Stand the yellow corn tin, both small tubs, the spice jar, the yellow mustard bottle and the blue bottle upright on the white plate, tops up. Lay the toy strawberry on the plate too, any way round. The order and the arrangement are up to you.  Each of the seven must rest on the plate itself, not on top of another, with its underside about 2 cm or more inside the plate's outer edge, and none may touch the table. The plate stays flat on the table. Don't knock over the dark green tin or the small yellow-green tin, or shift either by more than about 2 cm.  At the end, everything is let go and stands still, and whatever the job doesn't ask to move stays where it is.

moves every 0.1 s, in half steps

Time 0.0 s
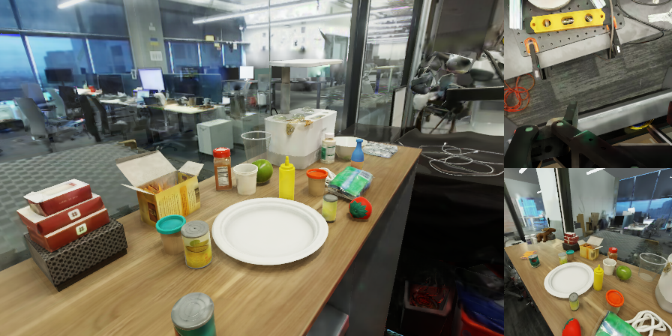C521 R578526296504598481420492441083e669447236

R493510520500500500480
R487518540500498500480
R475534577502498500483
R470548609506496500492
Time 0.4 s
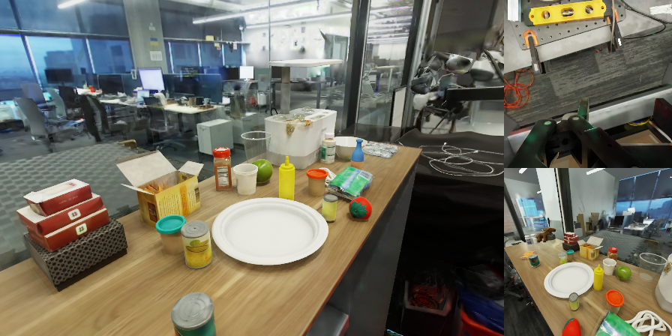C521 R576528301503598482420492441063e666445239

R463556631508494500500
R459558641508492500500
R457558645508492500500
R457558647508492498500
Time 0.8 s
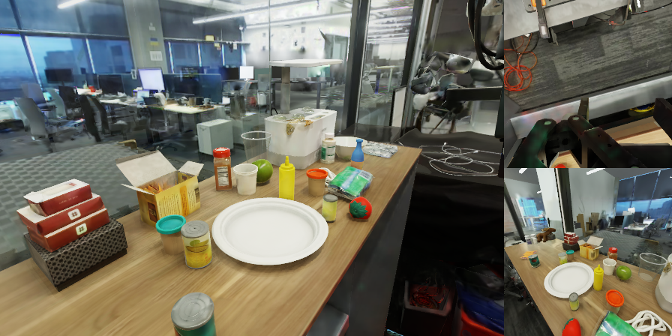C521 R570537320501599487421493439063e654438249

R455558646508492498500
R455560646508492498500
R455560646508490498500
R457560647510490498500
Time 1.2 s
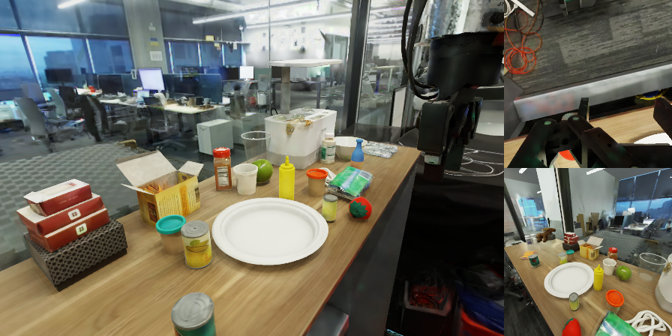C521 R564546339500600492423495437063e640434263

R459558639510492498500
R461556631510492498500
R464550619508492498500
R466544611508494498500
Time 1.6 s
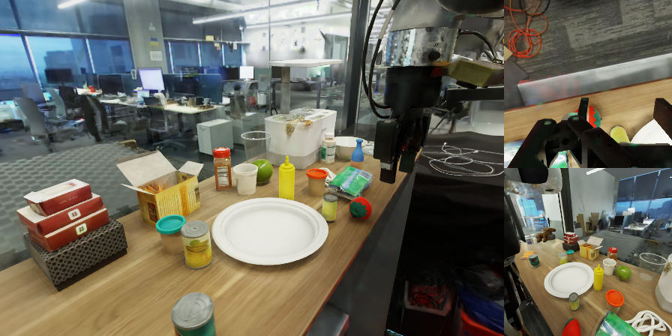C521 R558554356499600497424497435063e628435275

R472538599506494498500
R475534591506496498500
R479528577506496498500
R484524567
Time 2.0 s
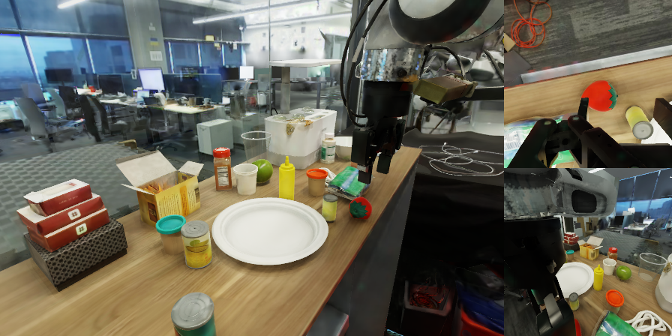C521 R555559367499600499424499435063e620438284

R488518554
R492512544
R495508532
R497504522
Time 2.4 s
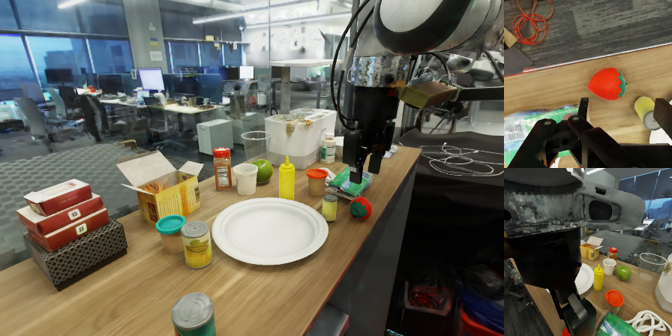C521 R553561372500600500424500435063e617440287

R499502516
R502500512
R504500510
R504500508
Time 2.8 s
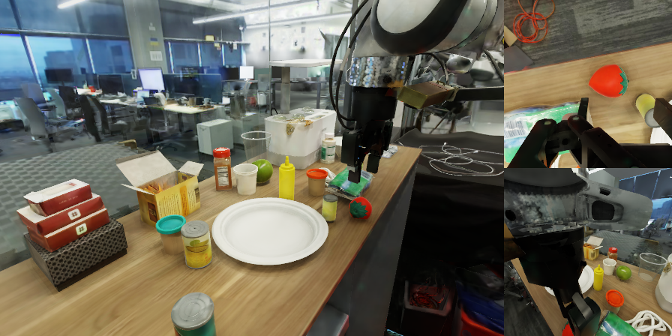C521 R553561373500600500425500434063e616440288

R504500506
R502500504
hold
hold
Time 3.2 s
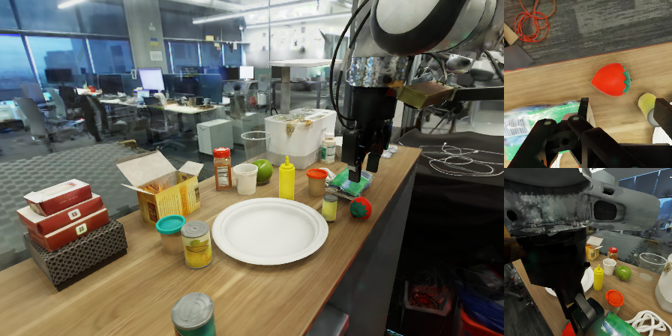C521 R553561374500600500425500433063e616440289

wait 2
R500520498500500500509
R500538498500500500509
R500558496500500500506
R502568494
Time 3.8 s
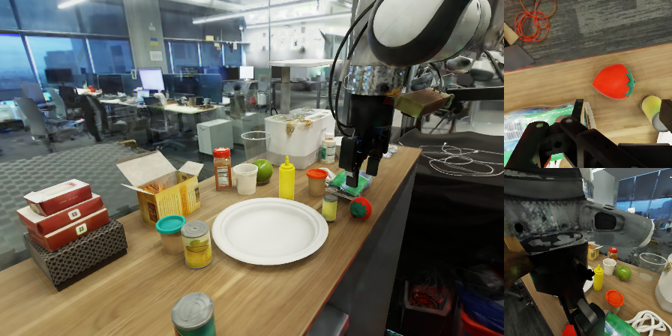C521 R553565374501600501425501433072e614441290

R502566492
R502548492
R502538492
R500530492
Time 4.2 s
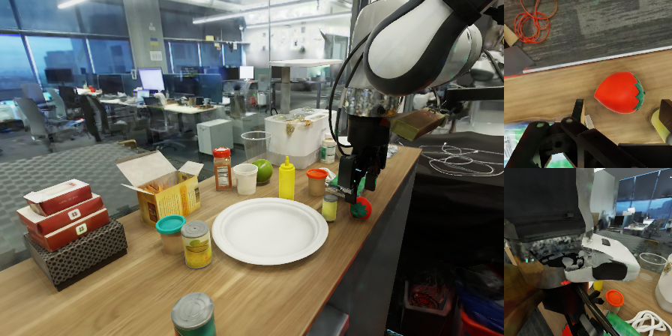C521 R553573375501600501426501433071e611443294

R502526490
R502524490
R502522490
R500520490
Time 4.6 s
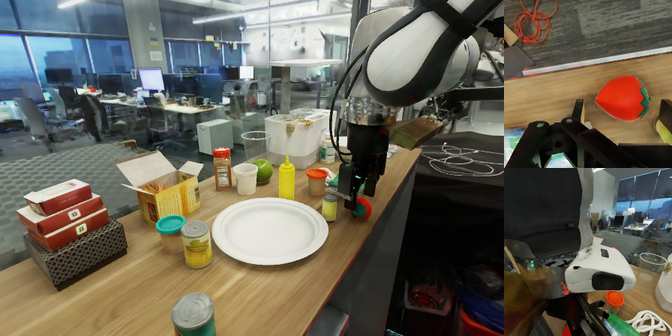C521 R553577375502600501426502433071e610444295

R500520490
R500518488
R500514488
R500508488
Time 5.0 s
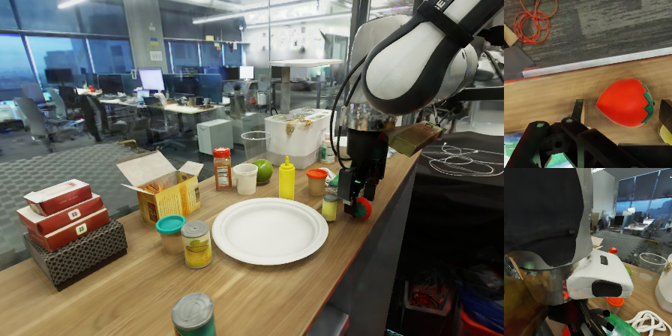C521 R554579375502600501426502433071e609445296

R500504488
R500502488
R500502488
R498500488
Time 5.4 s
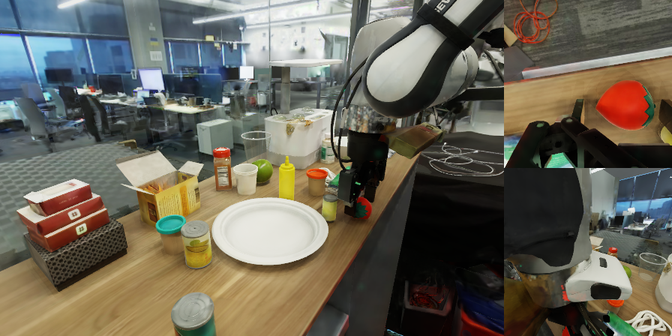C521 R554580374501600501426502433071e609445296

R498498490
R498496492
R498494494
R500494496
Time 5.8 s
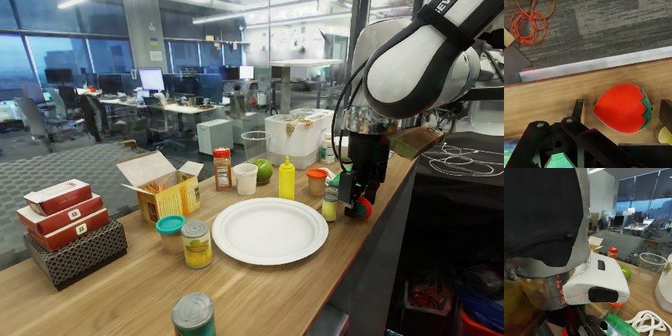C521 R553580373500600500425501433071e609445296

R500494498
R502496498
hold
hold
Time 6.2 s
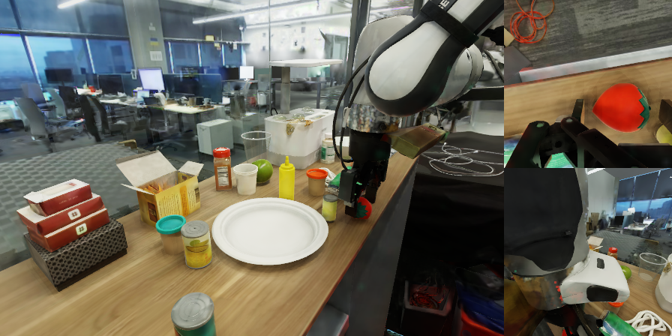C521 R554579373500600500425500433071e610445295

hold
hold
hold
R498500502500500500460
R498500502500500500460
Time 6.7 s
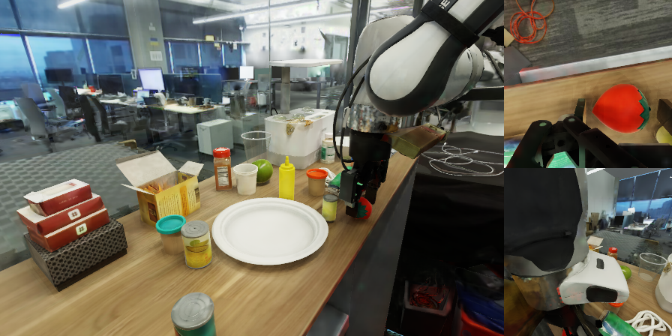C521 R554579373500600500425500433064e610445295

R498500502500500500460
R500500502500500500460
R500480492500500500460
R501462484498500500460
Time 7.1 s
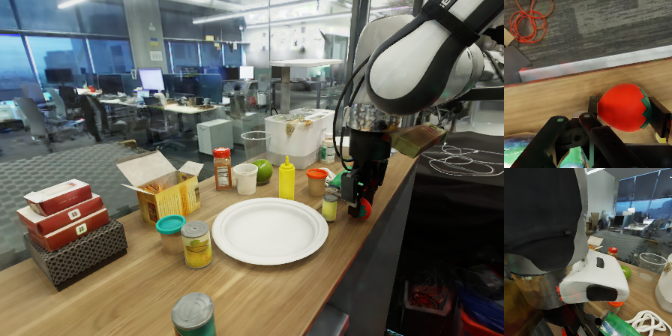C521 R553578373500600501425500433047e610444294

R487428464498504500460
R478400445498506500460
R456406436498510498490
R442422436500512498490
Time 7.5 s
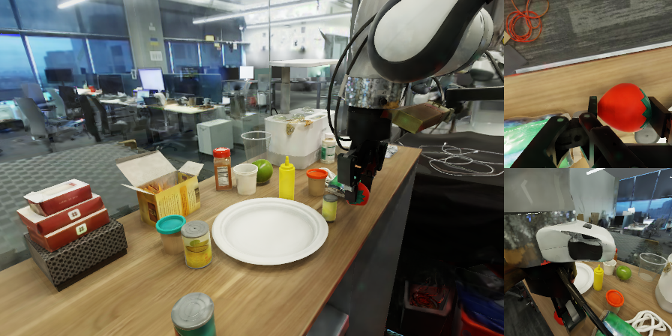C521 R548567368498600500425498434047e614441289

R436446440500514496490
R430476451500514494490
R423496463500514494490
R419506475500514494490
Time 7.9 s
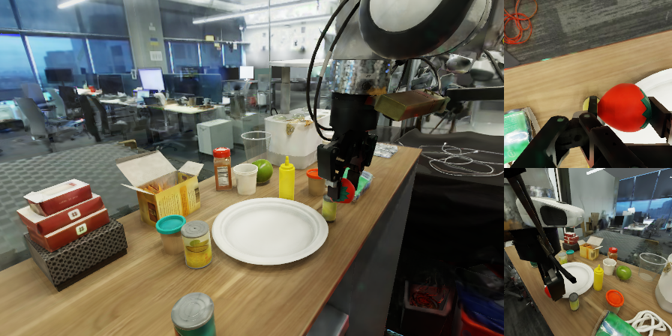C521 R537561359497600500422497438047e614440285

R413518481500514492490
R411530483500514492490
R408536485500514492490
R416546485500514492490
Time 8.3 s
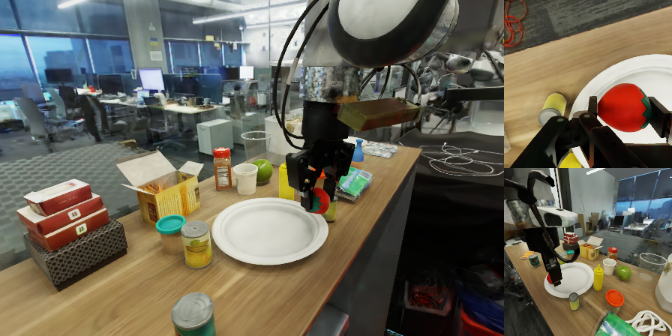C521 R526563354496600499419497441047e609442287

R426550487500514492490
R438552492502512492490
R454542500504510492490
R466540505504508494490
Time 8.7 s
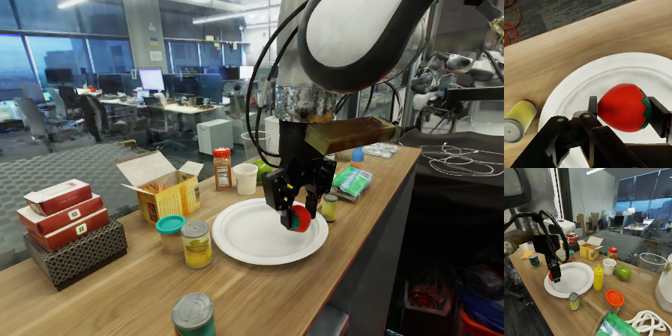C521 R517570350498600498416497445047e602446289

R474536507504506496490
R480536505506504496490
R482534505506504496490
R482530503506504496490
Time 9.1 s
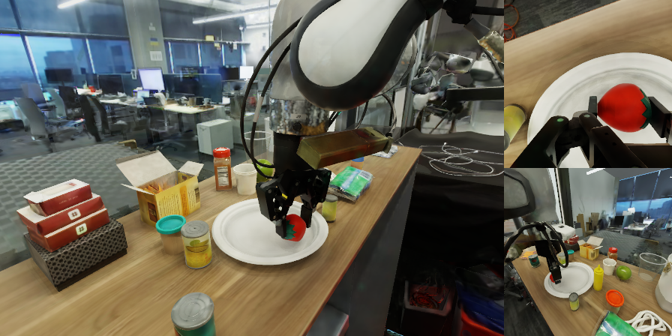C521 R515574349498600498416497446047e599447291

R484524505504504496490
R486524505504504496490
R488524508504504496490
R488528506506504496490
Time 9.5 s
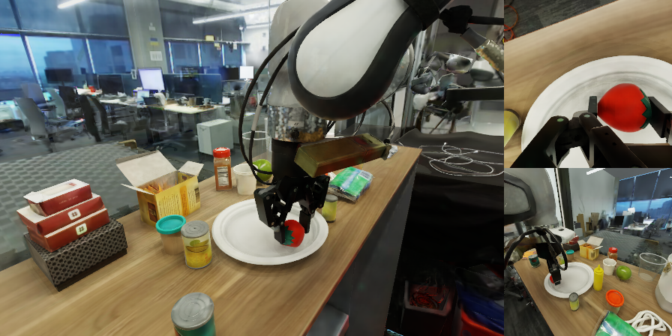C521 R514576348498600498416497446047e598448291

R490524506506504496490
R490520506506504496490
R492516508506502496490
R494512510506502496490
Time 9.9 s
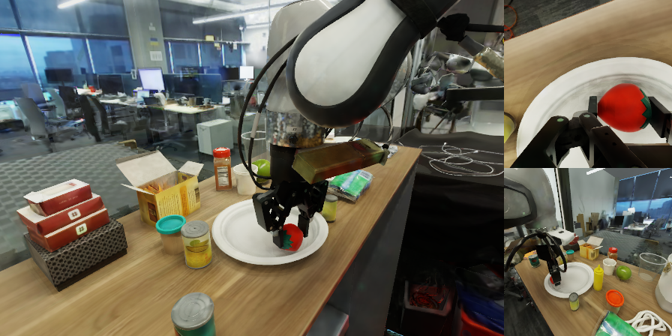C521 R514577348498600498416498446047e597449291

R494510510504502496490
R494510510504504496490
R494510508
R494508508
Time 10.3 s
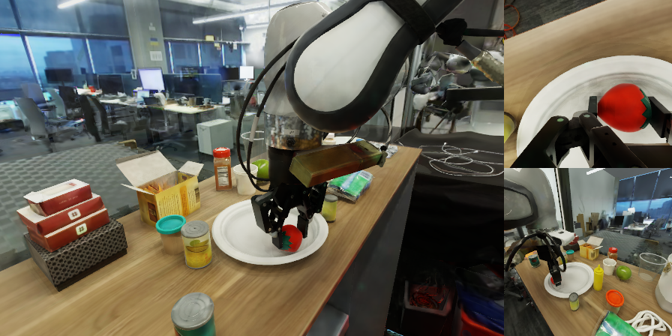C521 R513578348500600499415499447047e596449292

R496506506
R498502506
R502500504
R504500502
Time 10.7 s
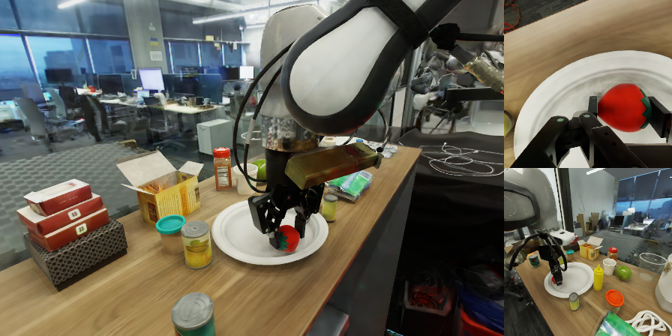C521 R513578349500600500415500448047e596450292

R504500500
hold
hold
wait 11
R502500498500498500519
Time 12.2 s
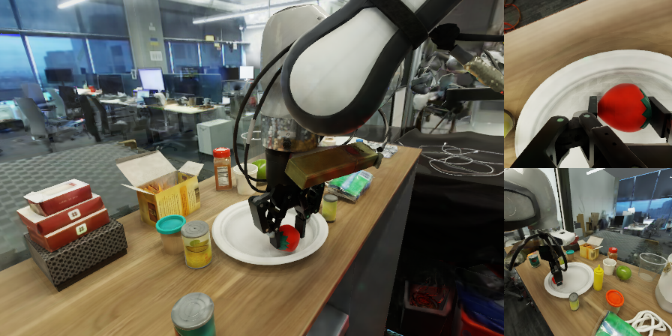C521 R513578349500600500415500448047e596450292

R502498498500498500519
R496474498500498500519
R488450500500498500513
R458414497500484500500
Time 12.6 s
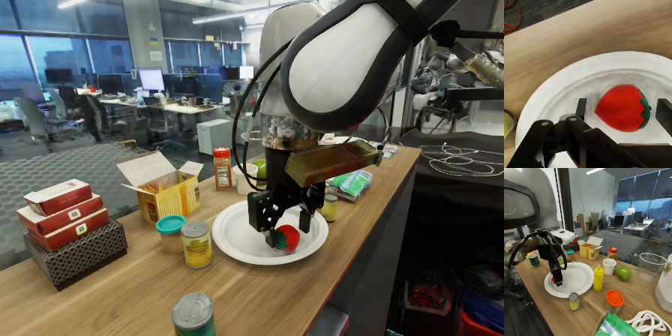C521 R512577349501600500415500447066e596449291

R432384496500472502500
R398394488502462502500
R377418484502456502500
R373456481500458500500
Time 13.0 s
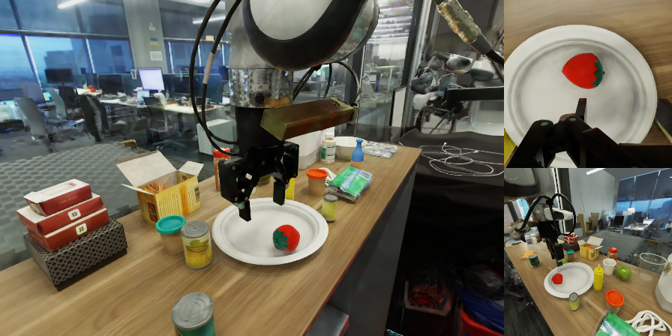C521 R500562346500600500425500433066e595449290

R370486485500460500500
R380506494500470500500
R388512500500478500500
R404514503498486500500
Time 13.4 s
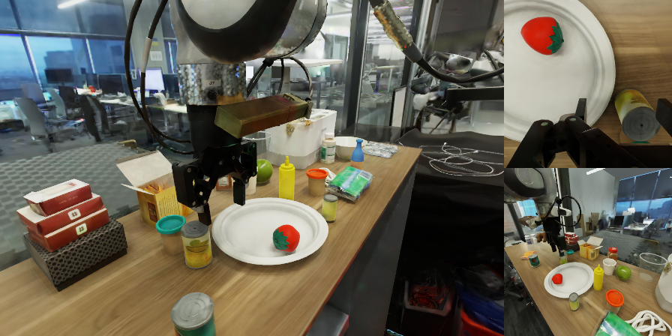C521 R485561342500600501436501423066e587456291

R416512503498490500500
R432510506
R446508506
R462504507
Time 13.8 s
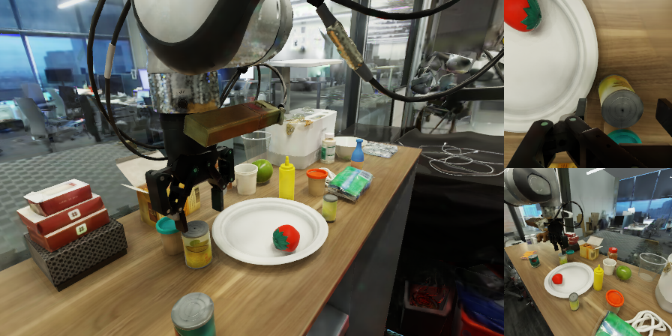C521 R477563342501600500438501422066e581461293

R474500507
R480498507
R484496505
R488498504
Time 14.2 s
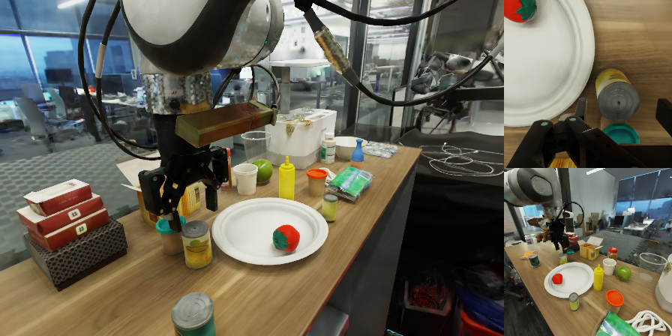C521 R475563342501600500438501421066e579463294

R492500504
R498502504
hold
hold
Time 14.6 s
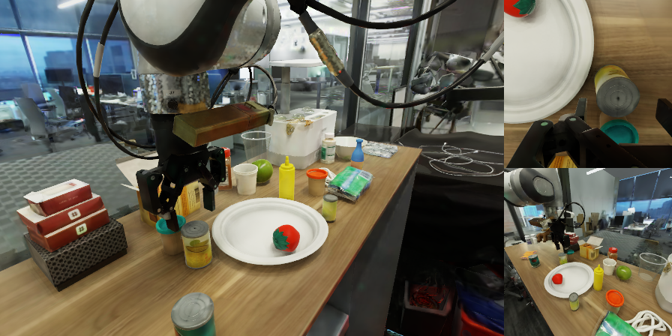C521 R474563343500600500438500421066e579464294

hold
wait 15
R502514500
R502530500
R500542500
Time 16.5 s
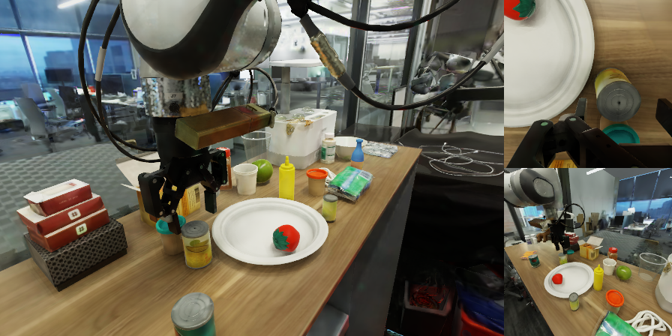C521 R475565342501600499439500421066e579465295

R496548504
R492544506
R490536508
R488524508
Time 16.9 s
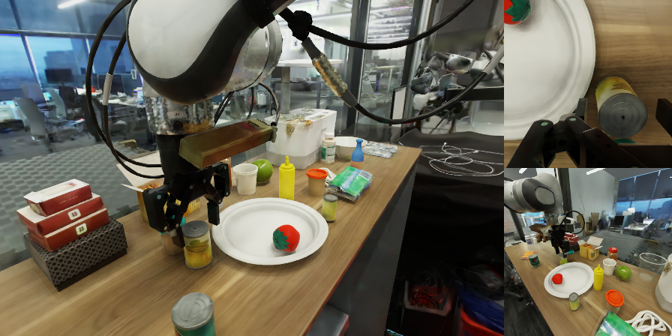C521 R476570342502600499439500421066e578466295

R488514510
R488510510
R488508510
R488508510
R488508510
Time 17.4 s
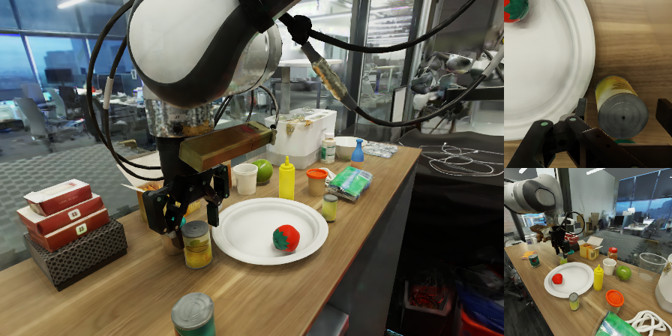C521 R475571342501600499439500421066e578466295

R492508508
R494506506
R496502504502502502460
R496500502502502500460
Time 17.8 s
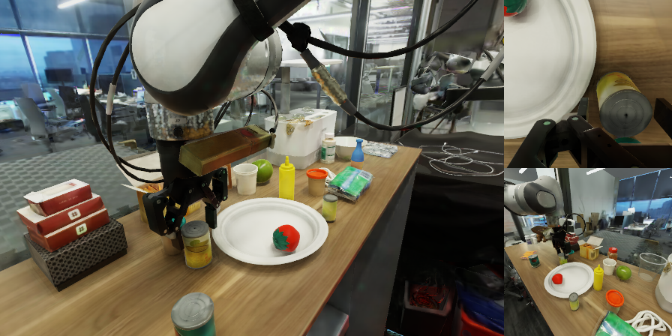C521 R474572343500600500439500421059e578467295

R498498500500502500460
R498498498500502500460
R500478490500502500460
R505460482500502500460
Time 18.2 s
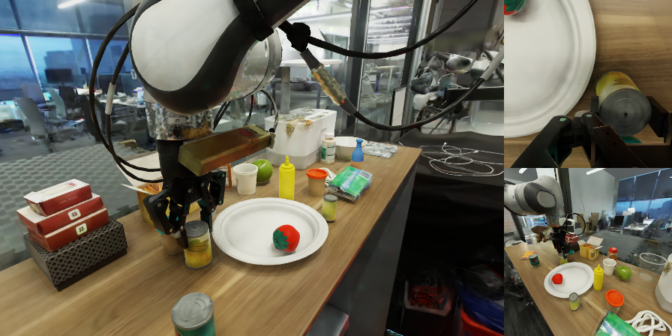C521 R474571343500600500439500421044e578466295

R515422475500502500460
R527390469500502498460
R552400492
R575424517
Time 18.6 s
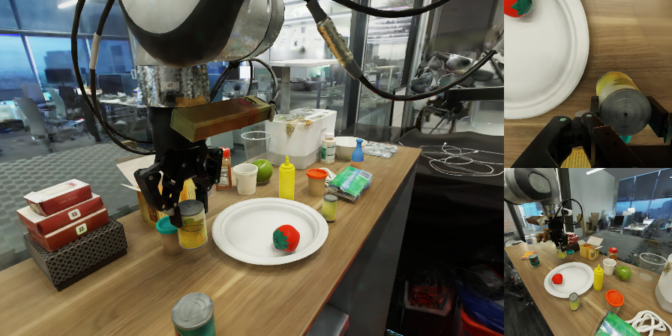C521 R474559342498600502438500421044e581462293

R585456535
R590488549
R588506555494496496490
R580512555494496498490
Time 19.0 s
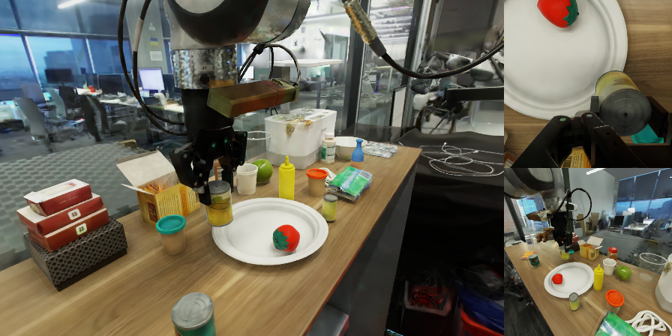C521 R485557352501600502437502422044e586458294

R562526548494496500490
R547532538496496502490
R533534527496496504490
R520528513496496504490
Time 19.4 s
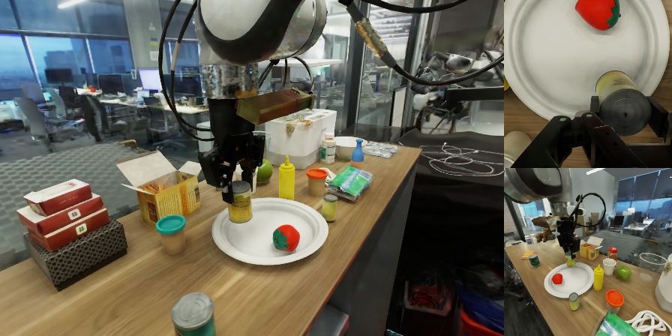C521 R491561359502600502437503422044e587458297

R510528504494496504490
R502528500494496504490
R498528498494496504490
R496526498496498504490
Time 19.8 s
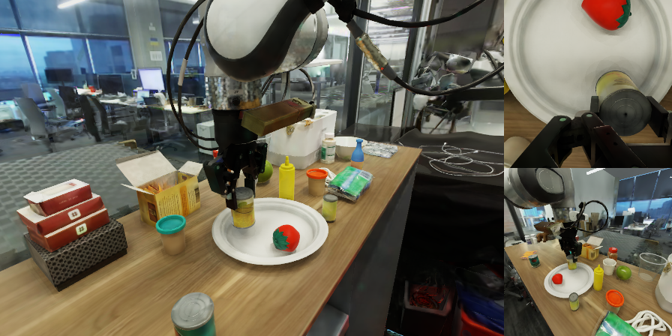C521 R492566361502600502438503422044e587459298

R496524498496498504490
R498516498496498504490
R498514498496498504490
R496514498496498502490
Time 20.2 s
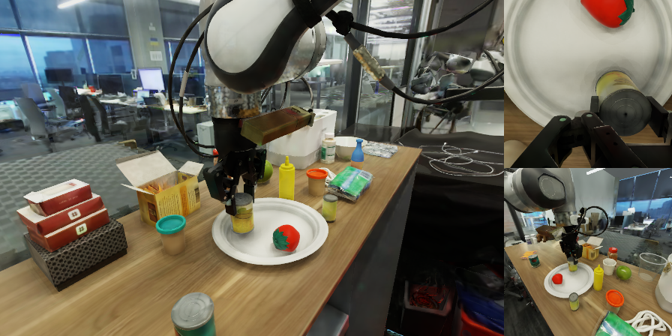C521 R492568361501600502437502422044e586460299

R494516498494498502490
R494512496494498502490
R494508498496498504490
R492502498496498504490
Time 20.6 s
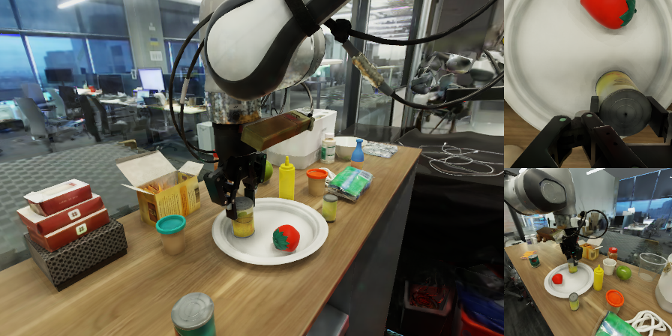C521 R492570361502600502438502422044e585461299

R494500498496498504490
R494498498496498504490
R494498498496498504490
R496498498
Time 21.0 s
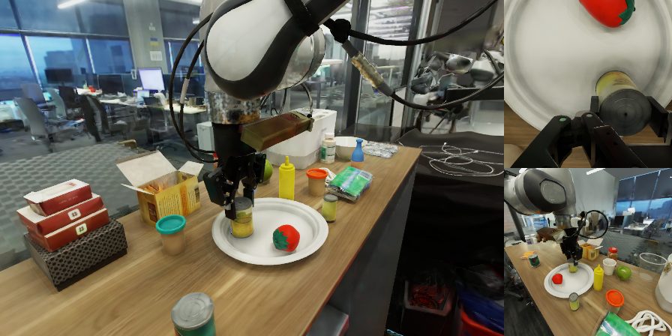C521 R492570361501600501438502422044e585461299

hold
hold
hold
hold
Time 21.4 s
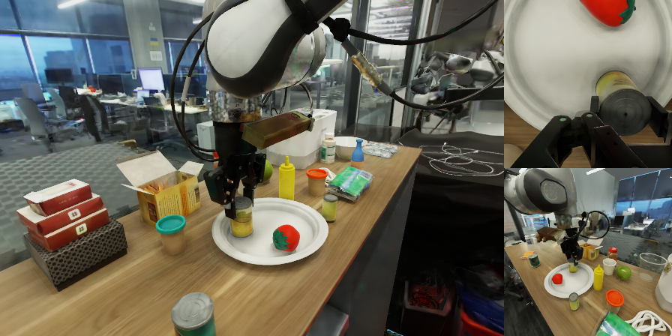C521 R492570361500600500438500421044e585461300

hold
hold
R498500498500500500522
R498498498500500500522
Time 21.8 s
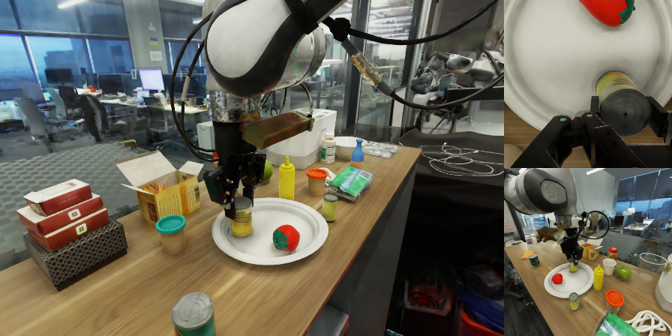C521 R492570361500600500438500421047e585461300

R494480506500500500522
R490462512500500500515
R462448509500500498517
R438444500498500498510
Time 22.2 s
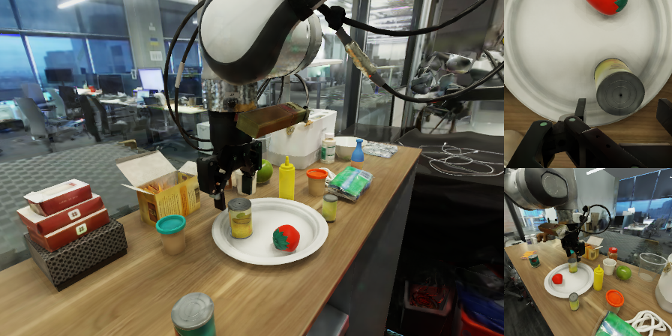C521 R488565362498600501438500421071e585462300

R415464483498500496508
R401492472
R401516466498504494500
R405528467500504494500
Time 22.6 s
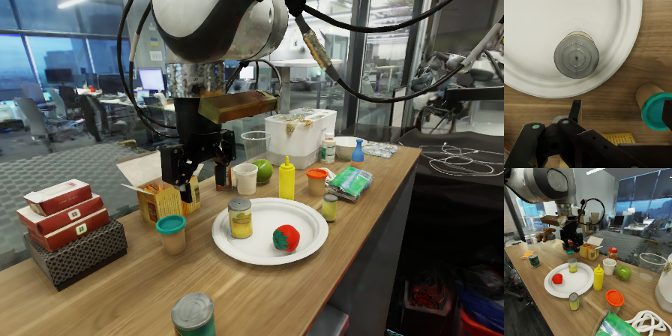C521 R475561358498600500440498420076e579468300

R419528473500506494500
R429522477500506494500
R445518482502506494500
R455514484502506496500
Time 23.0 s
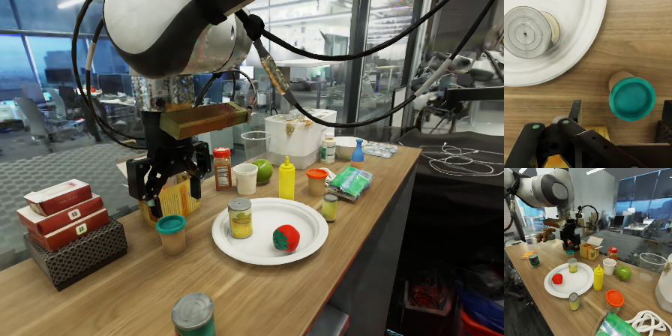C521 R464565353498600499440498420076e572478300

R471514485502506496500
R482512487502504494500
R494508492502504494500
R500504494502504494500
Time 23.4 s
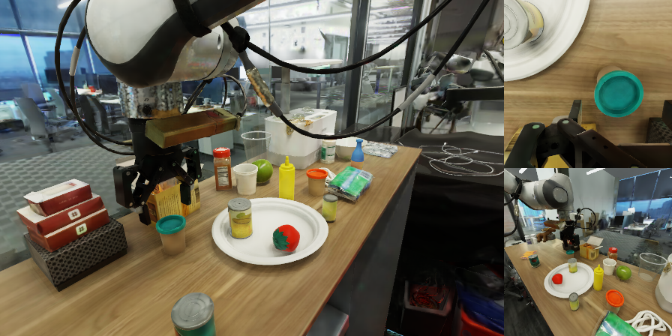C521 R461566352497600499440497420076e569482300

R504502496502506494500
R504500496502506494500
R506500496502506494500
R506500496502504494500
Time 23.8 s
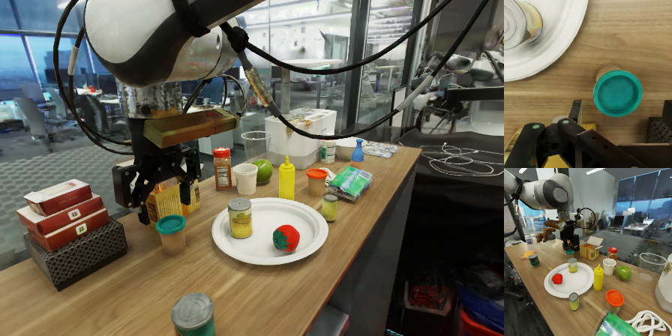C521 R461566351498600498439497421076e569482299

R504502498504504494500
R504502500504502496500
R504502504
R504502506
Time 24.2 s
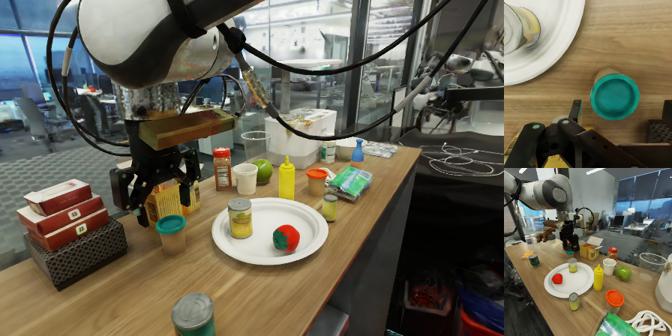C521 R461566351500600499438499421076e569483299

R504500506
R502498504
R502498502
hold
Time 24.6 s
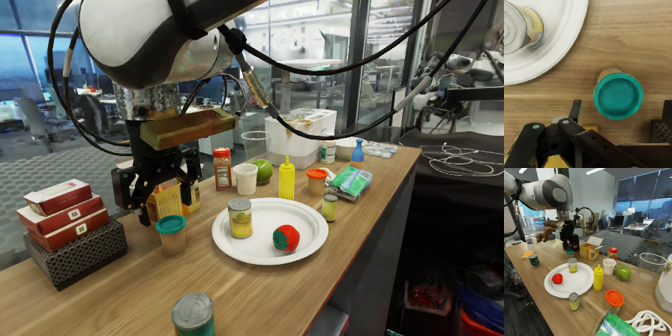C521 R461566351500600500438500421076e569483299

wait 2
R500512500
R502526498
R502536498
R500542500
R498536500
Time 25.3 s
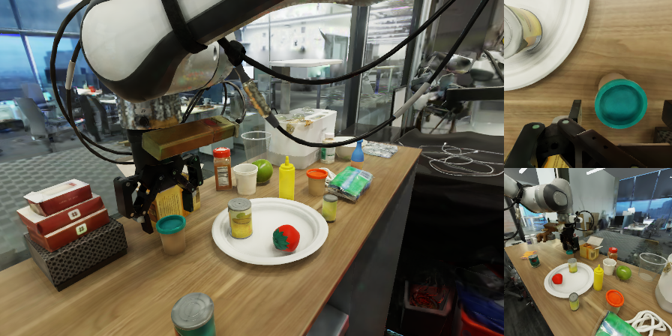C521 R462570351501600500438500421076e568484299

R498528502
R498518502
R498510502
R498506500
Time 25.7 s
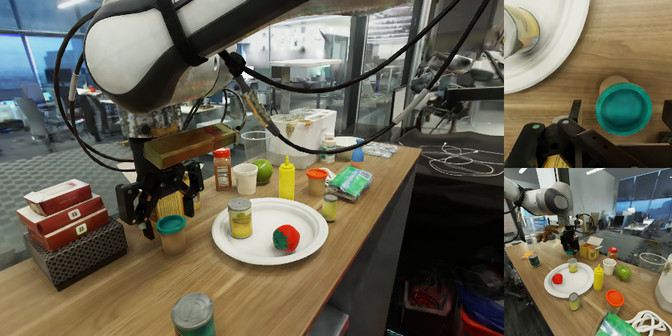C521 R462573351501600500438500421076e568485299

R496506500
R500504500
hold
hold
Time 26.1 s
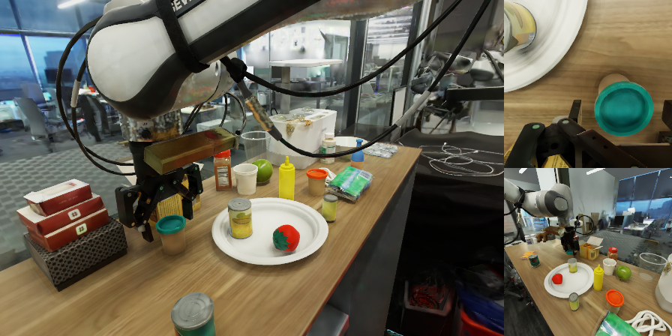C521 R461574351500600500438500421076e568485299

R504496498
R504494498500500500460
R504494498500500500460
R502494500500500500460
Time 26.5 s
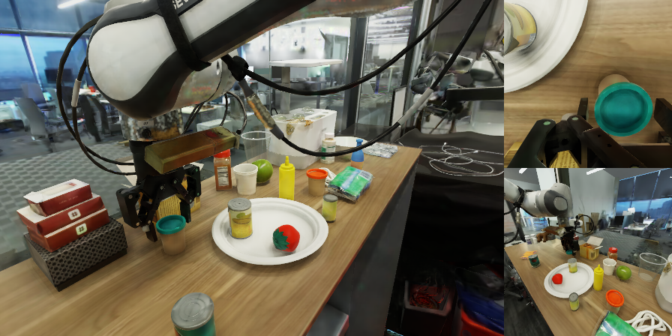C521 R461573351500600500438500421059e568484299

R502496500500500500460
R510480494500500500460
R520462489498500500460
R551434482498500500460
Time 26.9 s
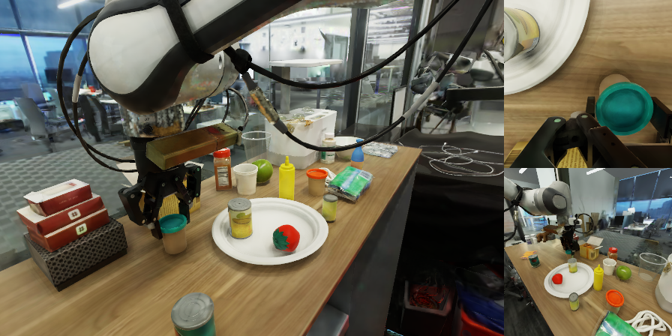C521 R462572351500600500438500421051e569482299

R579412479500500500460
R599414478
R607424478
R609438478
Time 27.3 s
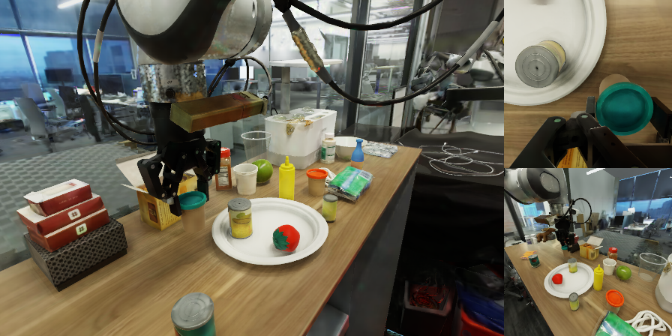C521 R474559349500600501437501422051e578466296

R581462481
R581478485
R583490487
R588496491
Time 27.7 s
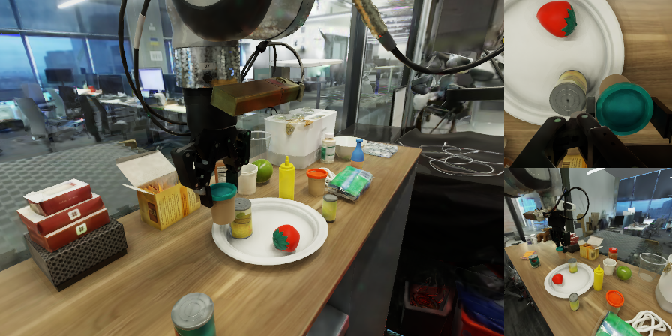C521 R487556348501600501437502422051e587456293

R578520495
R560536498
R540546497496496504490
R518538499496496504490
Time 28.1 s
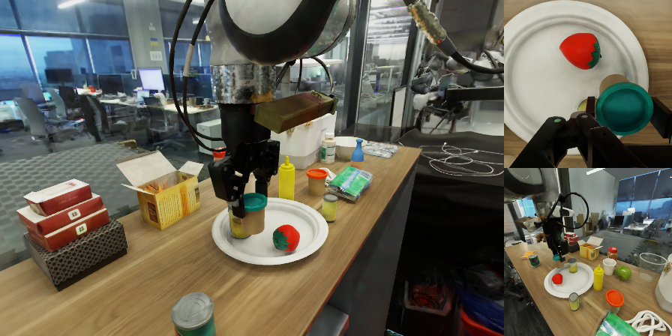C521 R498562348502600501437502422051e593451291

R502532500498496504490
R490524502498498506490
R484522503498498506490
R482520505498498506490
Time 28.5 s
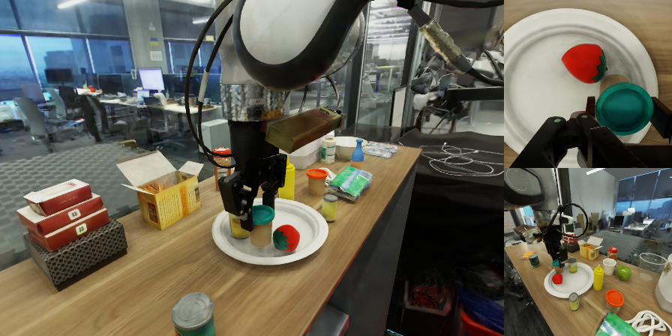C521 R500567347502600501437502422051e593451292

R480518507
R478514509
R476516509
R476516511
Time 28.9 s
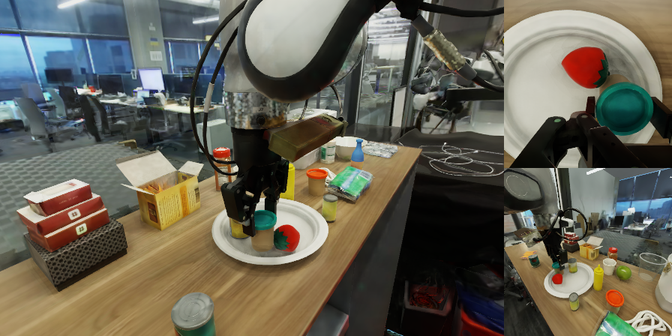C521 R501570347502600501437502422051e593452292

R474518511
R474516511
R474510509
R474506509
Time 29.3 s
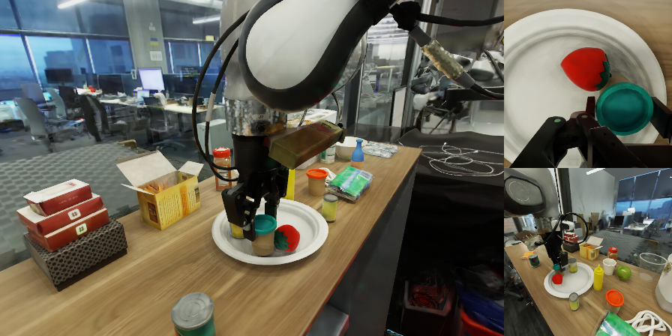C521 R501572347502600501437502422051e592452292

R474502509
R474500509
R474500509
R476500507
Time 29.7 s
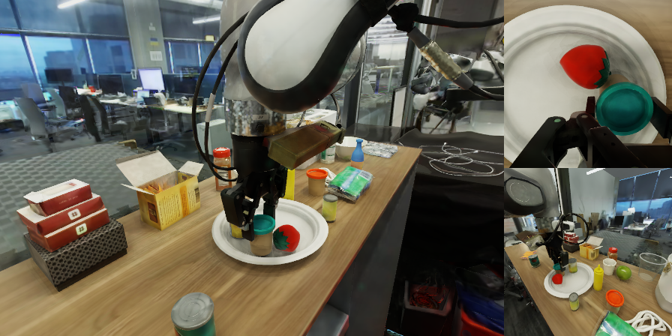C521 R500572348501600501438501422051e591453293

R478500507
R484502505
R490502502
hold
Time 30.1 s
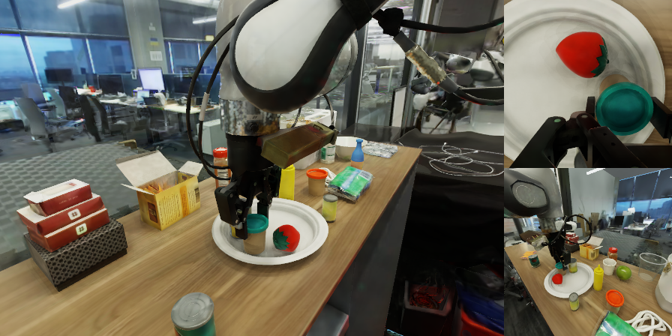C521 R497572349499600501438500422051e590454294

R502498496
R504496494
R504498494
R504498494
R506498496
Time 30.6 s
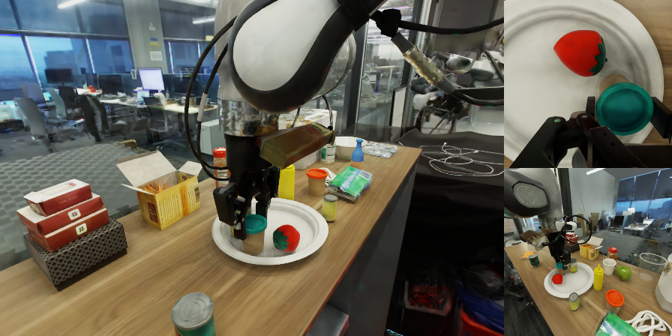C521 R497572349499600500438500421051e590454294

R506498496
R506496498
R506496498
R504496498
R504496498
R502498498
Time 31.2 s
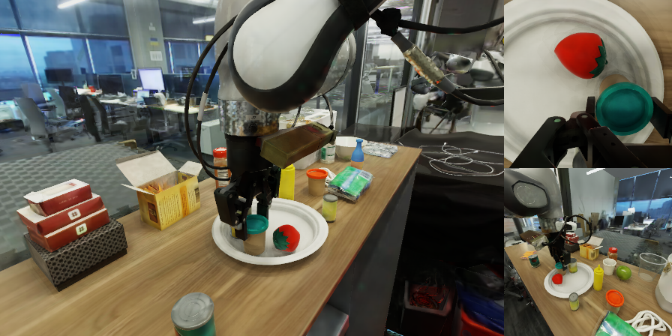C521 R497572349500600500438500422051e590454294

hold
hold
hold
R502496500500500500521
R502496500500500500521
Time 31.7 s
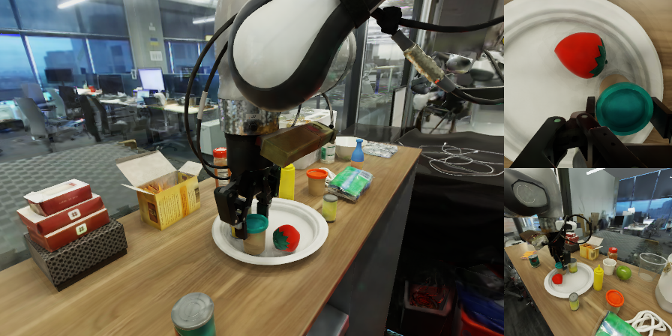C521 R497572349500600500438500422054e590454294

R504478496500500500521
R506458492500500500514
R531450517500500500506
R556446544
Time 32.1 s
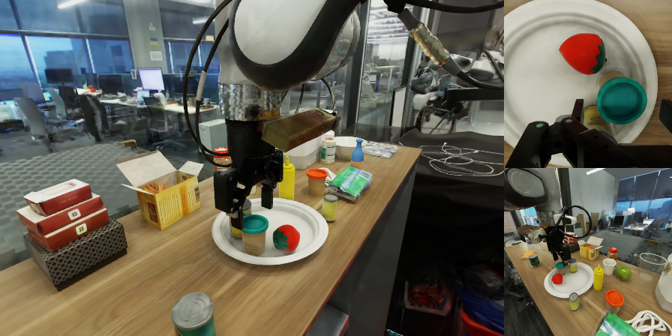C521 R499566349500600500438500422072e593452293

R581460577
R597476598
R602488606500492498500
R600494606500486498500
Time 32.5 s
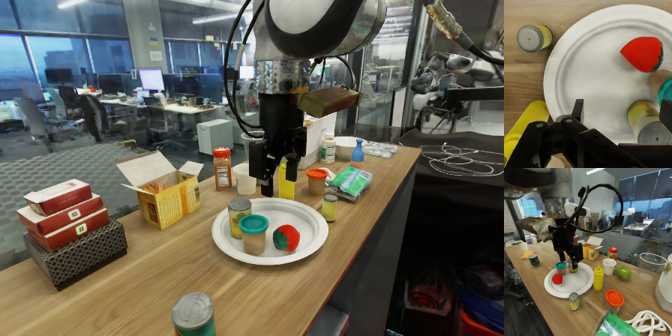C521 R510561362500600500438500422072e599449294

R592500603500472500500
R586502603498462500500
R574508601498458500500
R562512600500458500500
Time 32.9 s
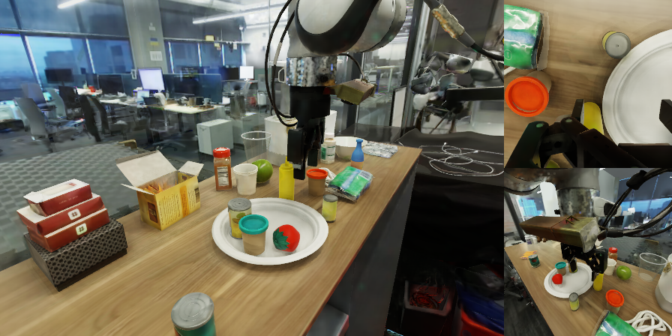C521 R527560380500600500453500412072e603449299

R545518598500462500500
R531526595500466500500
R519534587500478500500
R513538583500486500500
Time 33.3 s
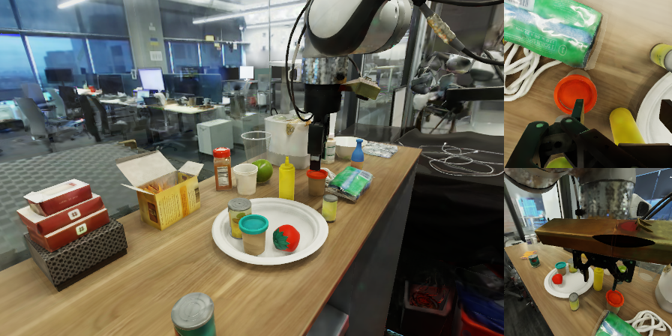C521 R534561391500600500466500406072e605451304

R507536572500492500500
R504534564
R498528554
R496524546
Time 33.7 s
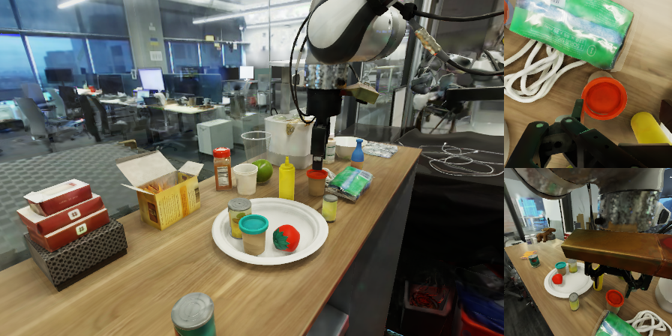C521 R537563398499600500468500405072e604454308

R493520534
R491518526
R491516520
R491516518
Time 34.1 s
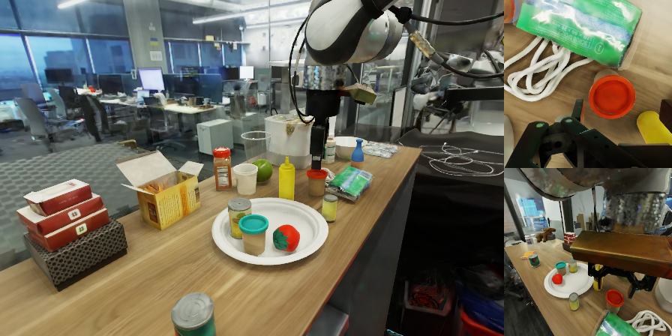C521 R537564400499600500468500405072e603456309

R493516516
R493516516
R494516514
R496512510
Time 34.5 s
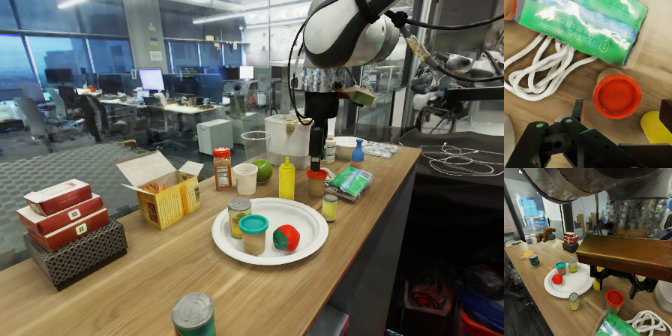C521 R536565402499600500469500405072e602457310

R496506506
hold
R498496498
R500496498
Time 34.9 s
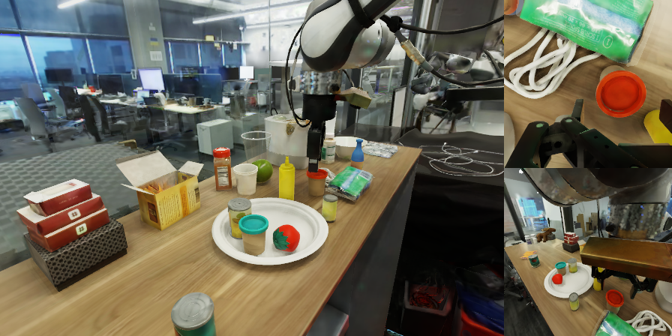C521 R535566403500600500469500405072e601458311

R502496496
R504498496
R504498496
R504498496
R502498496
R502498496
R502498496
R502498496
R502498496
R502498496
R502498496
R502500496
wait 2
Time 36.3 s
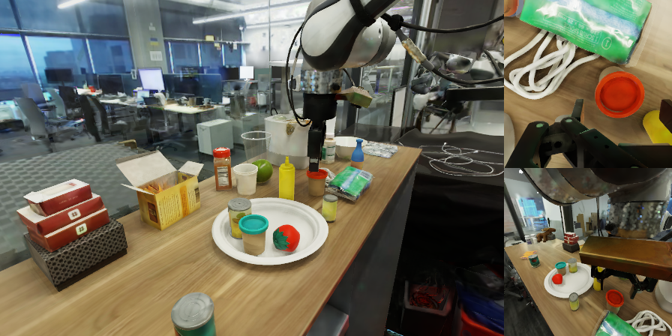C521 R536566402500600500469500405072e602458311

hold
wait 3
R500514500
R500528500
R500538500
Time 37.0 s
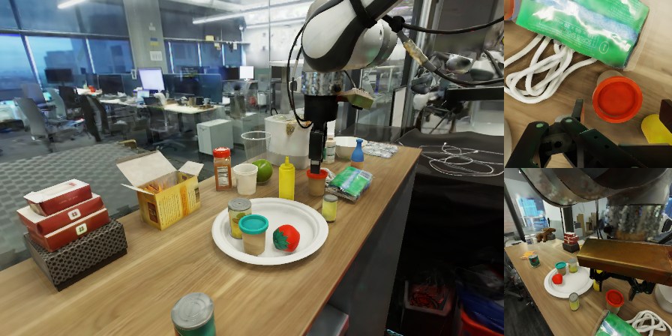C521 R537567401500600499469499405072e602457311

R498542504
R496538508
R494534510
R492524512
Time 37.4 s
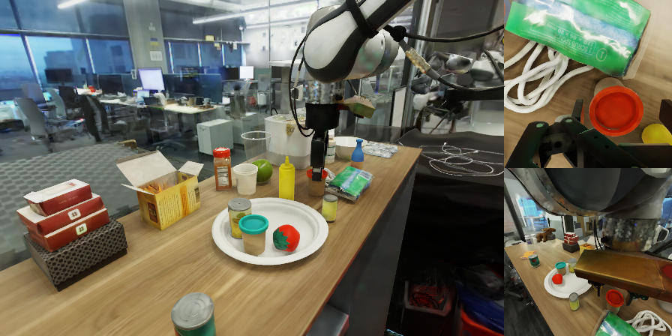C521 R537571400501600499469499405072e601458311

R492518514
R492514514
R492512514
R492512514
R492512514
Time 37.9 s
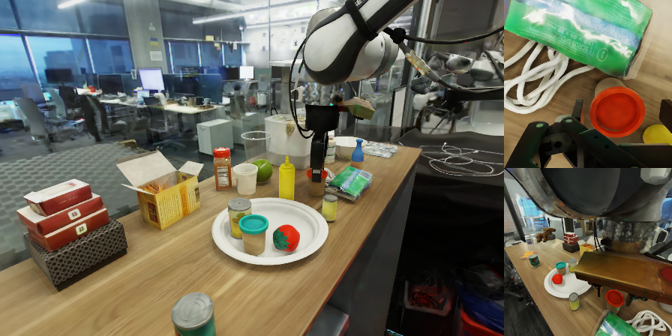C521 R537572400500600499469500405072e601458311

R492512512
R494508510
R496504508500500500460
R496498506500500500460
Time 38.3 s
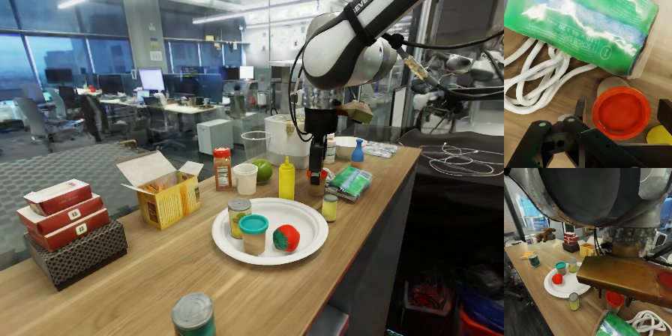C521 R537573401500600500469500405064e601459312

R496496506500500500460
R498496502500500500460
R500476510498500500460
R499452516498500500460
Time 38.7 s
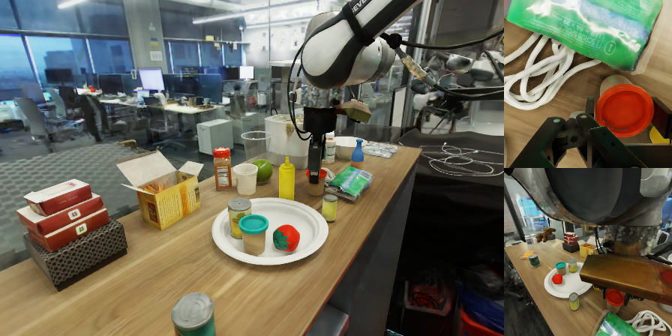C521 R536572403499600501469501405052e601459312

R494412512498488498460
R486382501498474498490
R479398463498464498490
R476424431498460498490
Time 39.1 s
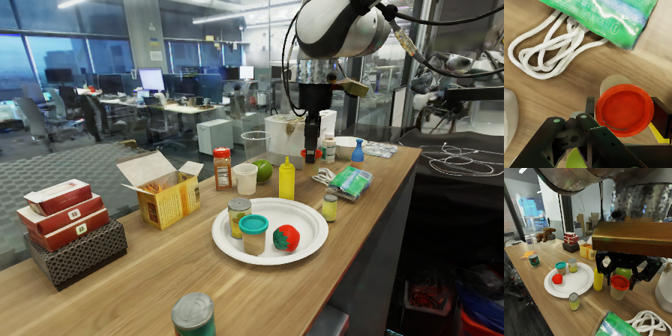C521 R532560404498600501479500402052e601458311

R477456405498460498490
R493478418498470496490
R499494412500470494490
R501498408502468494490
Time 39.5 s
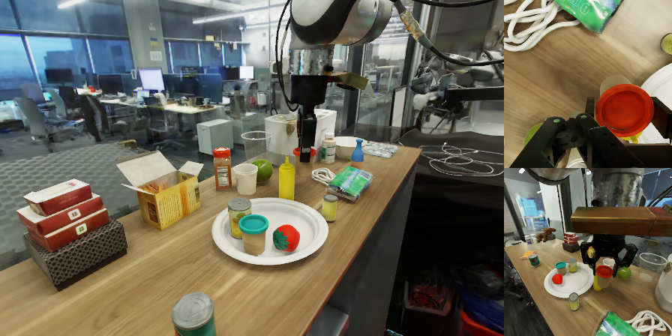C521 R526557393498600498493498400052e602454307

R498502400504464494490
R501498418504470496490
R501498416506468496490
R501498414506466496490
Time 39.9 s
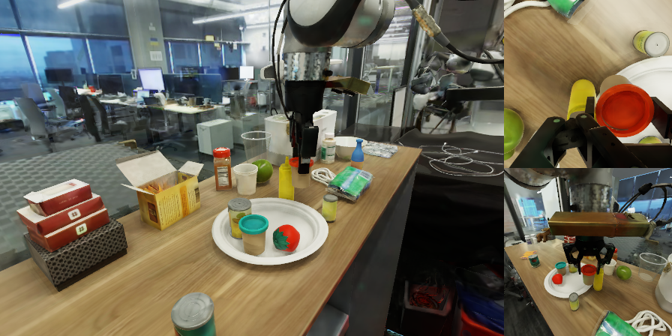C521 R523558381499600497508497400052e603451302

R497498406506464496490
R501496422506470498490
R501508424506468498490
R504518430506468498490
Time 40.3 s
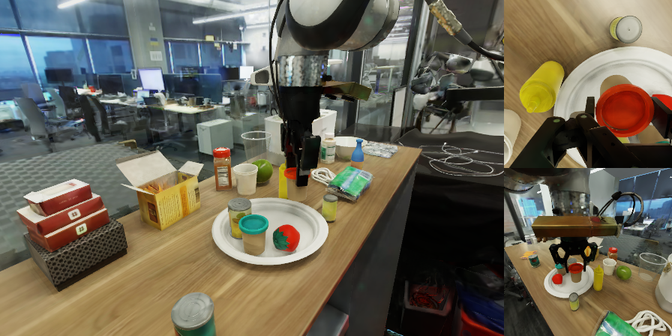C521 R519560370499600497522497402052e603449299

R506526432506468498490
R508520446508474498490
R513522462508480498490
R517520477508484498490
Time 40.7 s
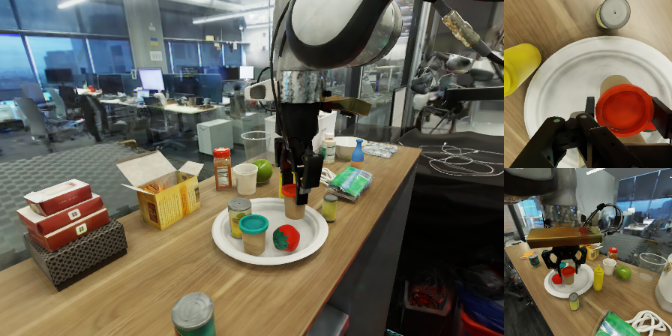C521 R517565363499600497532498405052e603448297

R519520485506488498490
R516520487506490498490
R512518488506490498490
R510514490506490498490
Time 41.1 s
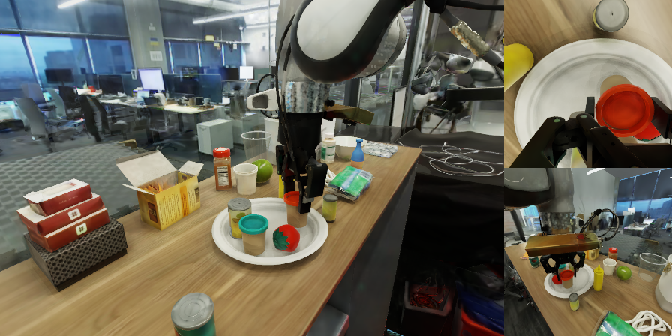C521 R518569361499600497534498406052e603448297

R508514492506492498490
R508516494506492498490
R508518496504494498490
R508516496504494498490
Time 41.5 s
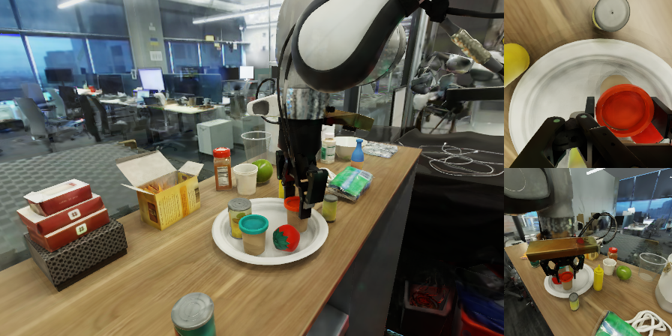C521 R518571361499600497535498406052e602449298

R508510496504494498490
R508504496506494498490
R508500498506494498490
R508498498506494498490
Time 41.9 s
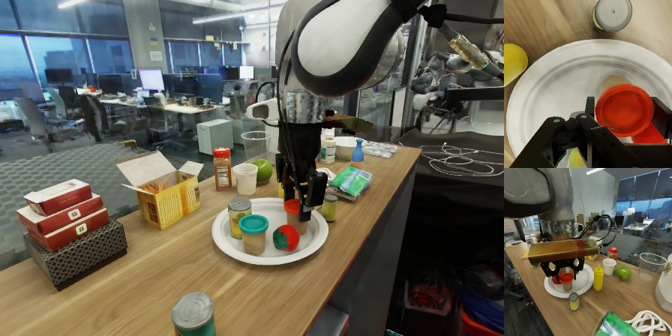C521 R518572361499600498535498406052e602449298

R508498496506494498490
R508498496504496498490
R508496494
R508496494
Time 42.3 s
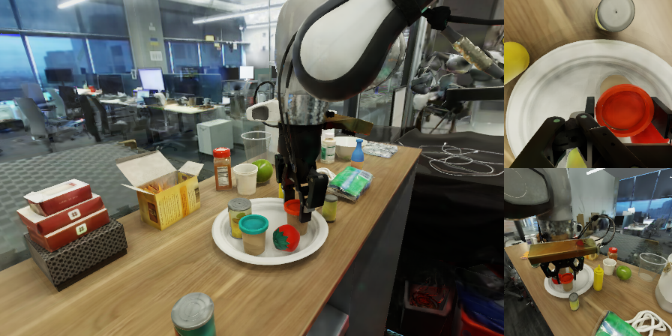C521 R518572361500600499537500407052e602449298

R508496496
R506496498
R504496500
R502496502
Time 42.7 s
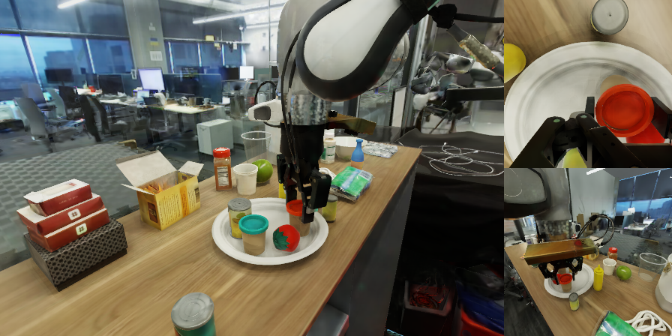C521 R519572360500600500537500407052e602449297

R500498502
hold
hold
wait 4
R498500500500500500520
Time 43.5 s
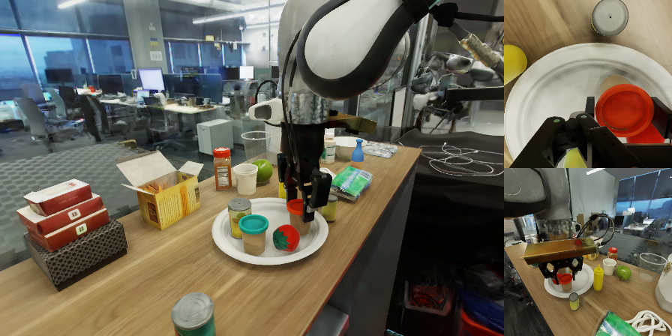C521 R519572360500600500537500407052e602448297

R498498500500500500520
R504478500500500500520
R508458500500500500513
R533438525500500496474
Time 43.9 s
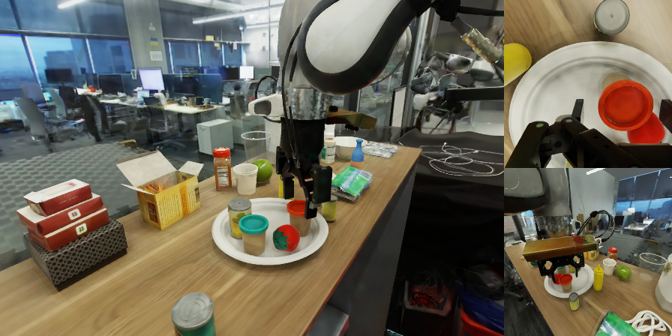C521 R519569361499600501537501407070e603448296

R560426550500500490469
R581434581502500486473
R590448603503498484482
R592464613503496484490
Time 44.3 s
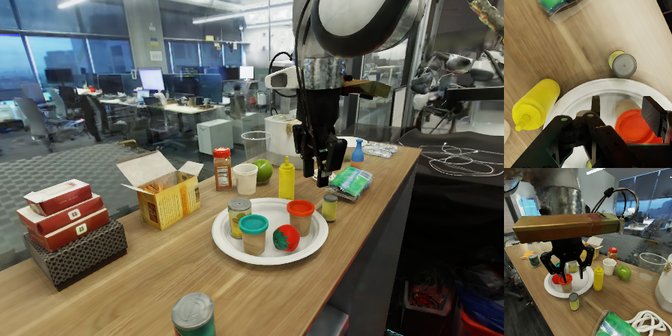C521 R530559373505600504535502406041e607445295

R590476615501496484500
R586480617501496482500
R582484619501496482500
R576488621499494482500
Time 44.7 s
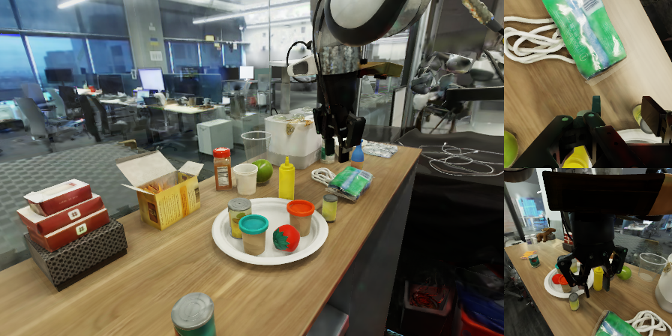C521 R545554390512599508535503406041e609446298

R574490621499494482500
R568492616499496484500
R564494612499496484500
R558496600499496486500
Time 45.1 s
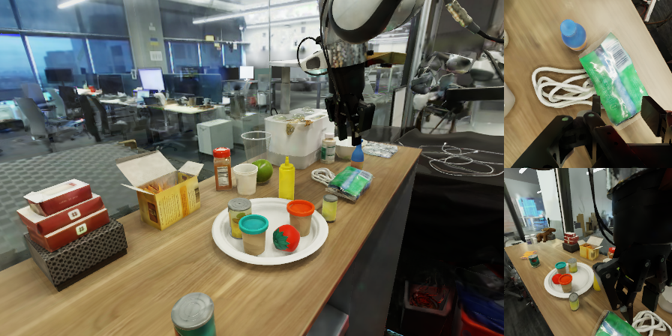C521 R557550406519598510535503407041e609449304

R553498594499496486500
R545502582496496488500
R541504574496496488500
R536510561496496492500
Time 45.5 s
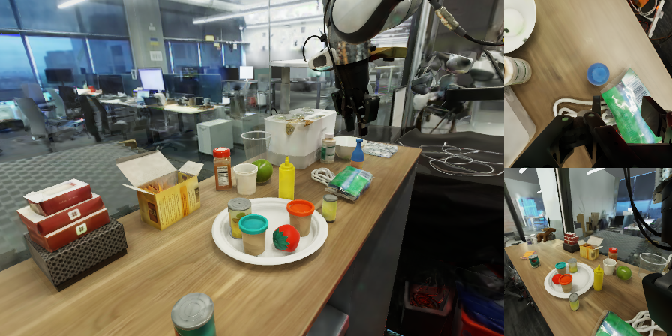C521 R564548417524596512536503407041e608453309

R532514551494496494500
R525518539494496496500
R521518531494496496500
R511518520494496498500
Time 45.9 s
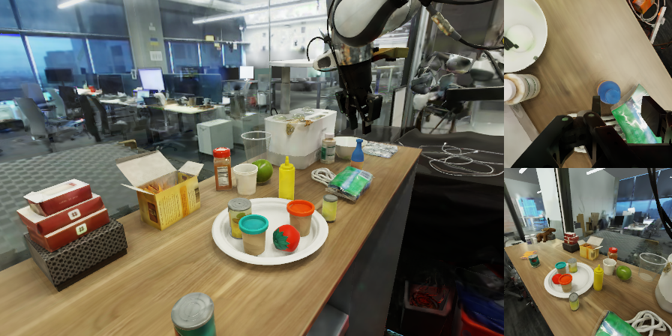C521 R568549422525596513536503407041e608455312

R506516512494496498500
R502514508494496498500
R500514508494496498500
R502514508494496498500
R502514506494496498500
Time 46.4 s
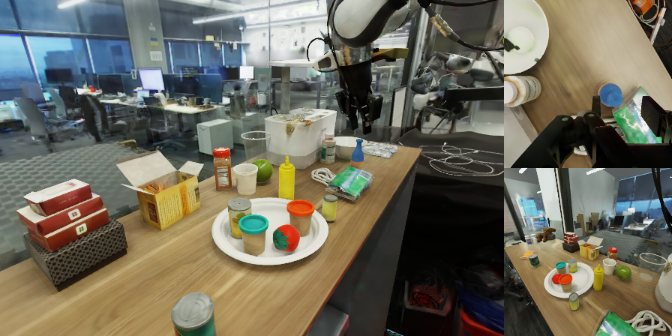C521 R569549423526596512536502407041e608456312

R500514506494498498500
R500510504
R498504502
R496500500
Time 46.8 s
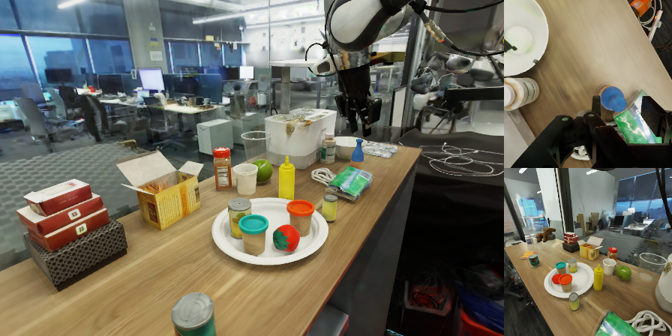C521 R569551424527596511537500407041e607457314

R496498498
R498496496
R498498496
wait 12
R502514496
R502526496
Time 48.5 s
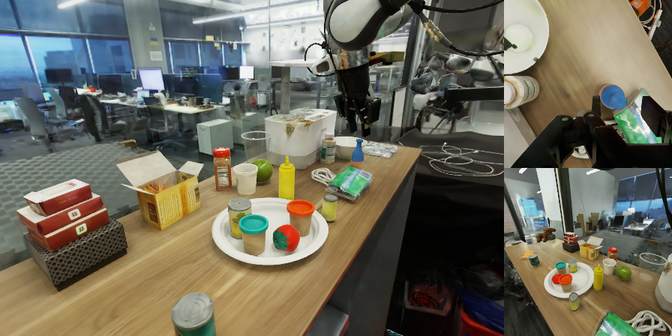C521 R569551423527596510537499407041e607458314

R502528498
R500530502
R498530508
R496530510
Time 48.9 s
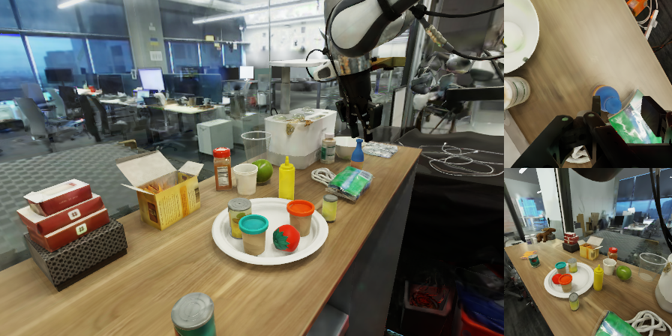C521 R570555422527596508537498407041e607458314

R496530512
R494526512
R494526514
R494526514
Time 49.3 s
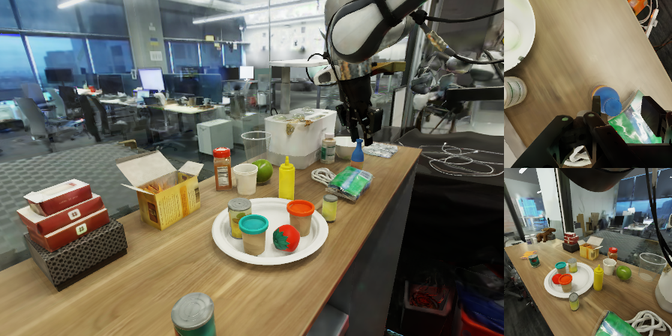C521 R570557422527596508538497407041e607458315

R494522514
R493518516
R493514516
R493512516
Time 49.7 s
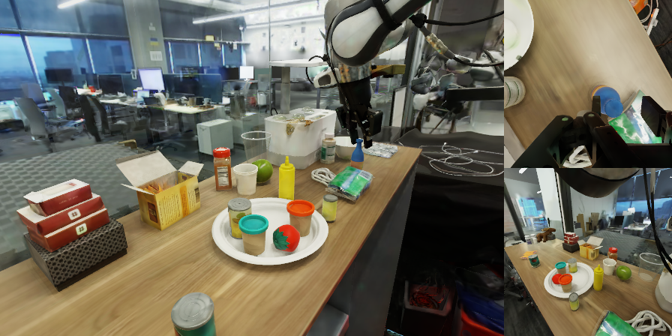C521 R570558421527596508538497407041e607458315

R493512516
R493512516
R496510512
R498506510
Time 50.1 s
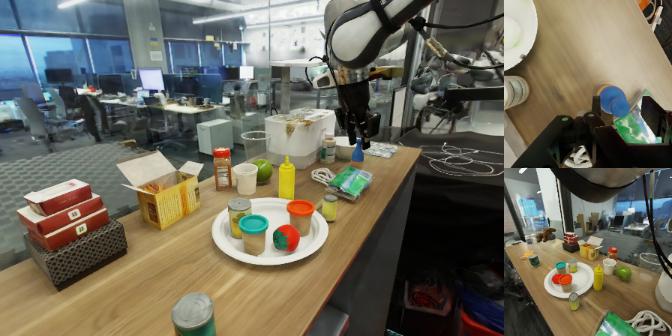C521 R569560423526596510537499407041e607459316

R500502506
R502498506
R502496504
R502496504
R502496504
R502496504
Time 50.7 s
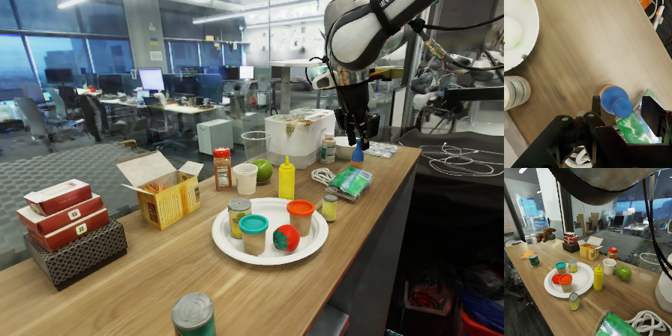C521 R569560423526596510537500407041e607459316

hold
hold
hold
hold
hold
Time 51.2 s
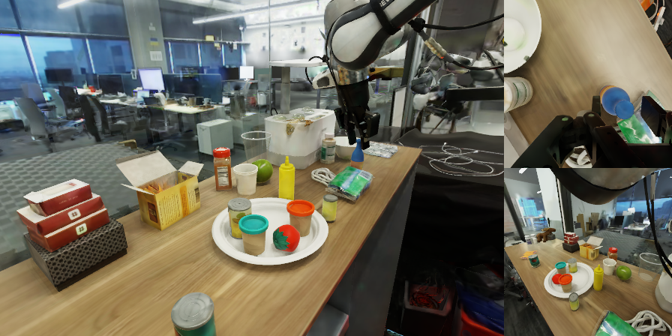C521 R569559424526596511537500407041e607459316

R500502498500500498460
R500500498500500498460
R500500498500500498463
R500500498500500500472
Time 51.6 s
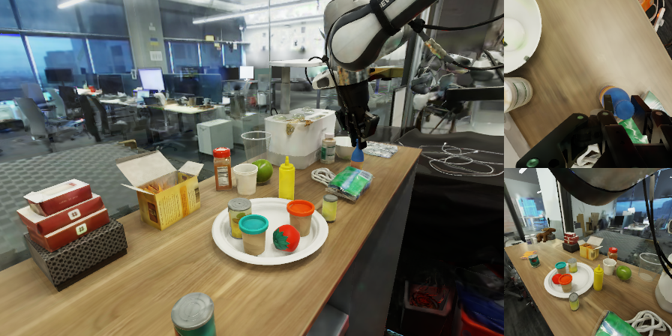C521 R569560424526596511537500407018e607459316

R506476504500500496480
R514454512502500492485
R517414519502500488485
R519382521502500488485
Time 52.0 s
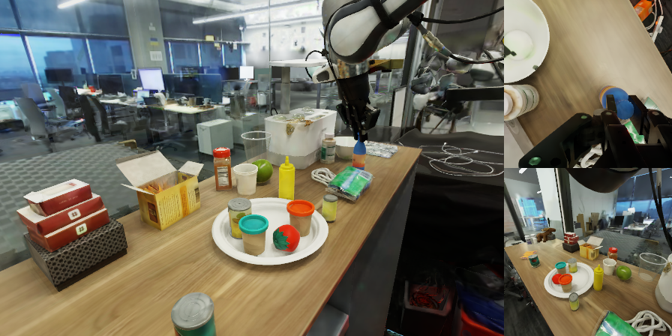C521 R571553426530595512537500407015e607459315

R484380487500504500490
R452388452498506512490
R433426428496512512490
R423460411494518510490
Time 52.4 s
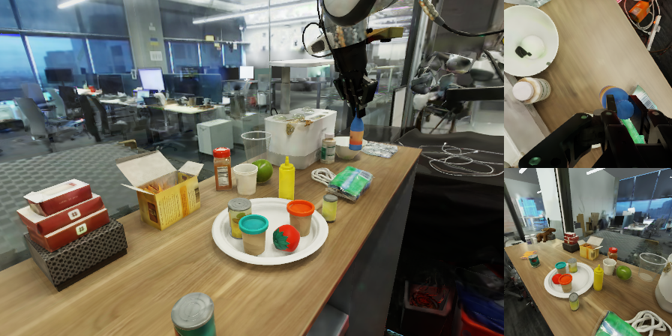C521 R565538423529595512533502406015e606456312

R423484409494522508490
R442498430494518506490
R446500432494520506490
R446500430494522506490
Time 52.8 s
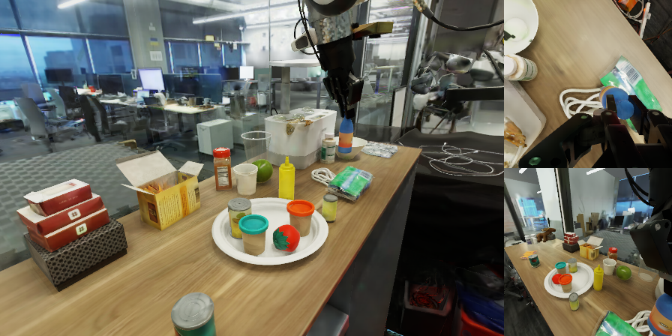C521 R556537413530595509524502403015e603455309

R437498424494524506490
R446496436494518506490
R442494434494520506490
R440494432494522506490
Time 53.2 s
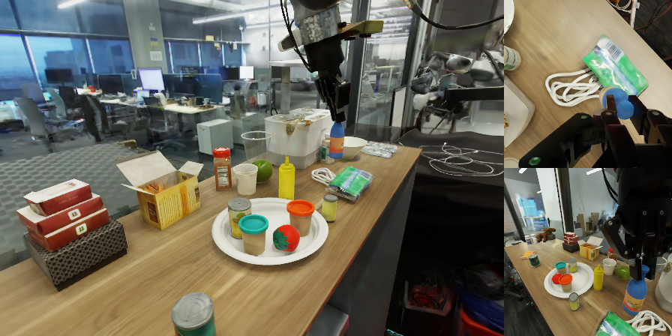C521 R549538406530595506515502401015e601455307

R433494426494524506490
R444496440496518504490
R442498438496520504490
R438500436494522504490
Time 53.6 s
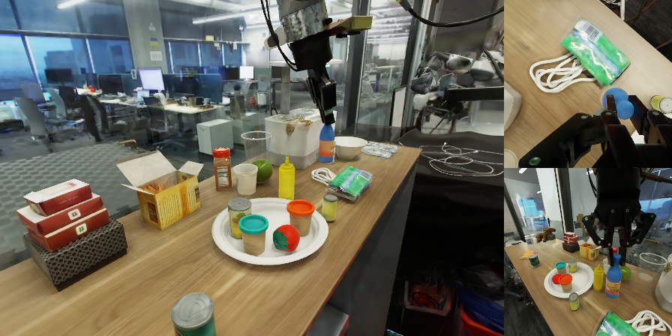C521 R539537396531595503504502400015e598455305

R430500429494524506490
R442500444494518506490
R440500442494518504490
R438500438494522504490
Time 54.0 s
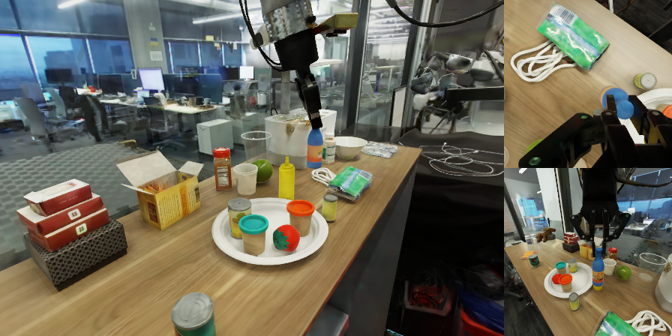C521 R531537388530595500494502400015e595456304

R428500429494524504490
R442500442494520504490
R440500440494520504490
R436500438494522504490
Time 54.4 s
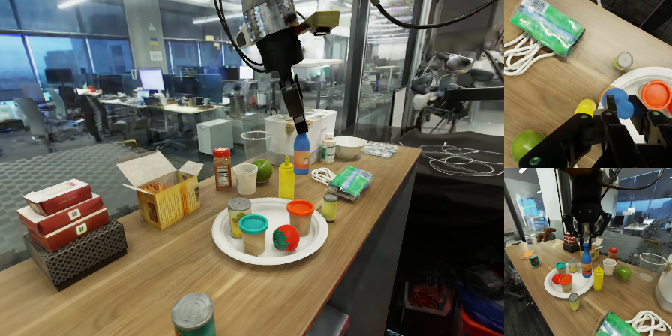C521 R523537380530595497484502401015e592458303

R428498431494524504490
R442498444494518504490
R442510442494516504490
R442522440494516504490
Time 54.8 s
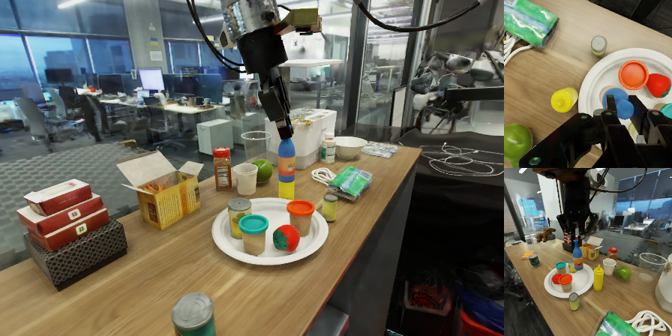C521 R514537372529595495475503403015e588460301

R438532432494516504490
R450524446494512504490
R460542455494508504490
R471554465494504506490
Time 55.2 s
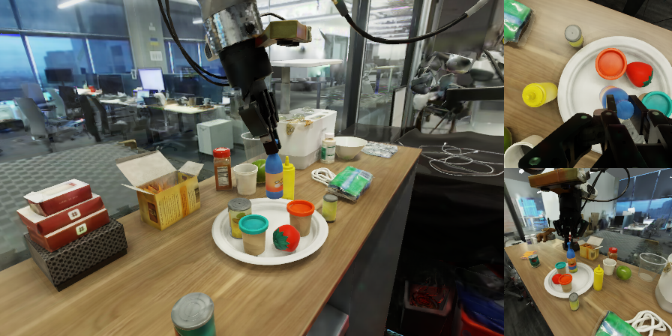C521 R508542364530595493470503405015e585462300

R475562469494502506490
R483554473494502506490
R489548476496502506490
R493542480496502506490
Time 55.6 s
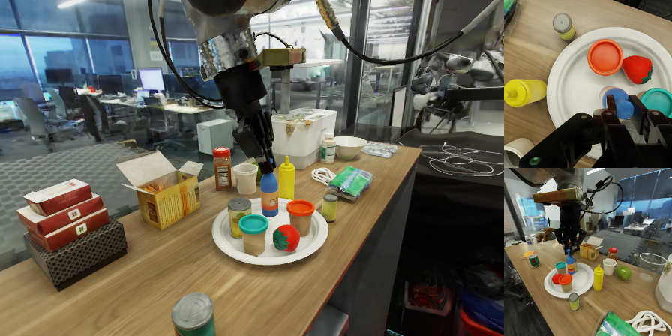C521 R506550362530595493470503405015e583464301

R497536480496502506490
R499532482496502506490
R499528482496502506490
R497522484496502506490
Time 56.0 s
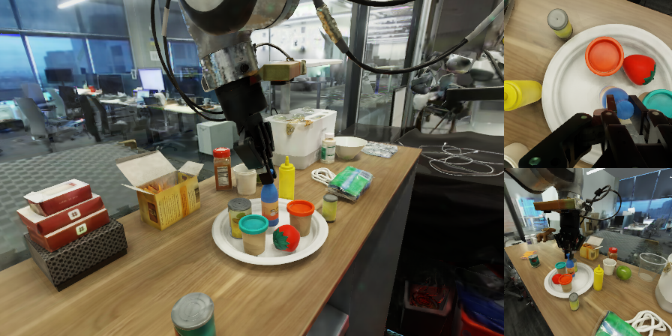C521 R506555362530595493469503405015e583464301

R497520484496500506490
R497520484496500506490
R497522484496500506490
R497520484496502506490
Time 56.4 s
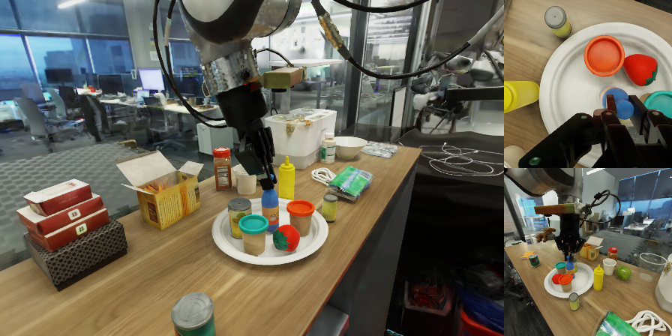C521 R506557361530595493469503405015e583464301

R497514486496502506490
R497510486496502506490
R497506486496500506490
R497504486496500506490
R497504486496500506490
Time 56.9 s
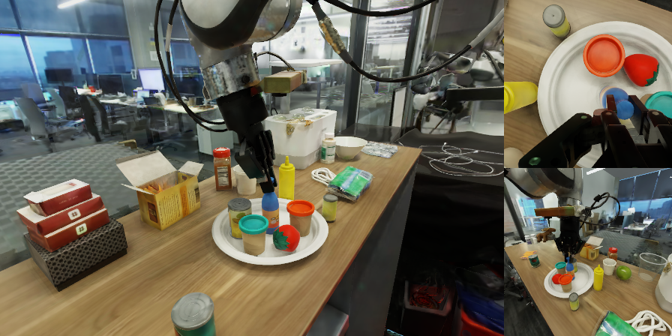C521 R506558361530595493469503405015e583465301

R497502486496500506490
R498502488496502506490
R500500488496502506490
R502500490
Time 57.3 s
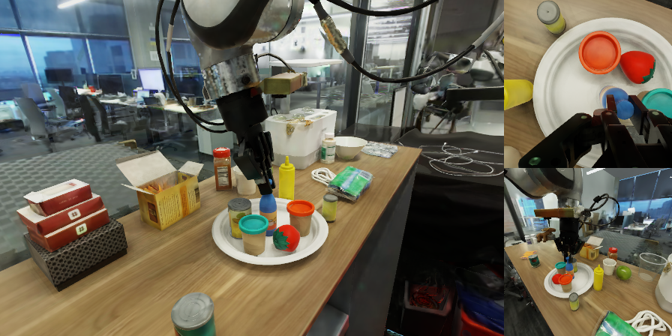C521 R505559360528596492469501405015e583464301

R504500494
R504500496
hold
hold
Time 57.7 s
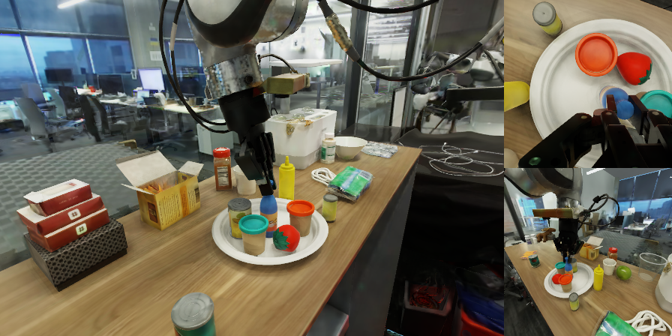C521 R506559359527596491468500405015e584463301

hold
hold
hold
R500498502500498498522
R500498502500498498522
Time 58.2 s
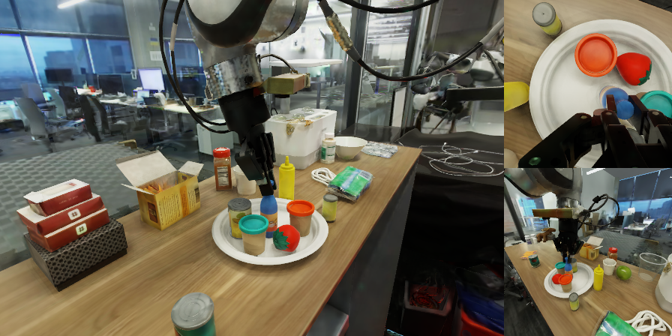C521 R506559359527596491468500405019e584463301

R500496502500498498522
R500494502500498498513
R496472502500500498505
R490448502
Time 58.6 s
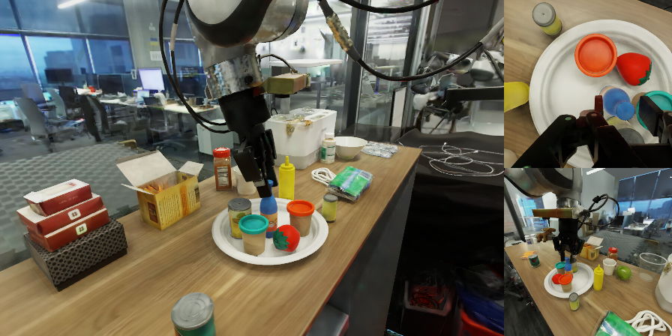C521 R506558359527596491468500405037e585463301

R473410519510512508532
R457382538519524519532
R443402576525536527529
R434432610527540533520
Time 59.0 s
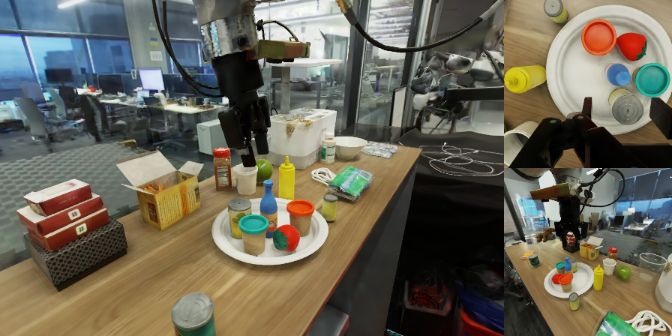C521 R500544365516599497459504409060e586461300

R431482636527542535512
R431518650527544537500
R429538650523534535500
R425544643521522535500
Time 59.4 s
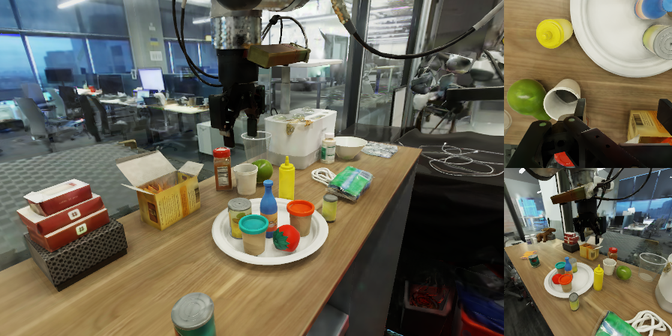C521 R492544385498600508442505419068e586464304

R427540631519512531500
R430532622519506529500
R436526606517502525500
R441522594515500523500
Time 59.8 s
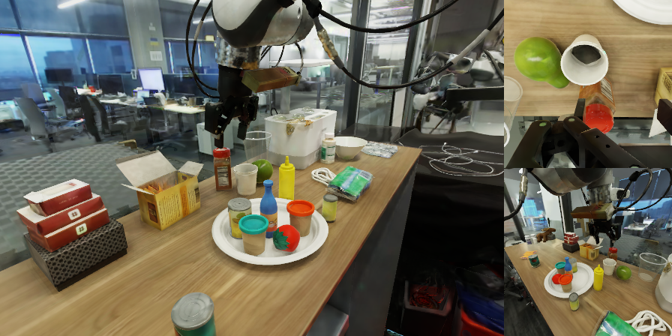C521 R485550402484597517437503422068e584472310

R447518578511498516500
R452518568510496512500
R456514554508496508500
R460514543506496504500
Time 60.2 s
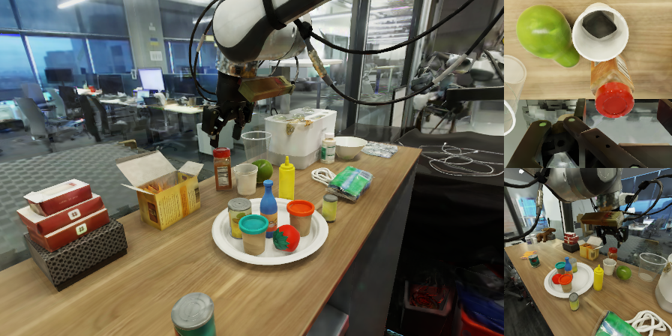C521 R481552411478595521436503423068e582479314

R467510529504496504500
R475506517
R482504509
R486502505
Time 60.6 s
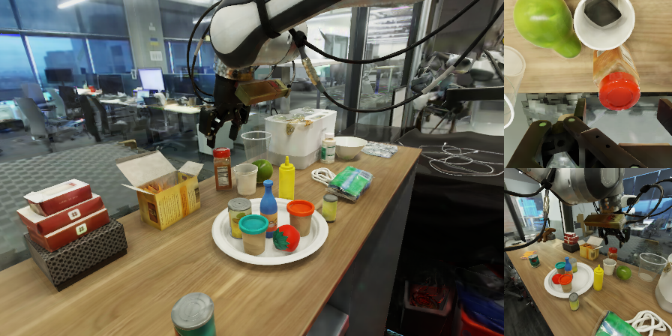C521 R479552413477595522436503423068e581483316

R488502504
R488504504
R490504502
R492500502
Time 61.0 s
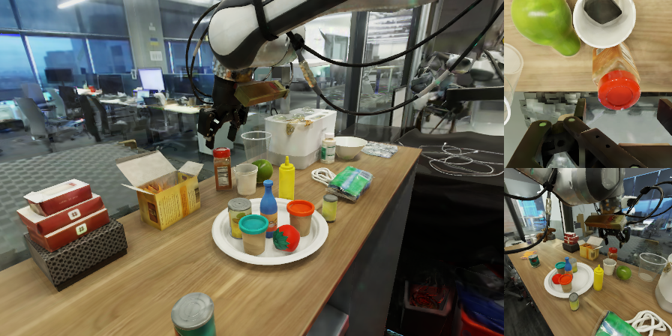C521 R478553414477595522437503422068e580485316

R494496500
R498494500
R500496498
hold
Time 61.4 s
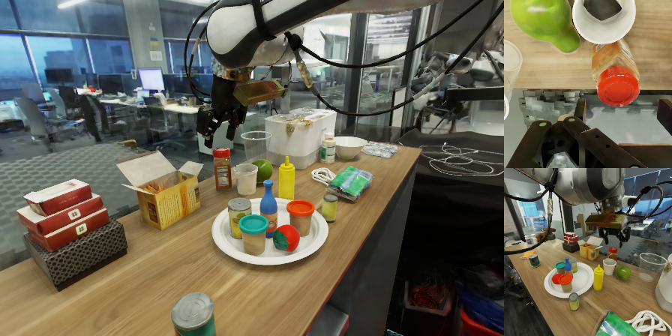C521 R477553414476595522438503422068e580486317

hold
hold
R502514498498500498500
R502524498
R502530500
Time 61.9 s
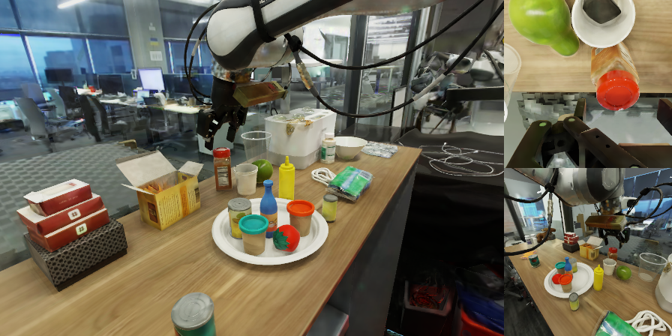C521 R477554413477595521438502422068e579487317

R500528502
R500524504500500498500
R498518504
R498518506
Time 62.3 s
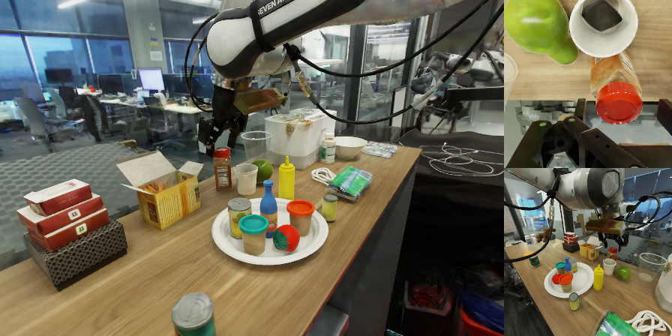C521 R478558413478596520438502422068e579488317

R498518506
R498516506
R498510508
R496504508
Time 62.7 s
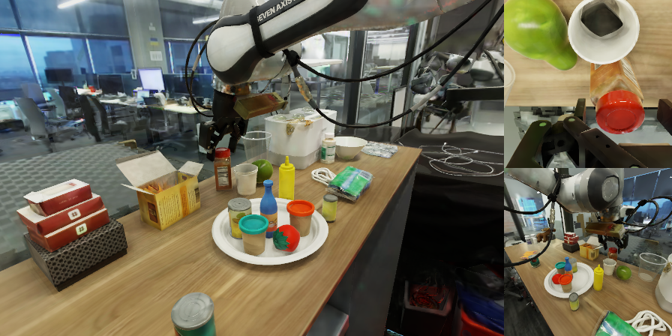C521 R478561413479596519438502422068e579489317

R496500508
R496498510
R496498510
R496500508
R498502508
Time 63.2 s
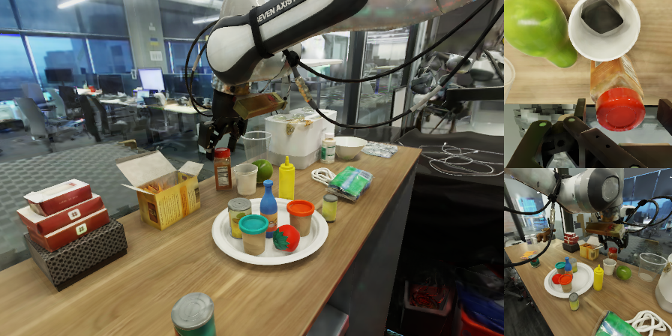C521 R477560413478596520438502422068e579489317

R500502506
R502502504
hold
hold
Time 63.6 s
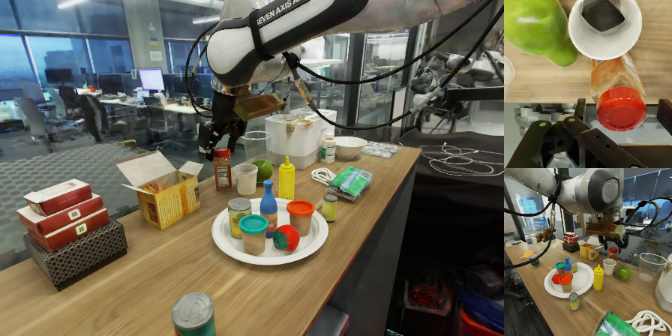C521 R477561414478595521438503422068e579490317

hold
hold
hold
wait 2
R500498498498500498460
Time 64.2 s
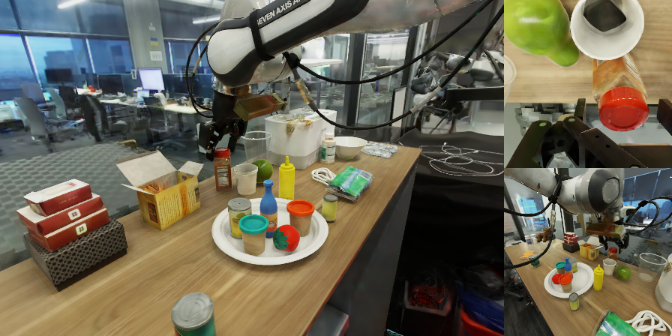C521 R477561414478595521438503422067e579490318

R500498498498500498460
R500498498498500498460
R502500498498500498460
R496478496500500500460
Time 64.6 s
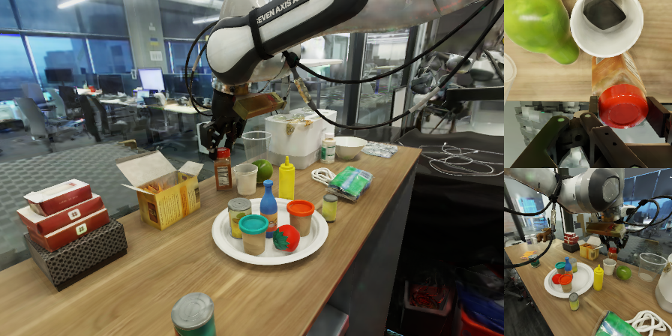C521 R477560414478595521438503422046e579490317

R490456496504500504460
R478414491508500508460
R473376485510500512460
R494362456502500504490
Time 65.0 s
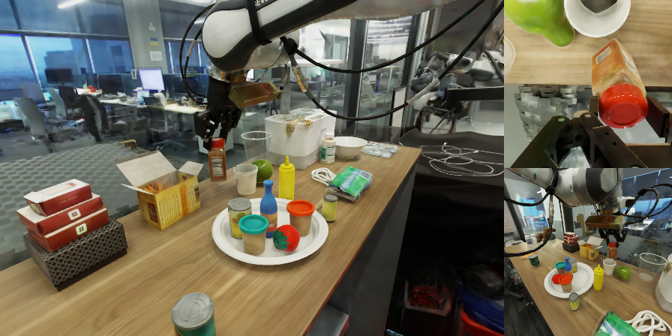C521 R474550413475594523439503421046e579487316

R520366431492502494490
R551412414488504492490
R569456408488504494490
R583492405490504496490
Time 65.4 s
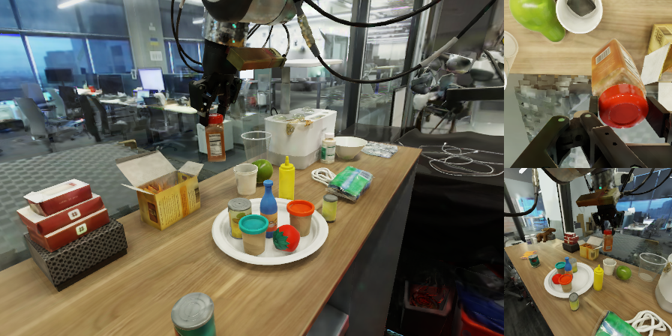C521 R476537405477595521440502420046e582476311

R573506423492504498490
R575512417494504500490
R577512411496504502490
R582514403498504504490
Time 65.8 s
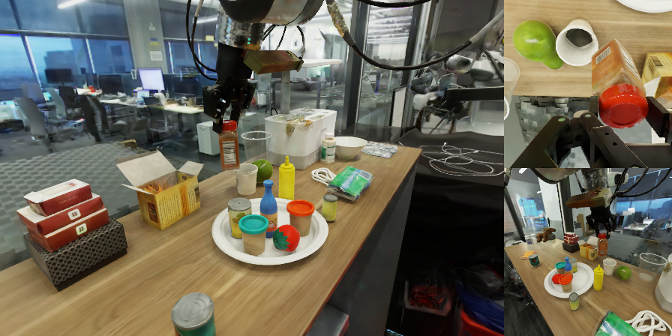C521 R484540397478596519440502420046e588464306

R571508414498504504490
R573508409498506504490
R575508407498506504490
R580512401498504504490
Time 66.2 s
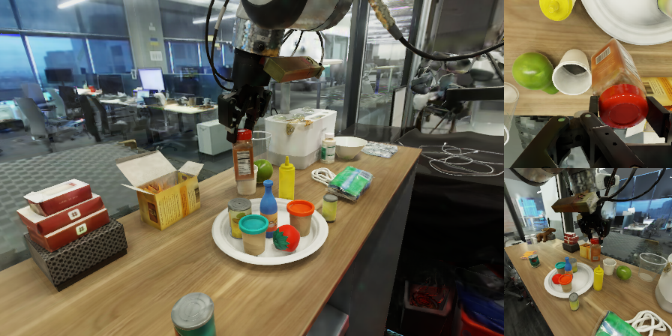C521 R493543389479596518440502420046e594455300

R565506416500504504490
R555522420500504504490
R543534425500504506490
R536544431500504506490
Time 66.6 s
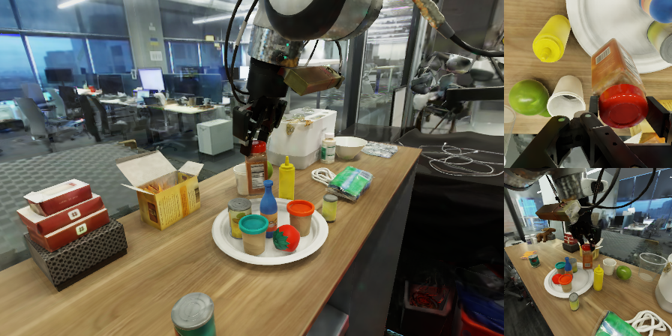C521 R499548380479596518440501420046e599450296

R528534443500504504490
R516528455500504504490
R507518464502504506490
R501516470502504506490
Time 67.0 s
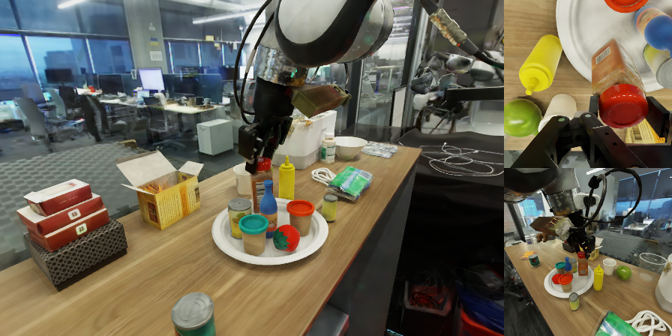C521 R501555376479596517439501420046e599449295

R501514474502504504490
R499512478
R497508482
R495510486502502504490
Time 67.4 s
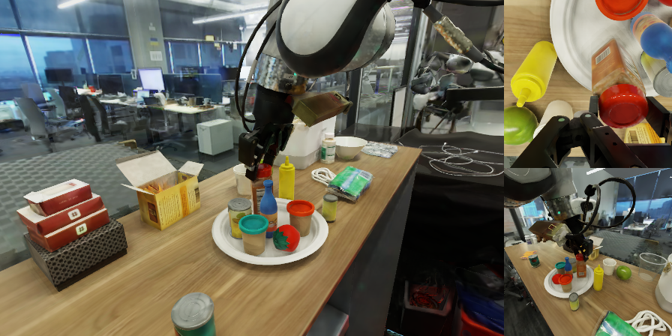C521 R501557375479596517439500421046e599449295

R495512486502502504490
R495514486502502504490
R495512486502502504490
R495506486502504504490
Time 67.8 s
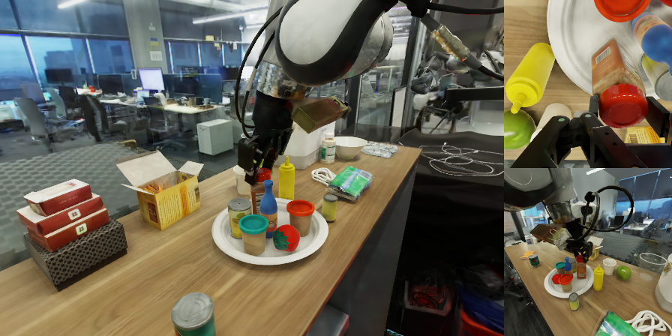C521 R500559374479596517439500421046e598450295

R497502486502504504490
R497502486
R497502486
R497502486
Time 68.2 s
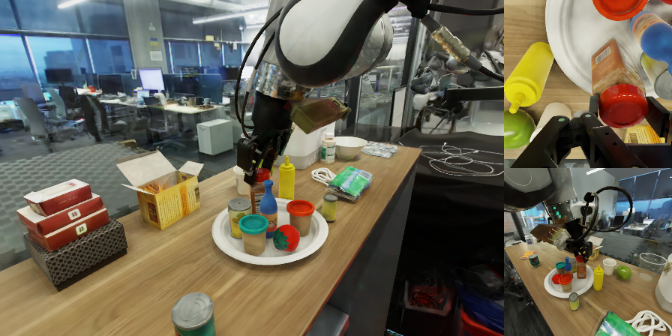C521 R500559374478596518439500421046e598450295

R499502486
R502502488
R504502488
R506502490
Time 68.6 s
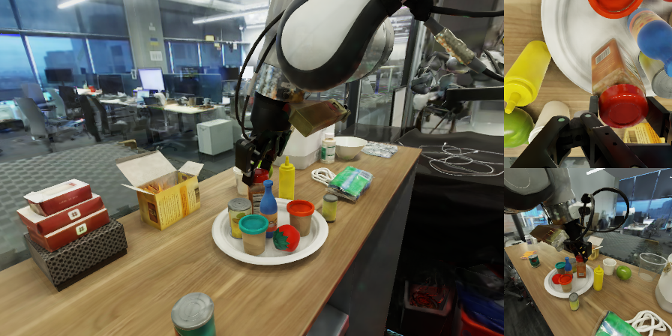C521 R499559374477595519438500422046e598450295

R506502490
R506502490
R506502494
R506502496
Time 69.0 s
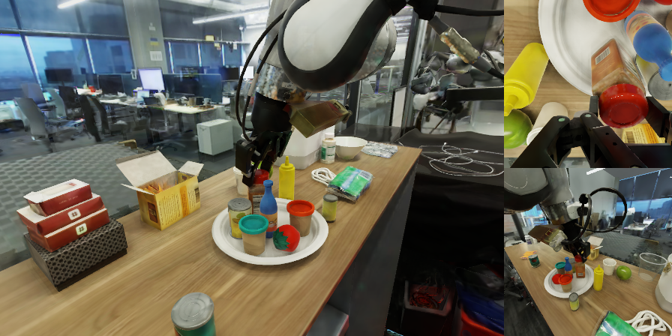C521 R499559373477595519438500422045e598449294

R506502498
R506502500
R504502500
R504500500500500500519
R504500500500500500519
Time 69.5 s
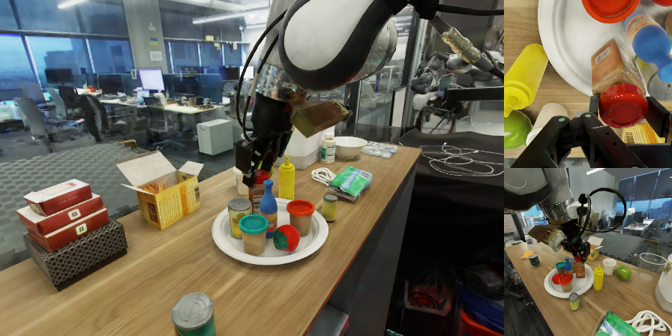C521 R500560372477596518438500422049e598449294

R506476496500498498519
R504448496502496500512
R519420519498484490500
R539406539493472480500
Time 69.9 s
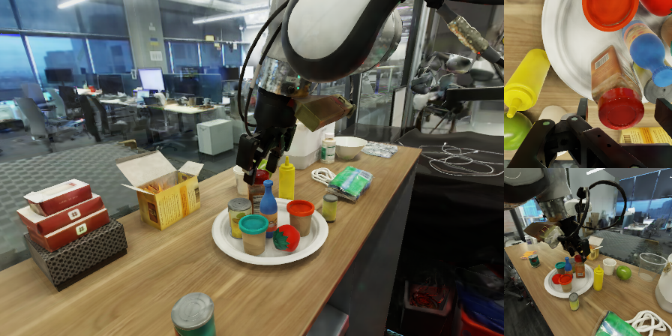C521 R502556371480597516440501420064e600448294

R552426568489464474500
R551450588487460472500
R539480589485462475500
R523500587485464479500
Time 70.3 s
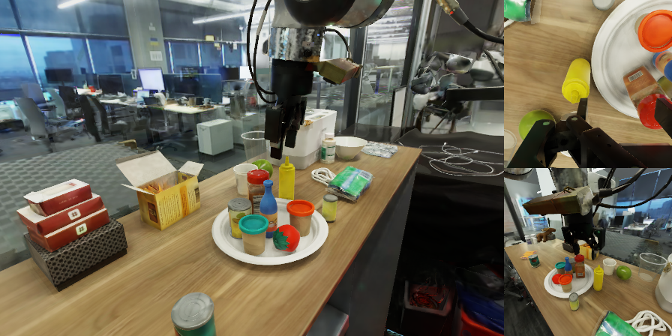C521 R515549380493600507454503411064e602448297

R507510576487470484500
R498512568486472488500
R490510556492478492500
R486504548496482498500
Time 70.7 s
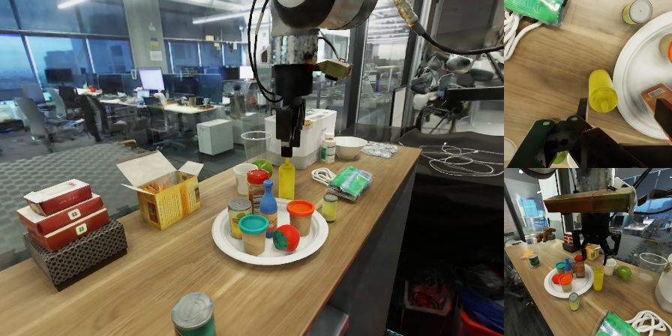C521 R519551388500600500464500407064e599453303

R483500535498486500500
R481494525500490502500
R479492519500492502500
R479490517500492502500
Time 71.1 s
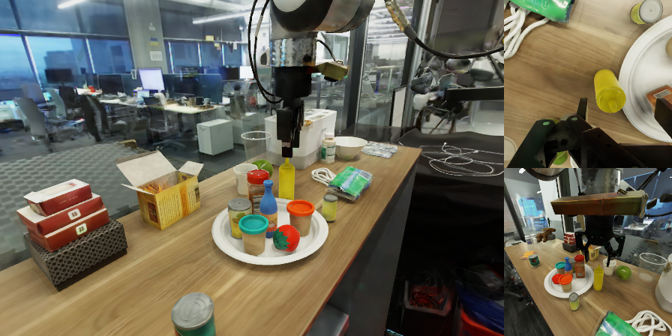C521 R519552389501600499466500406064e599455305

R479492517500492502500
R479492517502494502500
R481494517
R486494511
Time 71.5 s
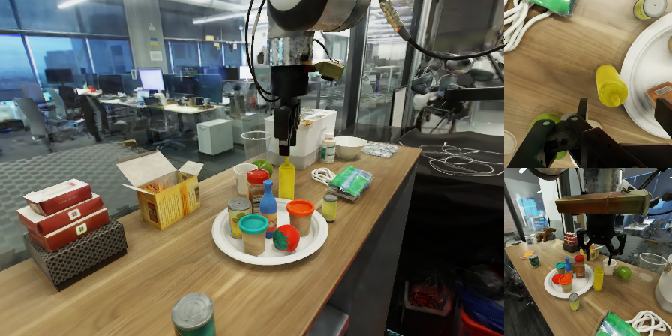C521 R517552391500600500468500405064e598456306

R492496508
R496496502
hold
hold
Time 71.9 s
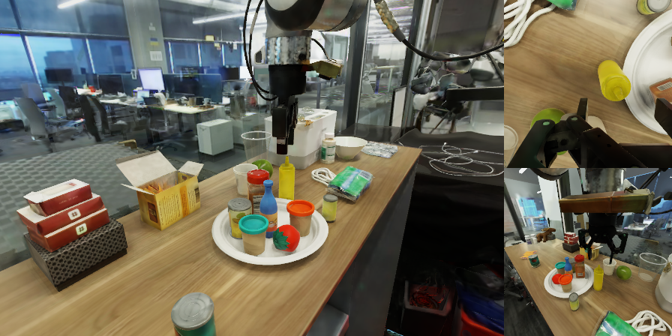C521 R516551392500600500469500405064e597457306

hold
hold
hold
hold
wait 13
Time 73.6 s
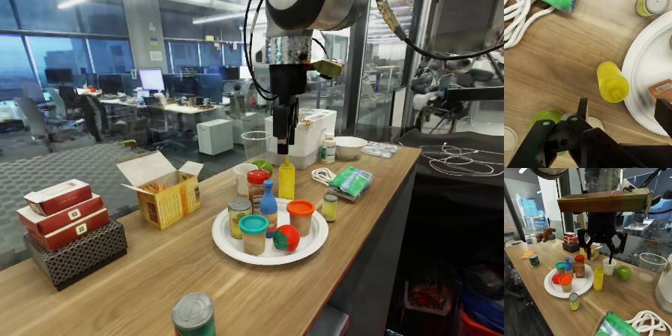C521 R517551391500600500469500405064e597457306

hold
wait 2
R498528502
R498554500
R498574502
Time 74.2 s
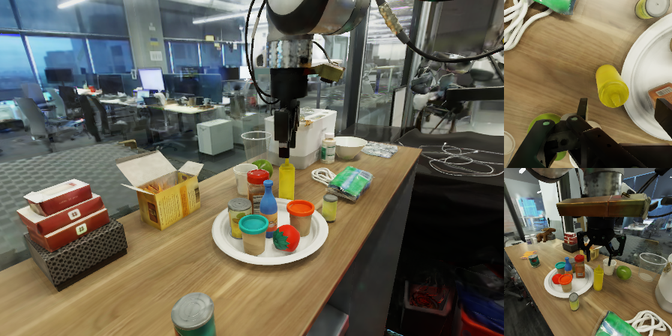C521 R518554391501600500469500405064e597457306

R494582504
R492570508
R490554510
R490532510
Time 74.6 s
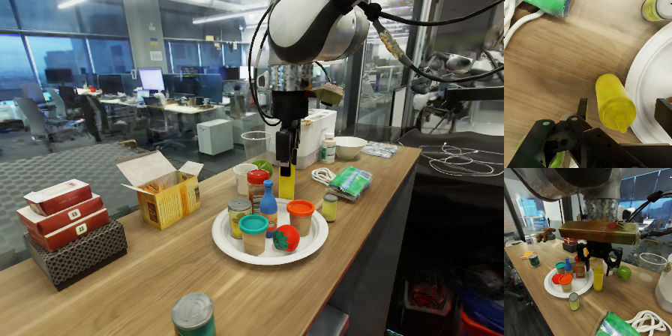C521 R518563390501600499469500405064e596458307

R488518510
R488510510
R488508510
R490508510
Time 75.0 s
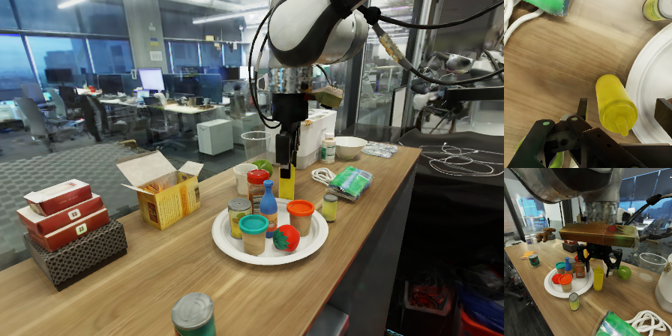C521 R518564390501600500469500405064e596459308

R490508510
R490510510
R492508508
R494504506500500500460
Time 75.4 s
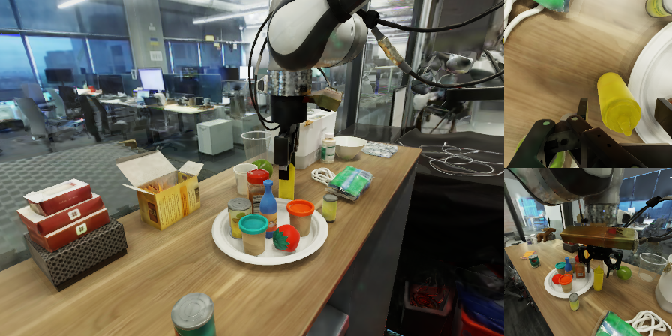C521 R517565391500600500469500405063e595459308

R494500506500500500460
R496496504500500500460
R498496502500500500460
R500498500498500500460
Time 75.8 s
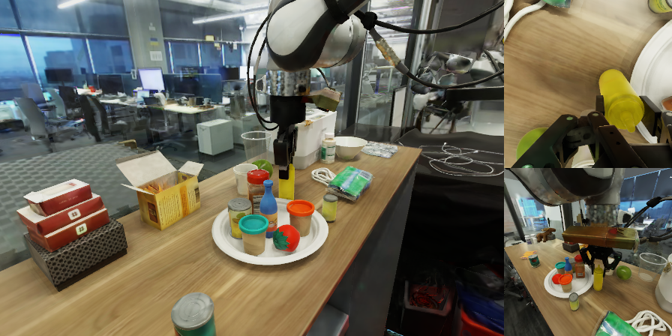C521 R517565391500600501468501405031e595460308

R500498498498500500466
R506480504498500500473
R510462510498498500473
R510432494498486498473
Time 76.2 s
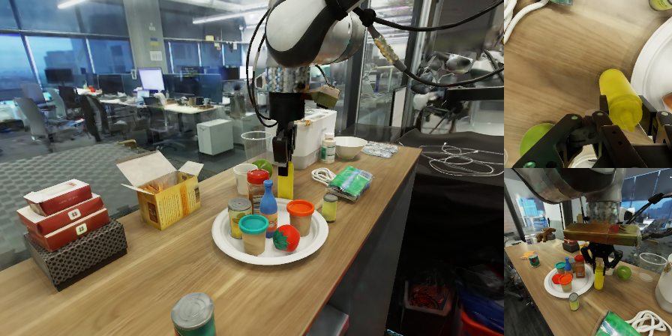C521 R516563392500600501469501405028e595459308

R511408474498474498490
R504420440498464498490
R499440414498460500490
R500464400498462498490
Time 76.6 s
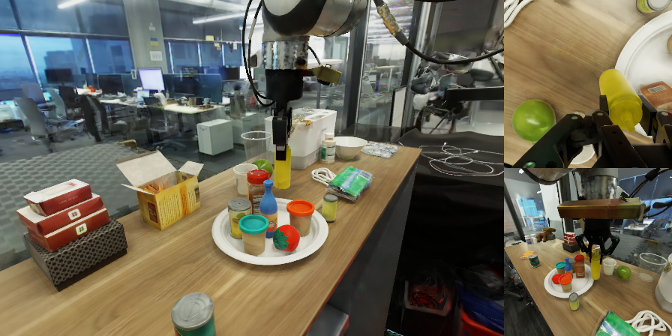C521 R513553387499600500482500402028e597456305

R507502402498462498490
R515522414500466496490
R518534433502468498490
R520526457504476498490
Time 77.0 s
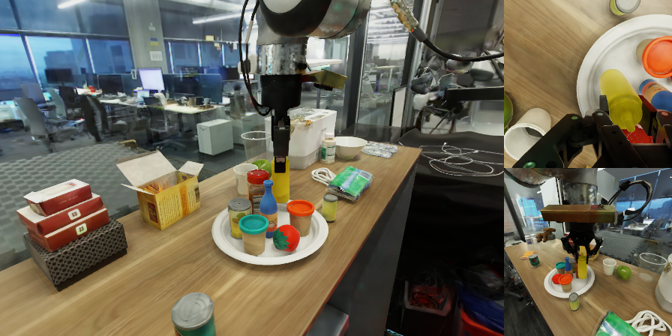C521 R512556375500600497495497400028e598453301

R521524473504482500490
R521520485506486500490
R518518491506488500490
R518516491506490500490
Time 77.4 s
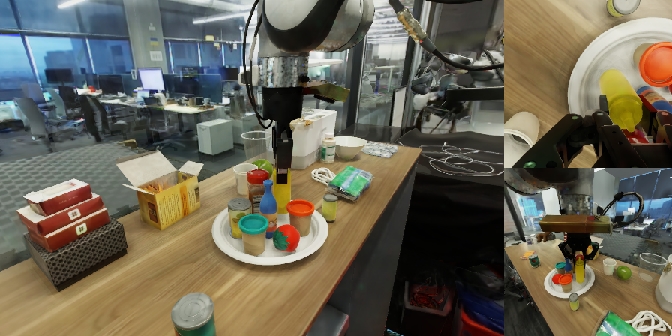C521 R512560373500600498499498400028e598453301

R516516493506490500490
R514510495506490500490
R514510495504492498490
R514512497504492498490
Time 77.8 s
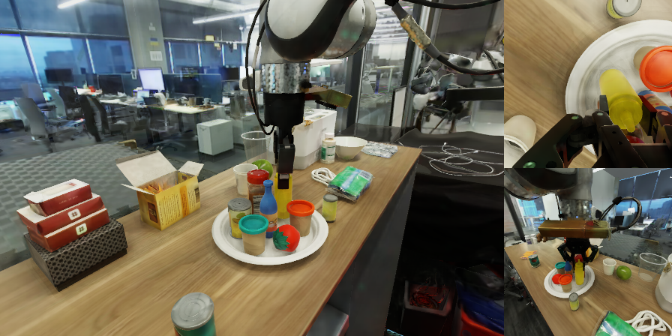C521 R513562373500600498500498400028e598453301

R512514496504492498490
R510512498504492500490
R510510500506492500490
R508506500506492500490
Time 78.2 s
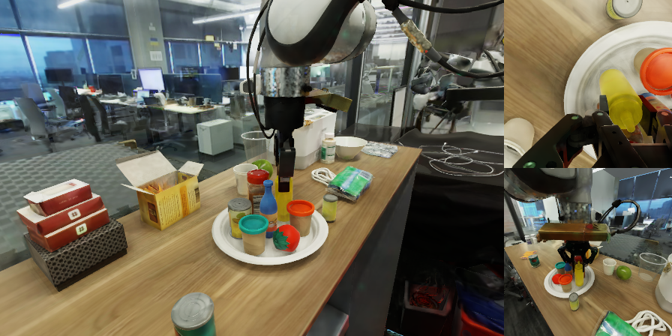C521 R513564373500600498500498400028e598453301

R510502500504492500490
R510502498504492500490
R510500498504492500490
R510500498504494500490
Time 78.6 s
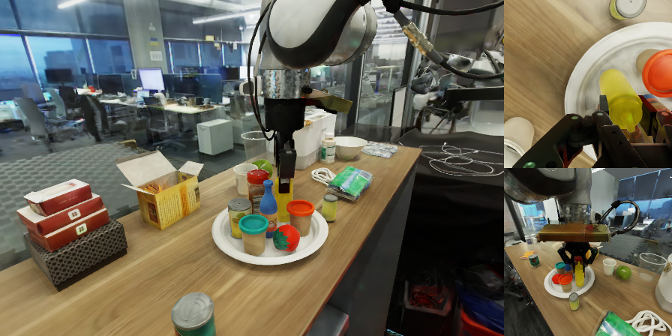C521 R513564373500600499502499400028e598453301

R508498498
R508498498
R508498498
R508498498
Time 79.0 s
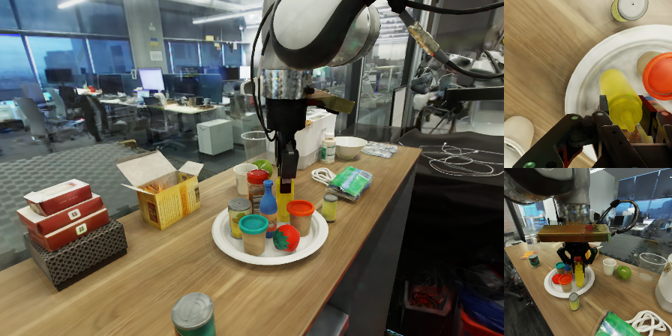C521 R514564373499600500504500400028e599452301

R504498498
hold
hold
hold
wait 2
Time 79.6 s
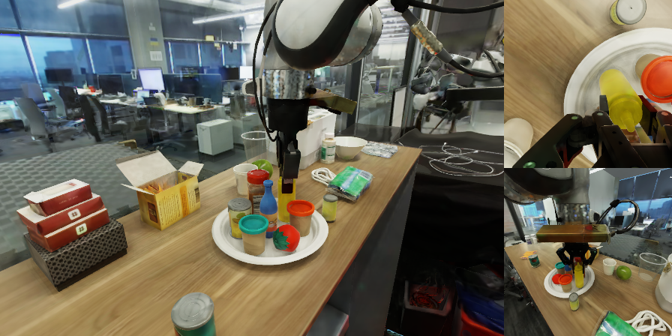C521 R514564372500600500504500400028e599452301

R498498500500502500528
R498496500500502500528
R498496500500502500528
R498494500500502500520
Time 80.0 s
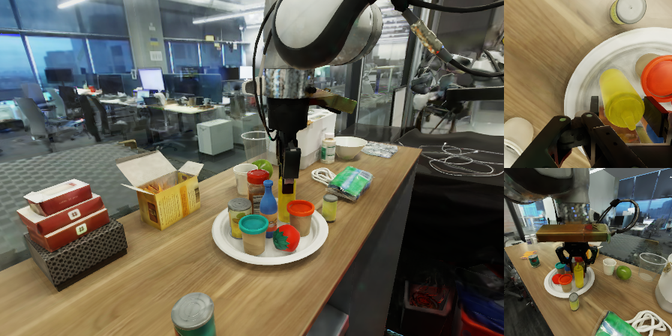C521 R514564373499600500504500400048e599452301

R498476498500502500511
R496458498
R486428492
R477406485
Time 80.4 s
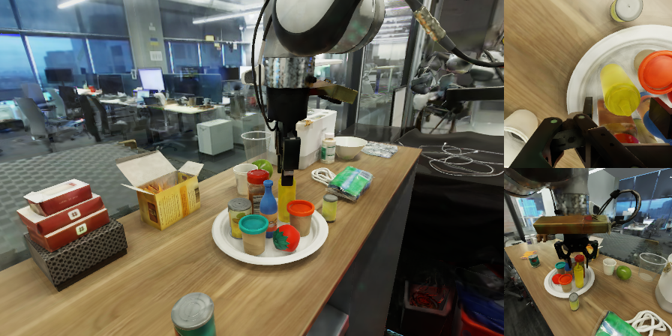C521 R513558373499600501504501400055e600451299

R467398481
R459402479
R459420483
R458434489
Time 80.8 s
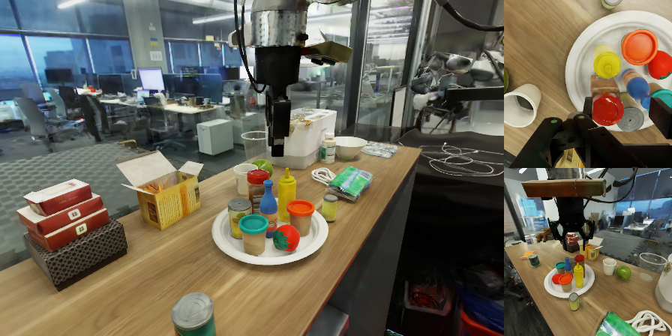C521 R509544370498600501504502400055e601448296

R464452501496502496500
R466464511496502496500
R471482519496504496500
R473500523
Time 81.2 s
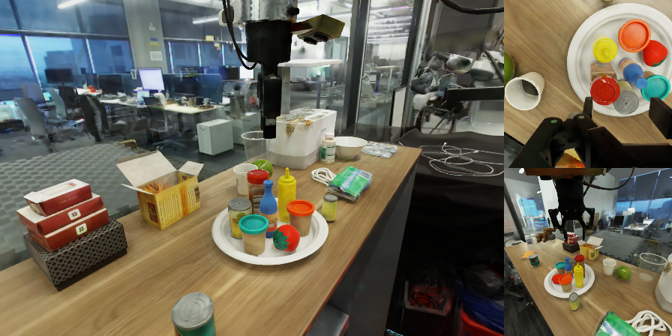C521 R505536370499600501504501400055e600449296

R479510519
R483514515
R488512512
R490510508
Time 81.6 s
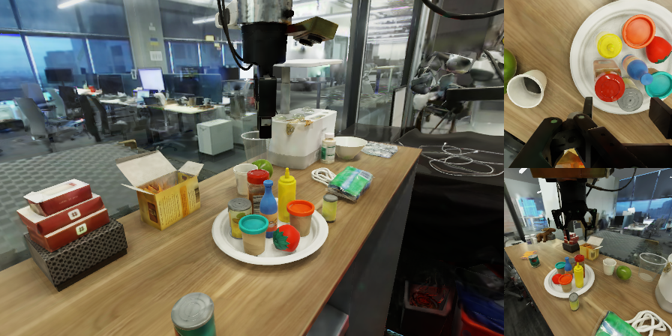C521 R504536372499600501504501400055e599451298

R492508506
R494508506
R492506506
R494506504
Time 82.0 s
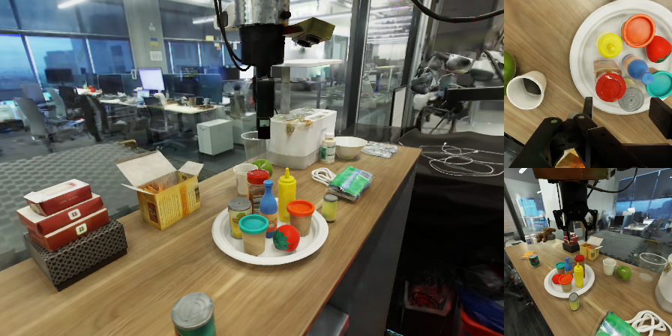C521 R503537372500600500503500400055e598452299

R496504504
hold
hold
R502498500
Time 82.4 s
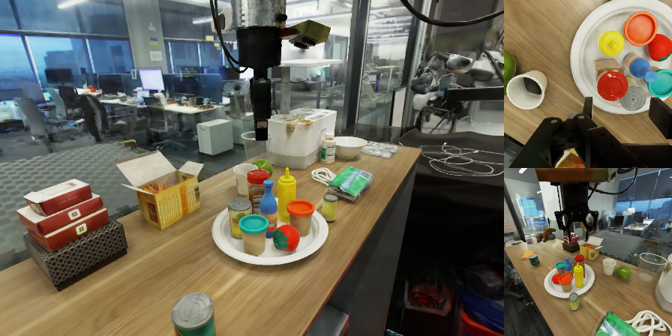C521 R502537372500600500503500400055e597453299

R504498498
R504498498
R504498498
R504498498
R502498498
R502498498
R502498498
R502498498
R502498498
R502498498
R502498498
R502500498
hold
R502502498
R502502498
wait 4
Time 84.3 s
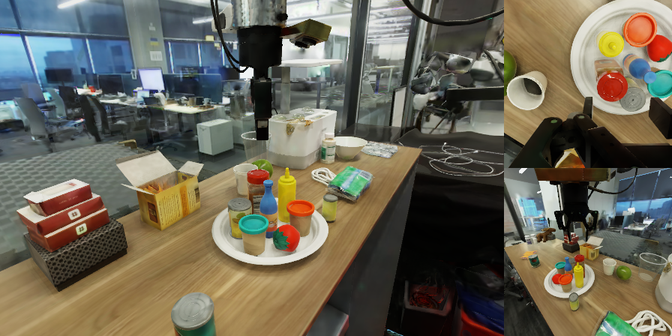C521 R503537372500600500503500400055e597453299

hold
hold
hold
hold
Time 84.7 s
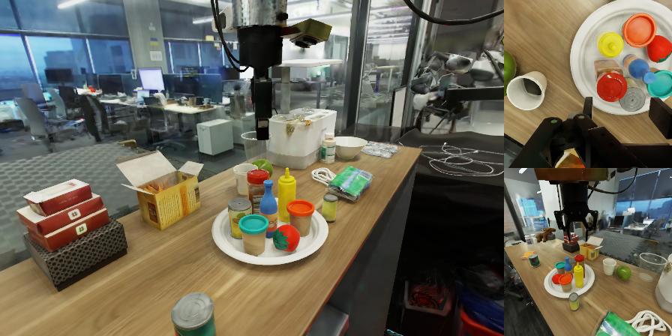C521 R503537372500600500503500400055e597453299

hold
hold
hold
hold
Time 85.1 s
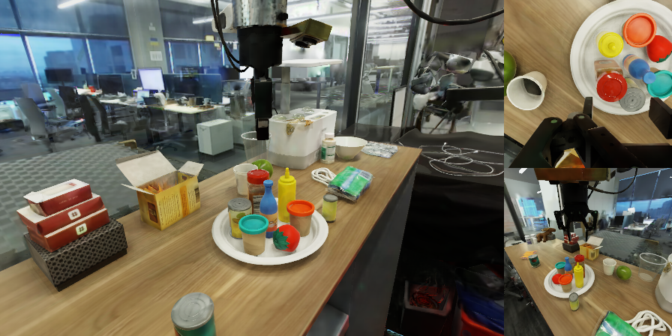C521 R503537372500600500503500400055e597453299

done
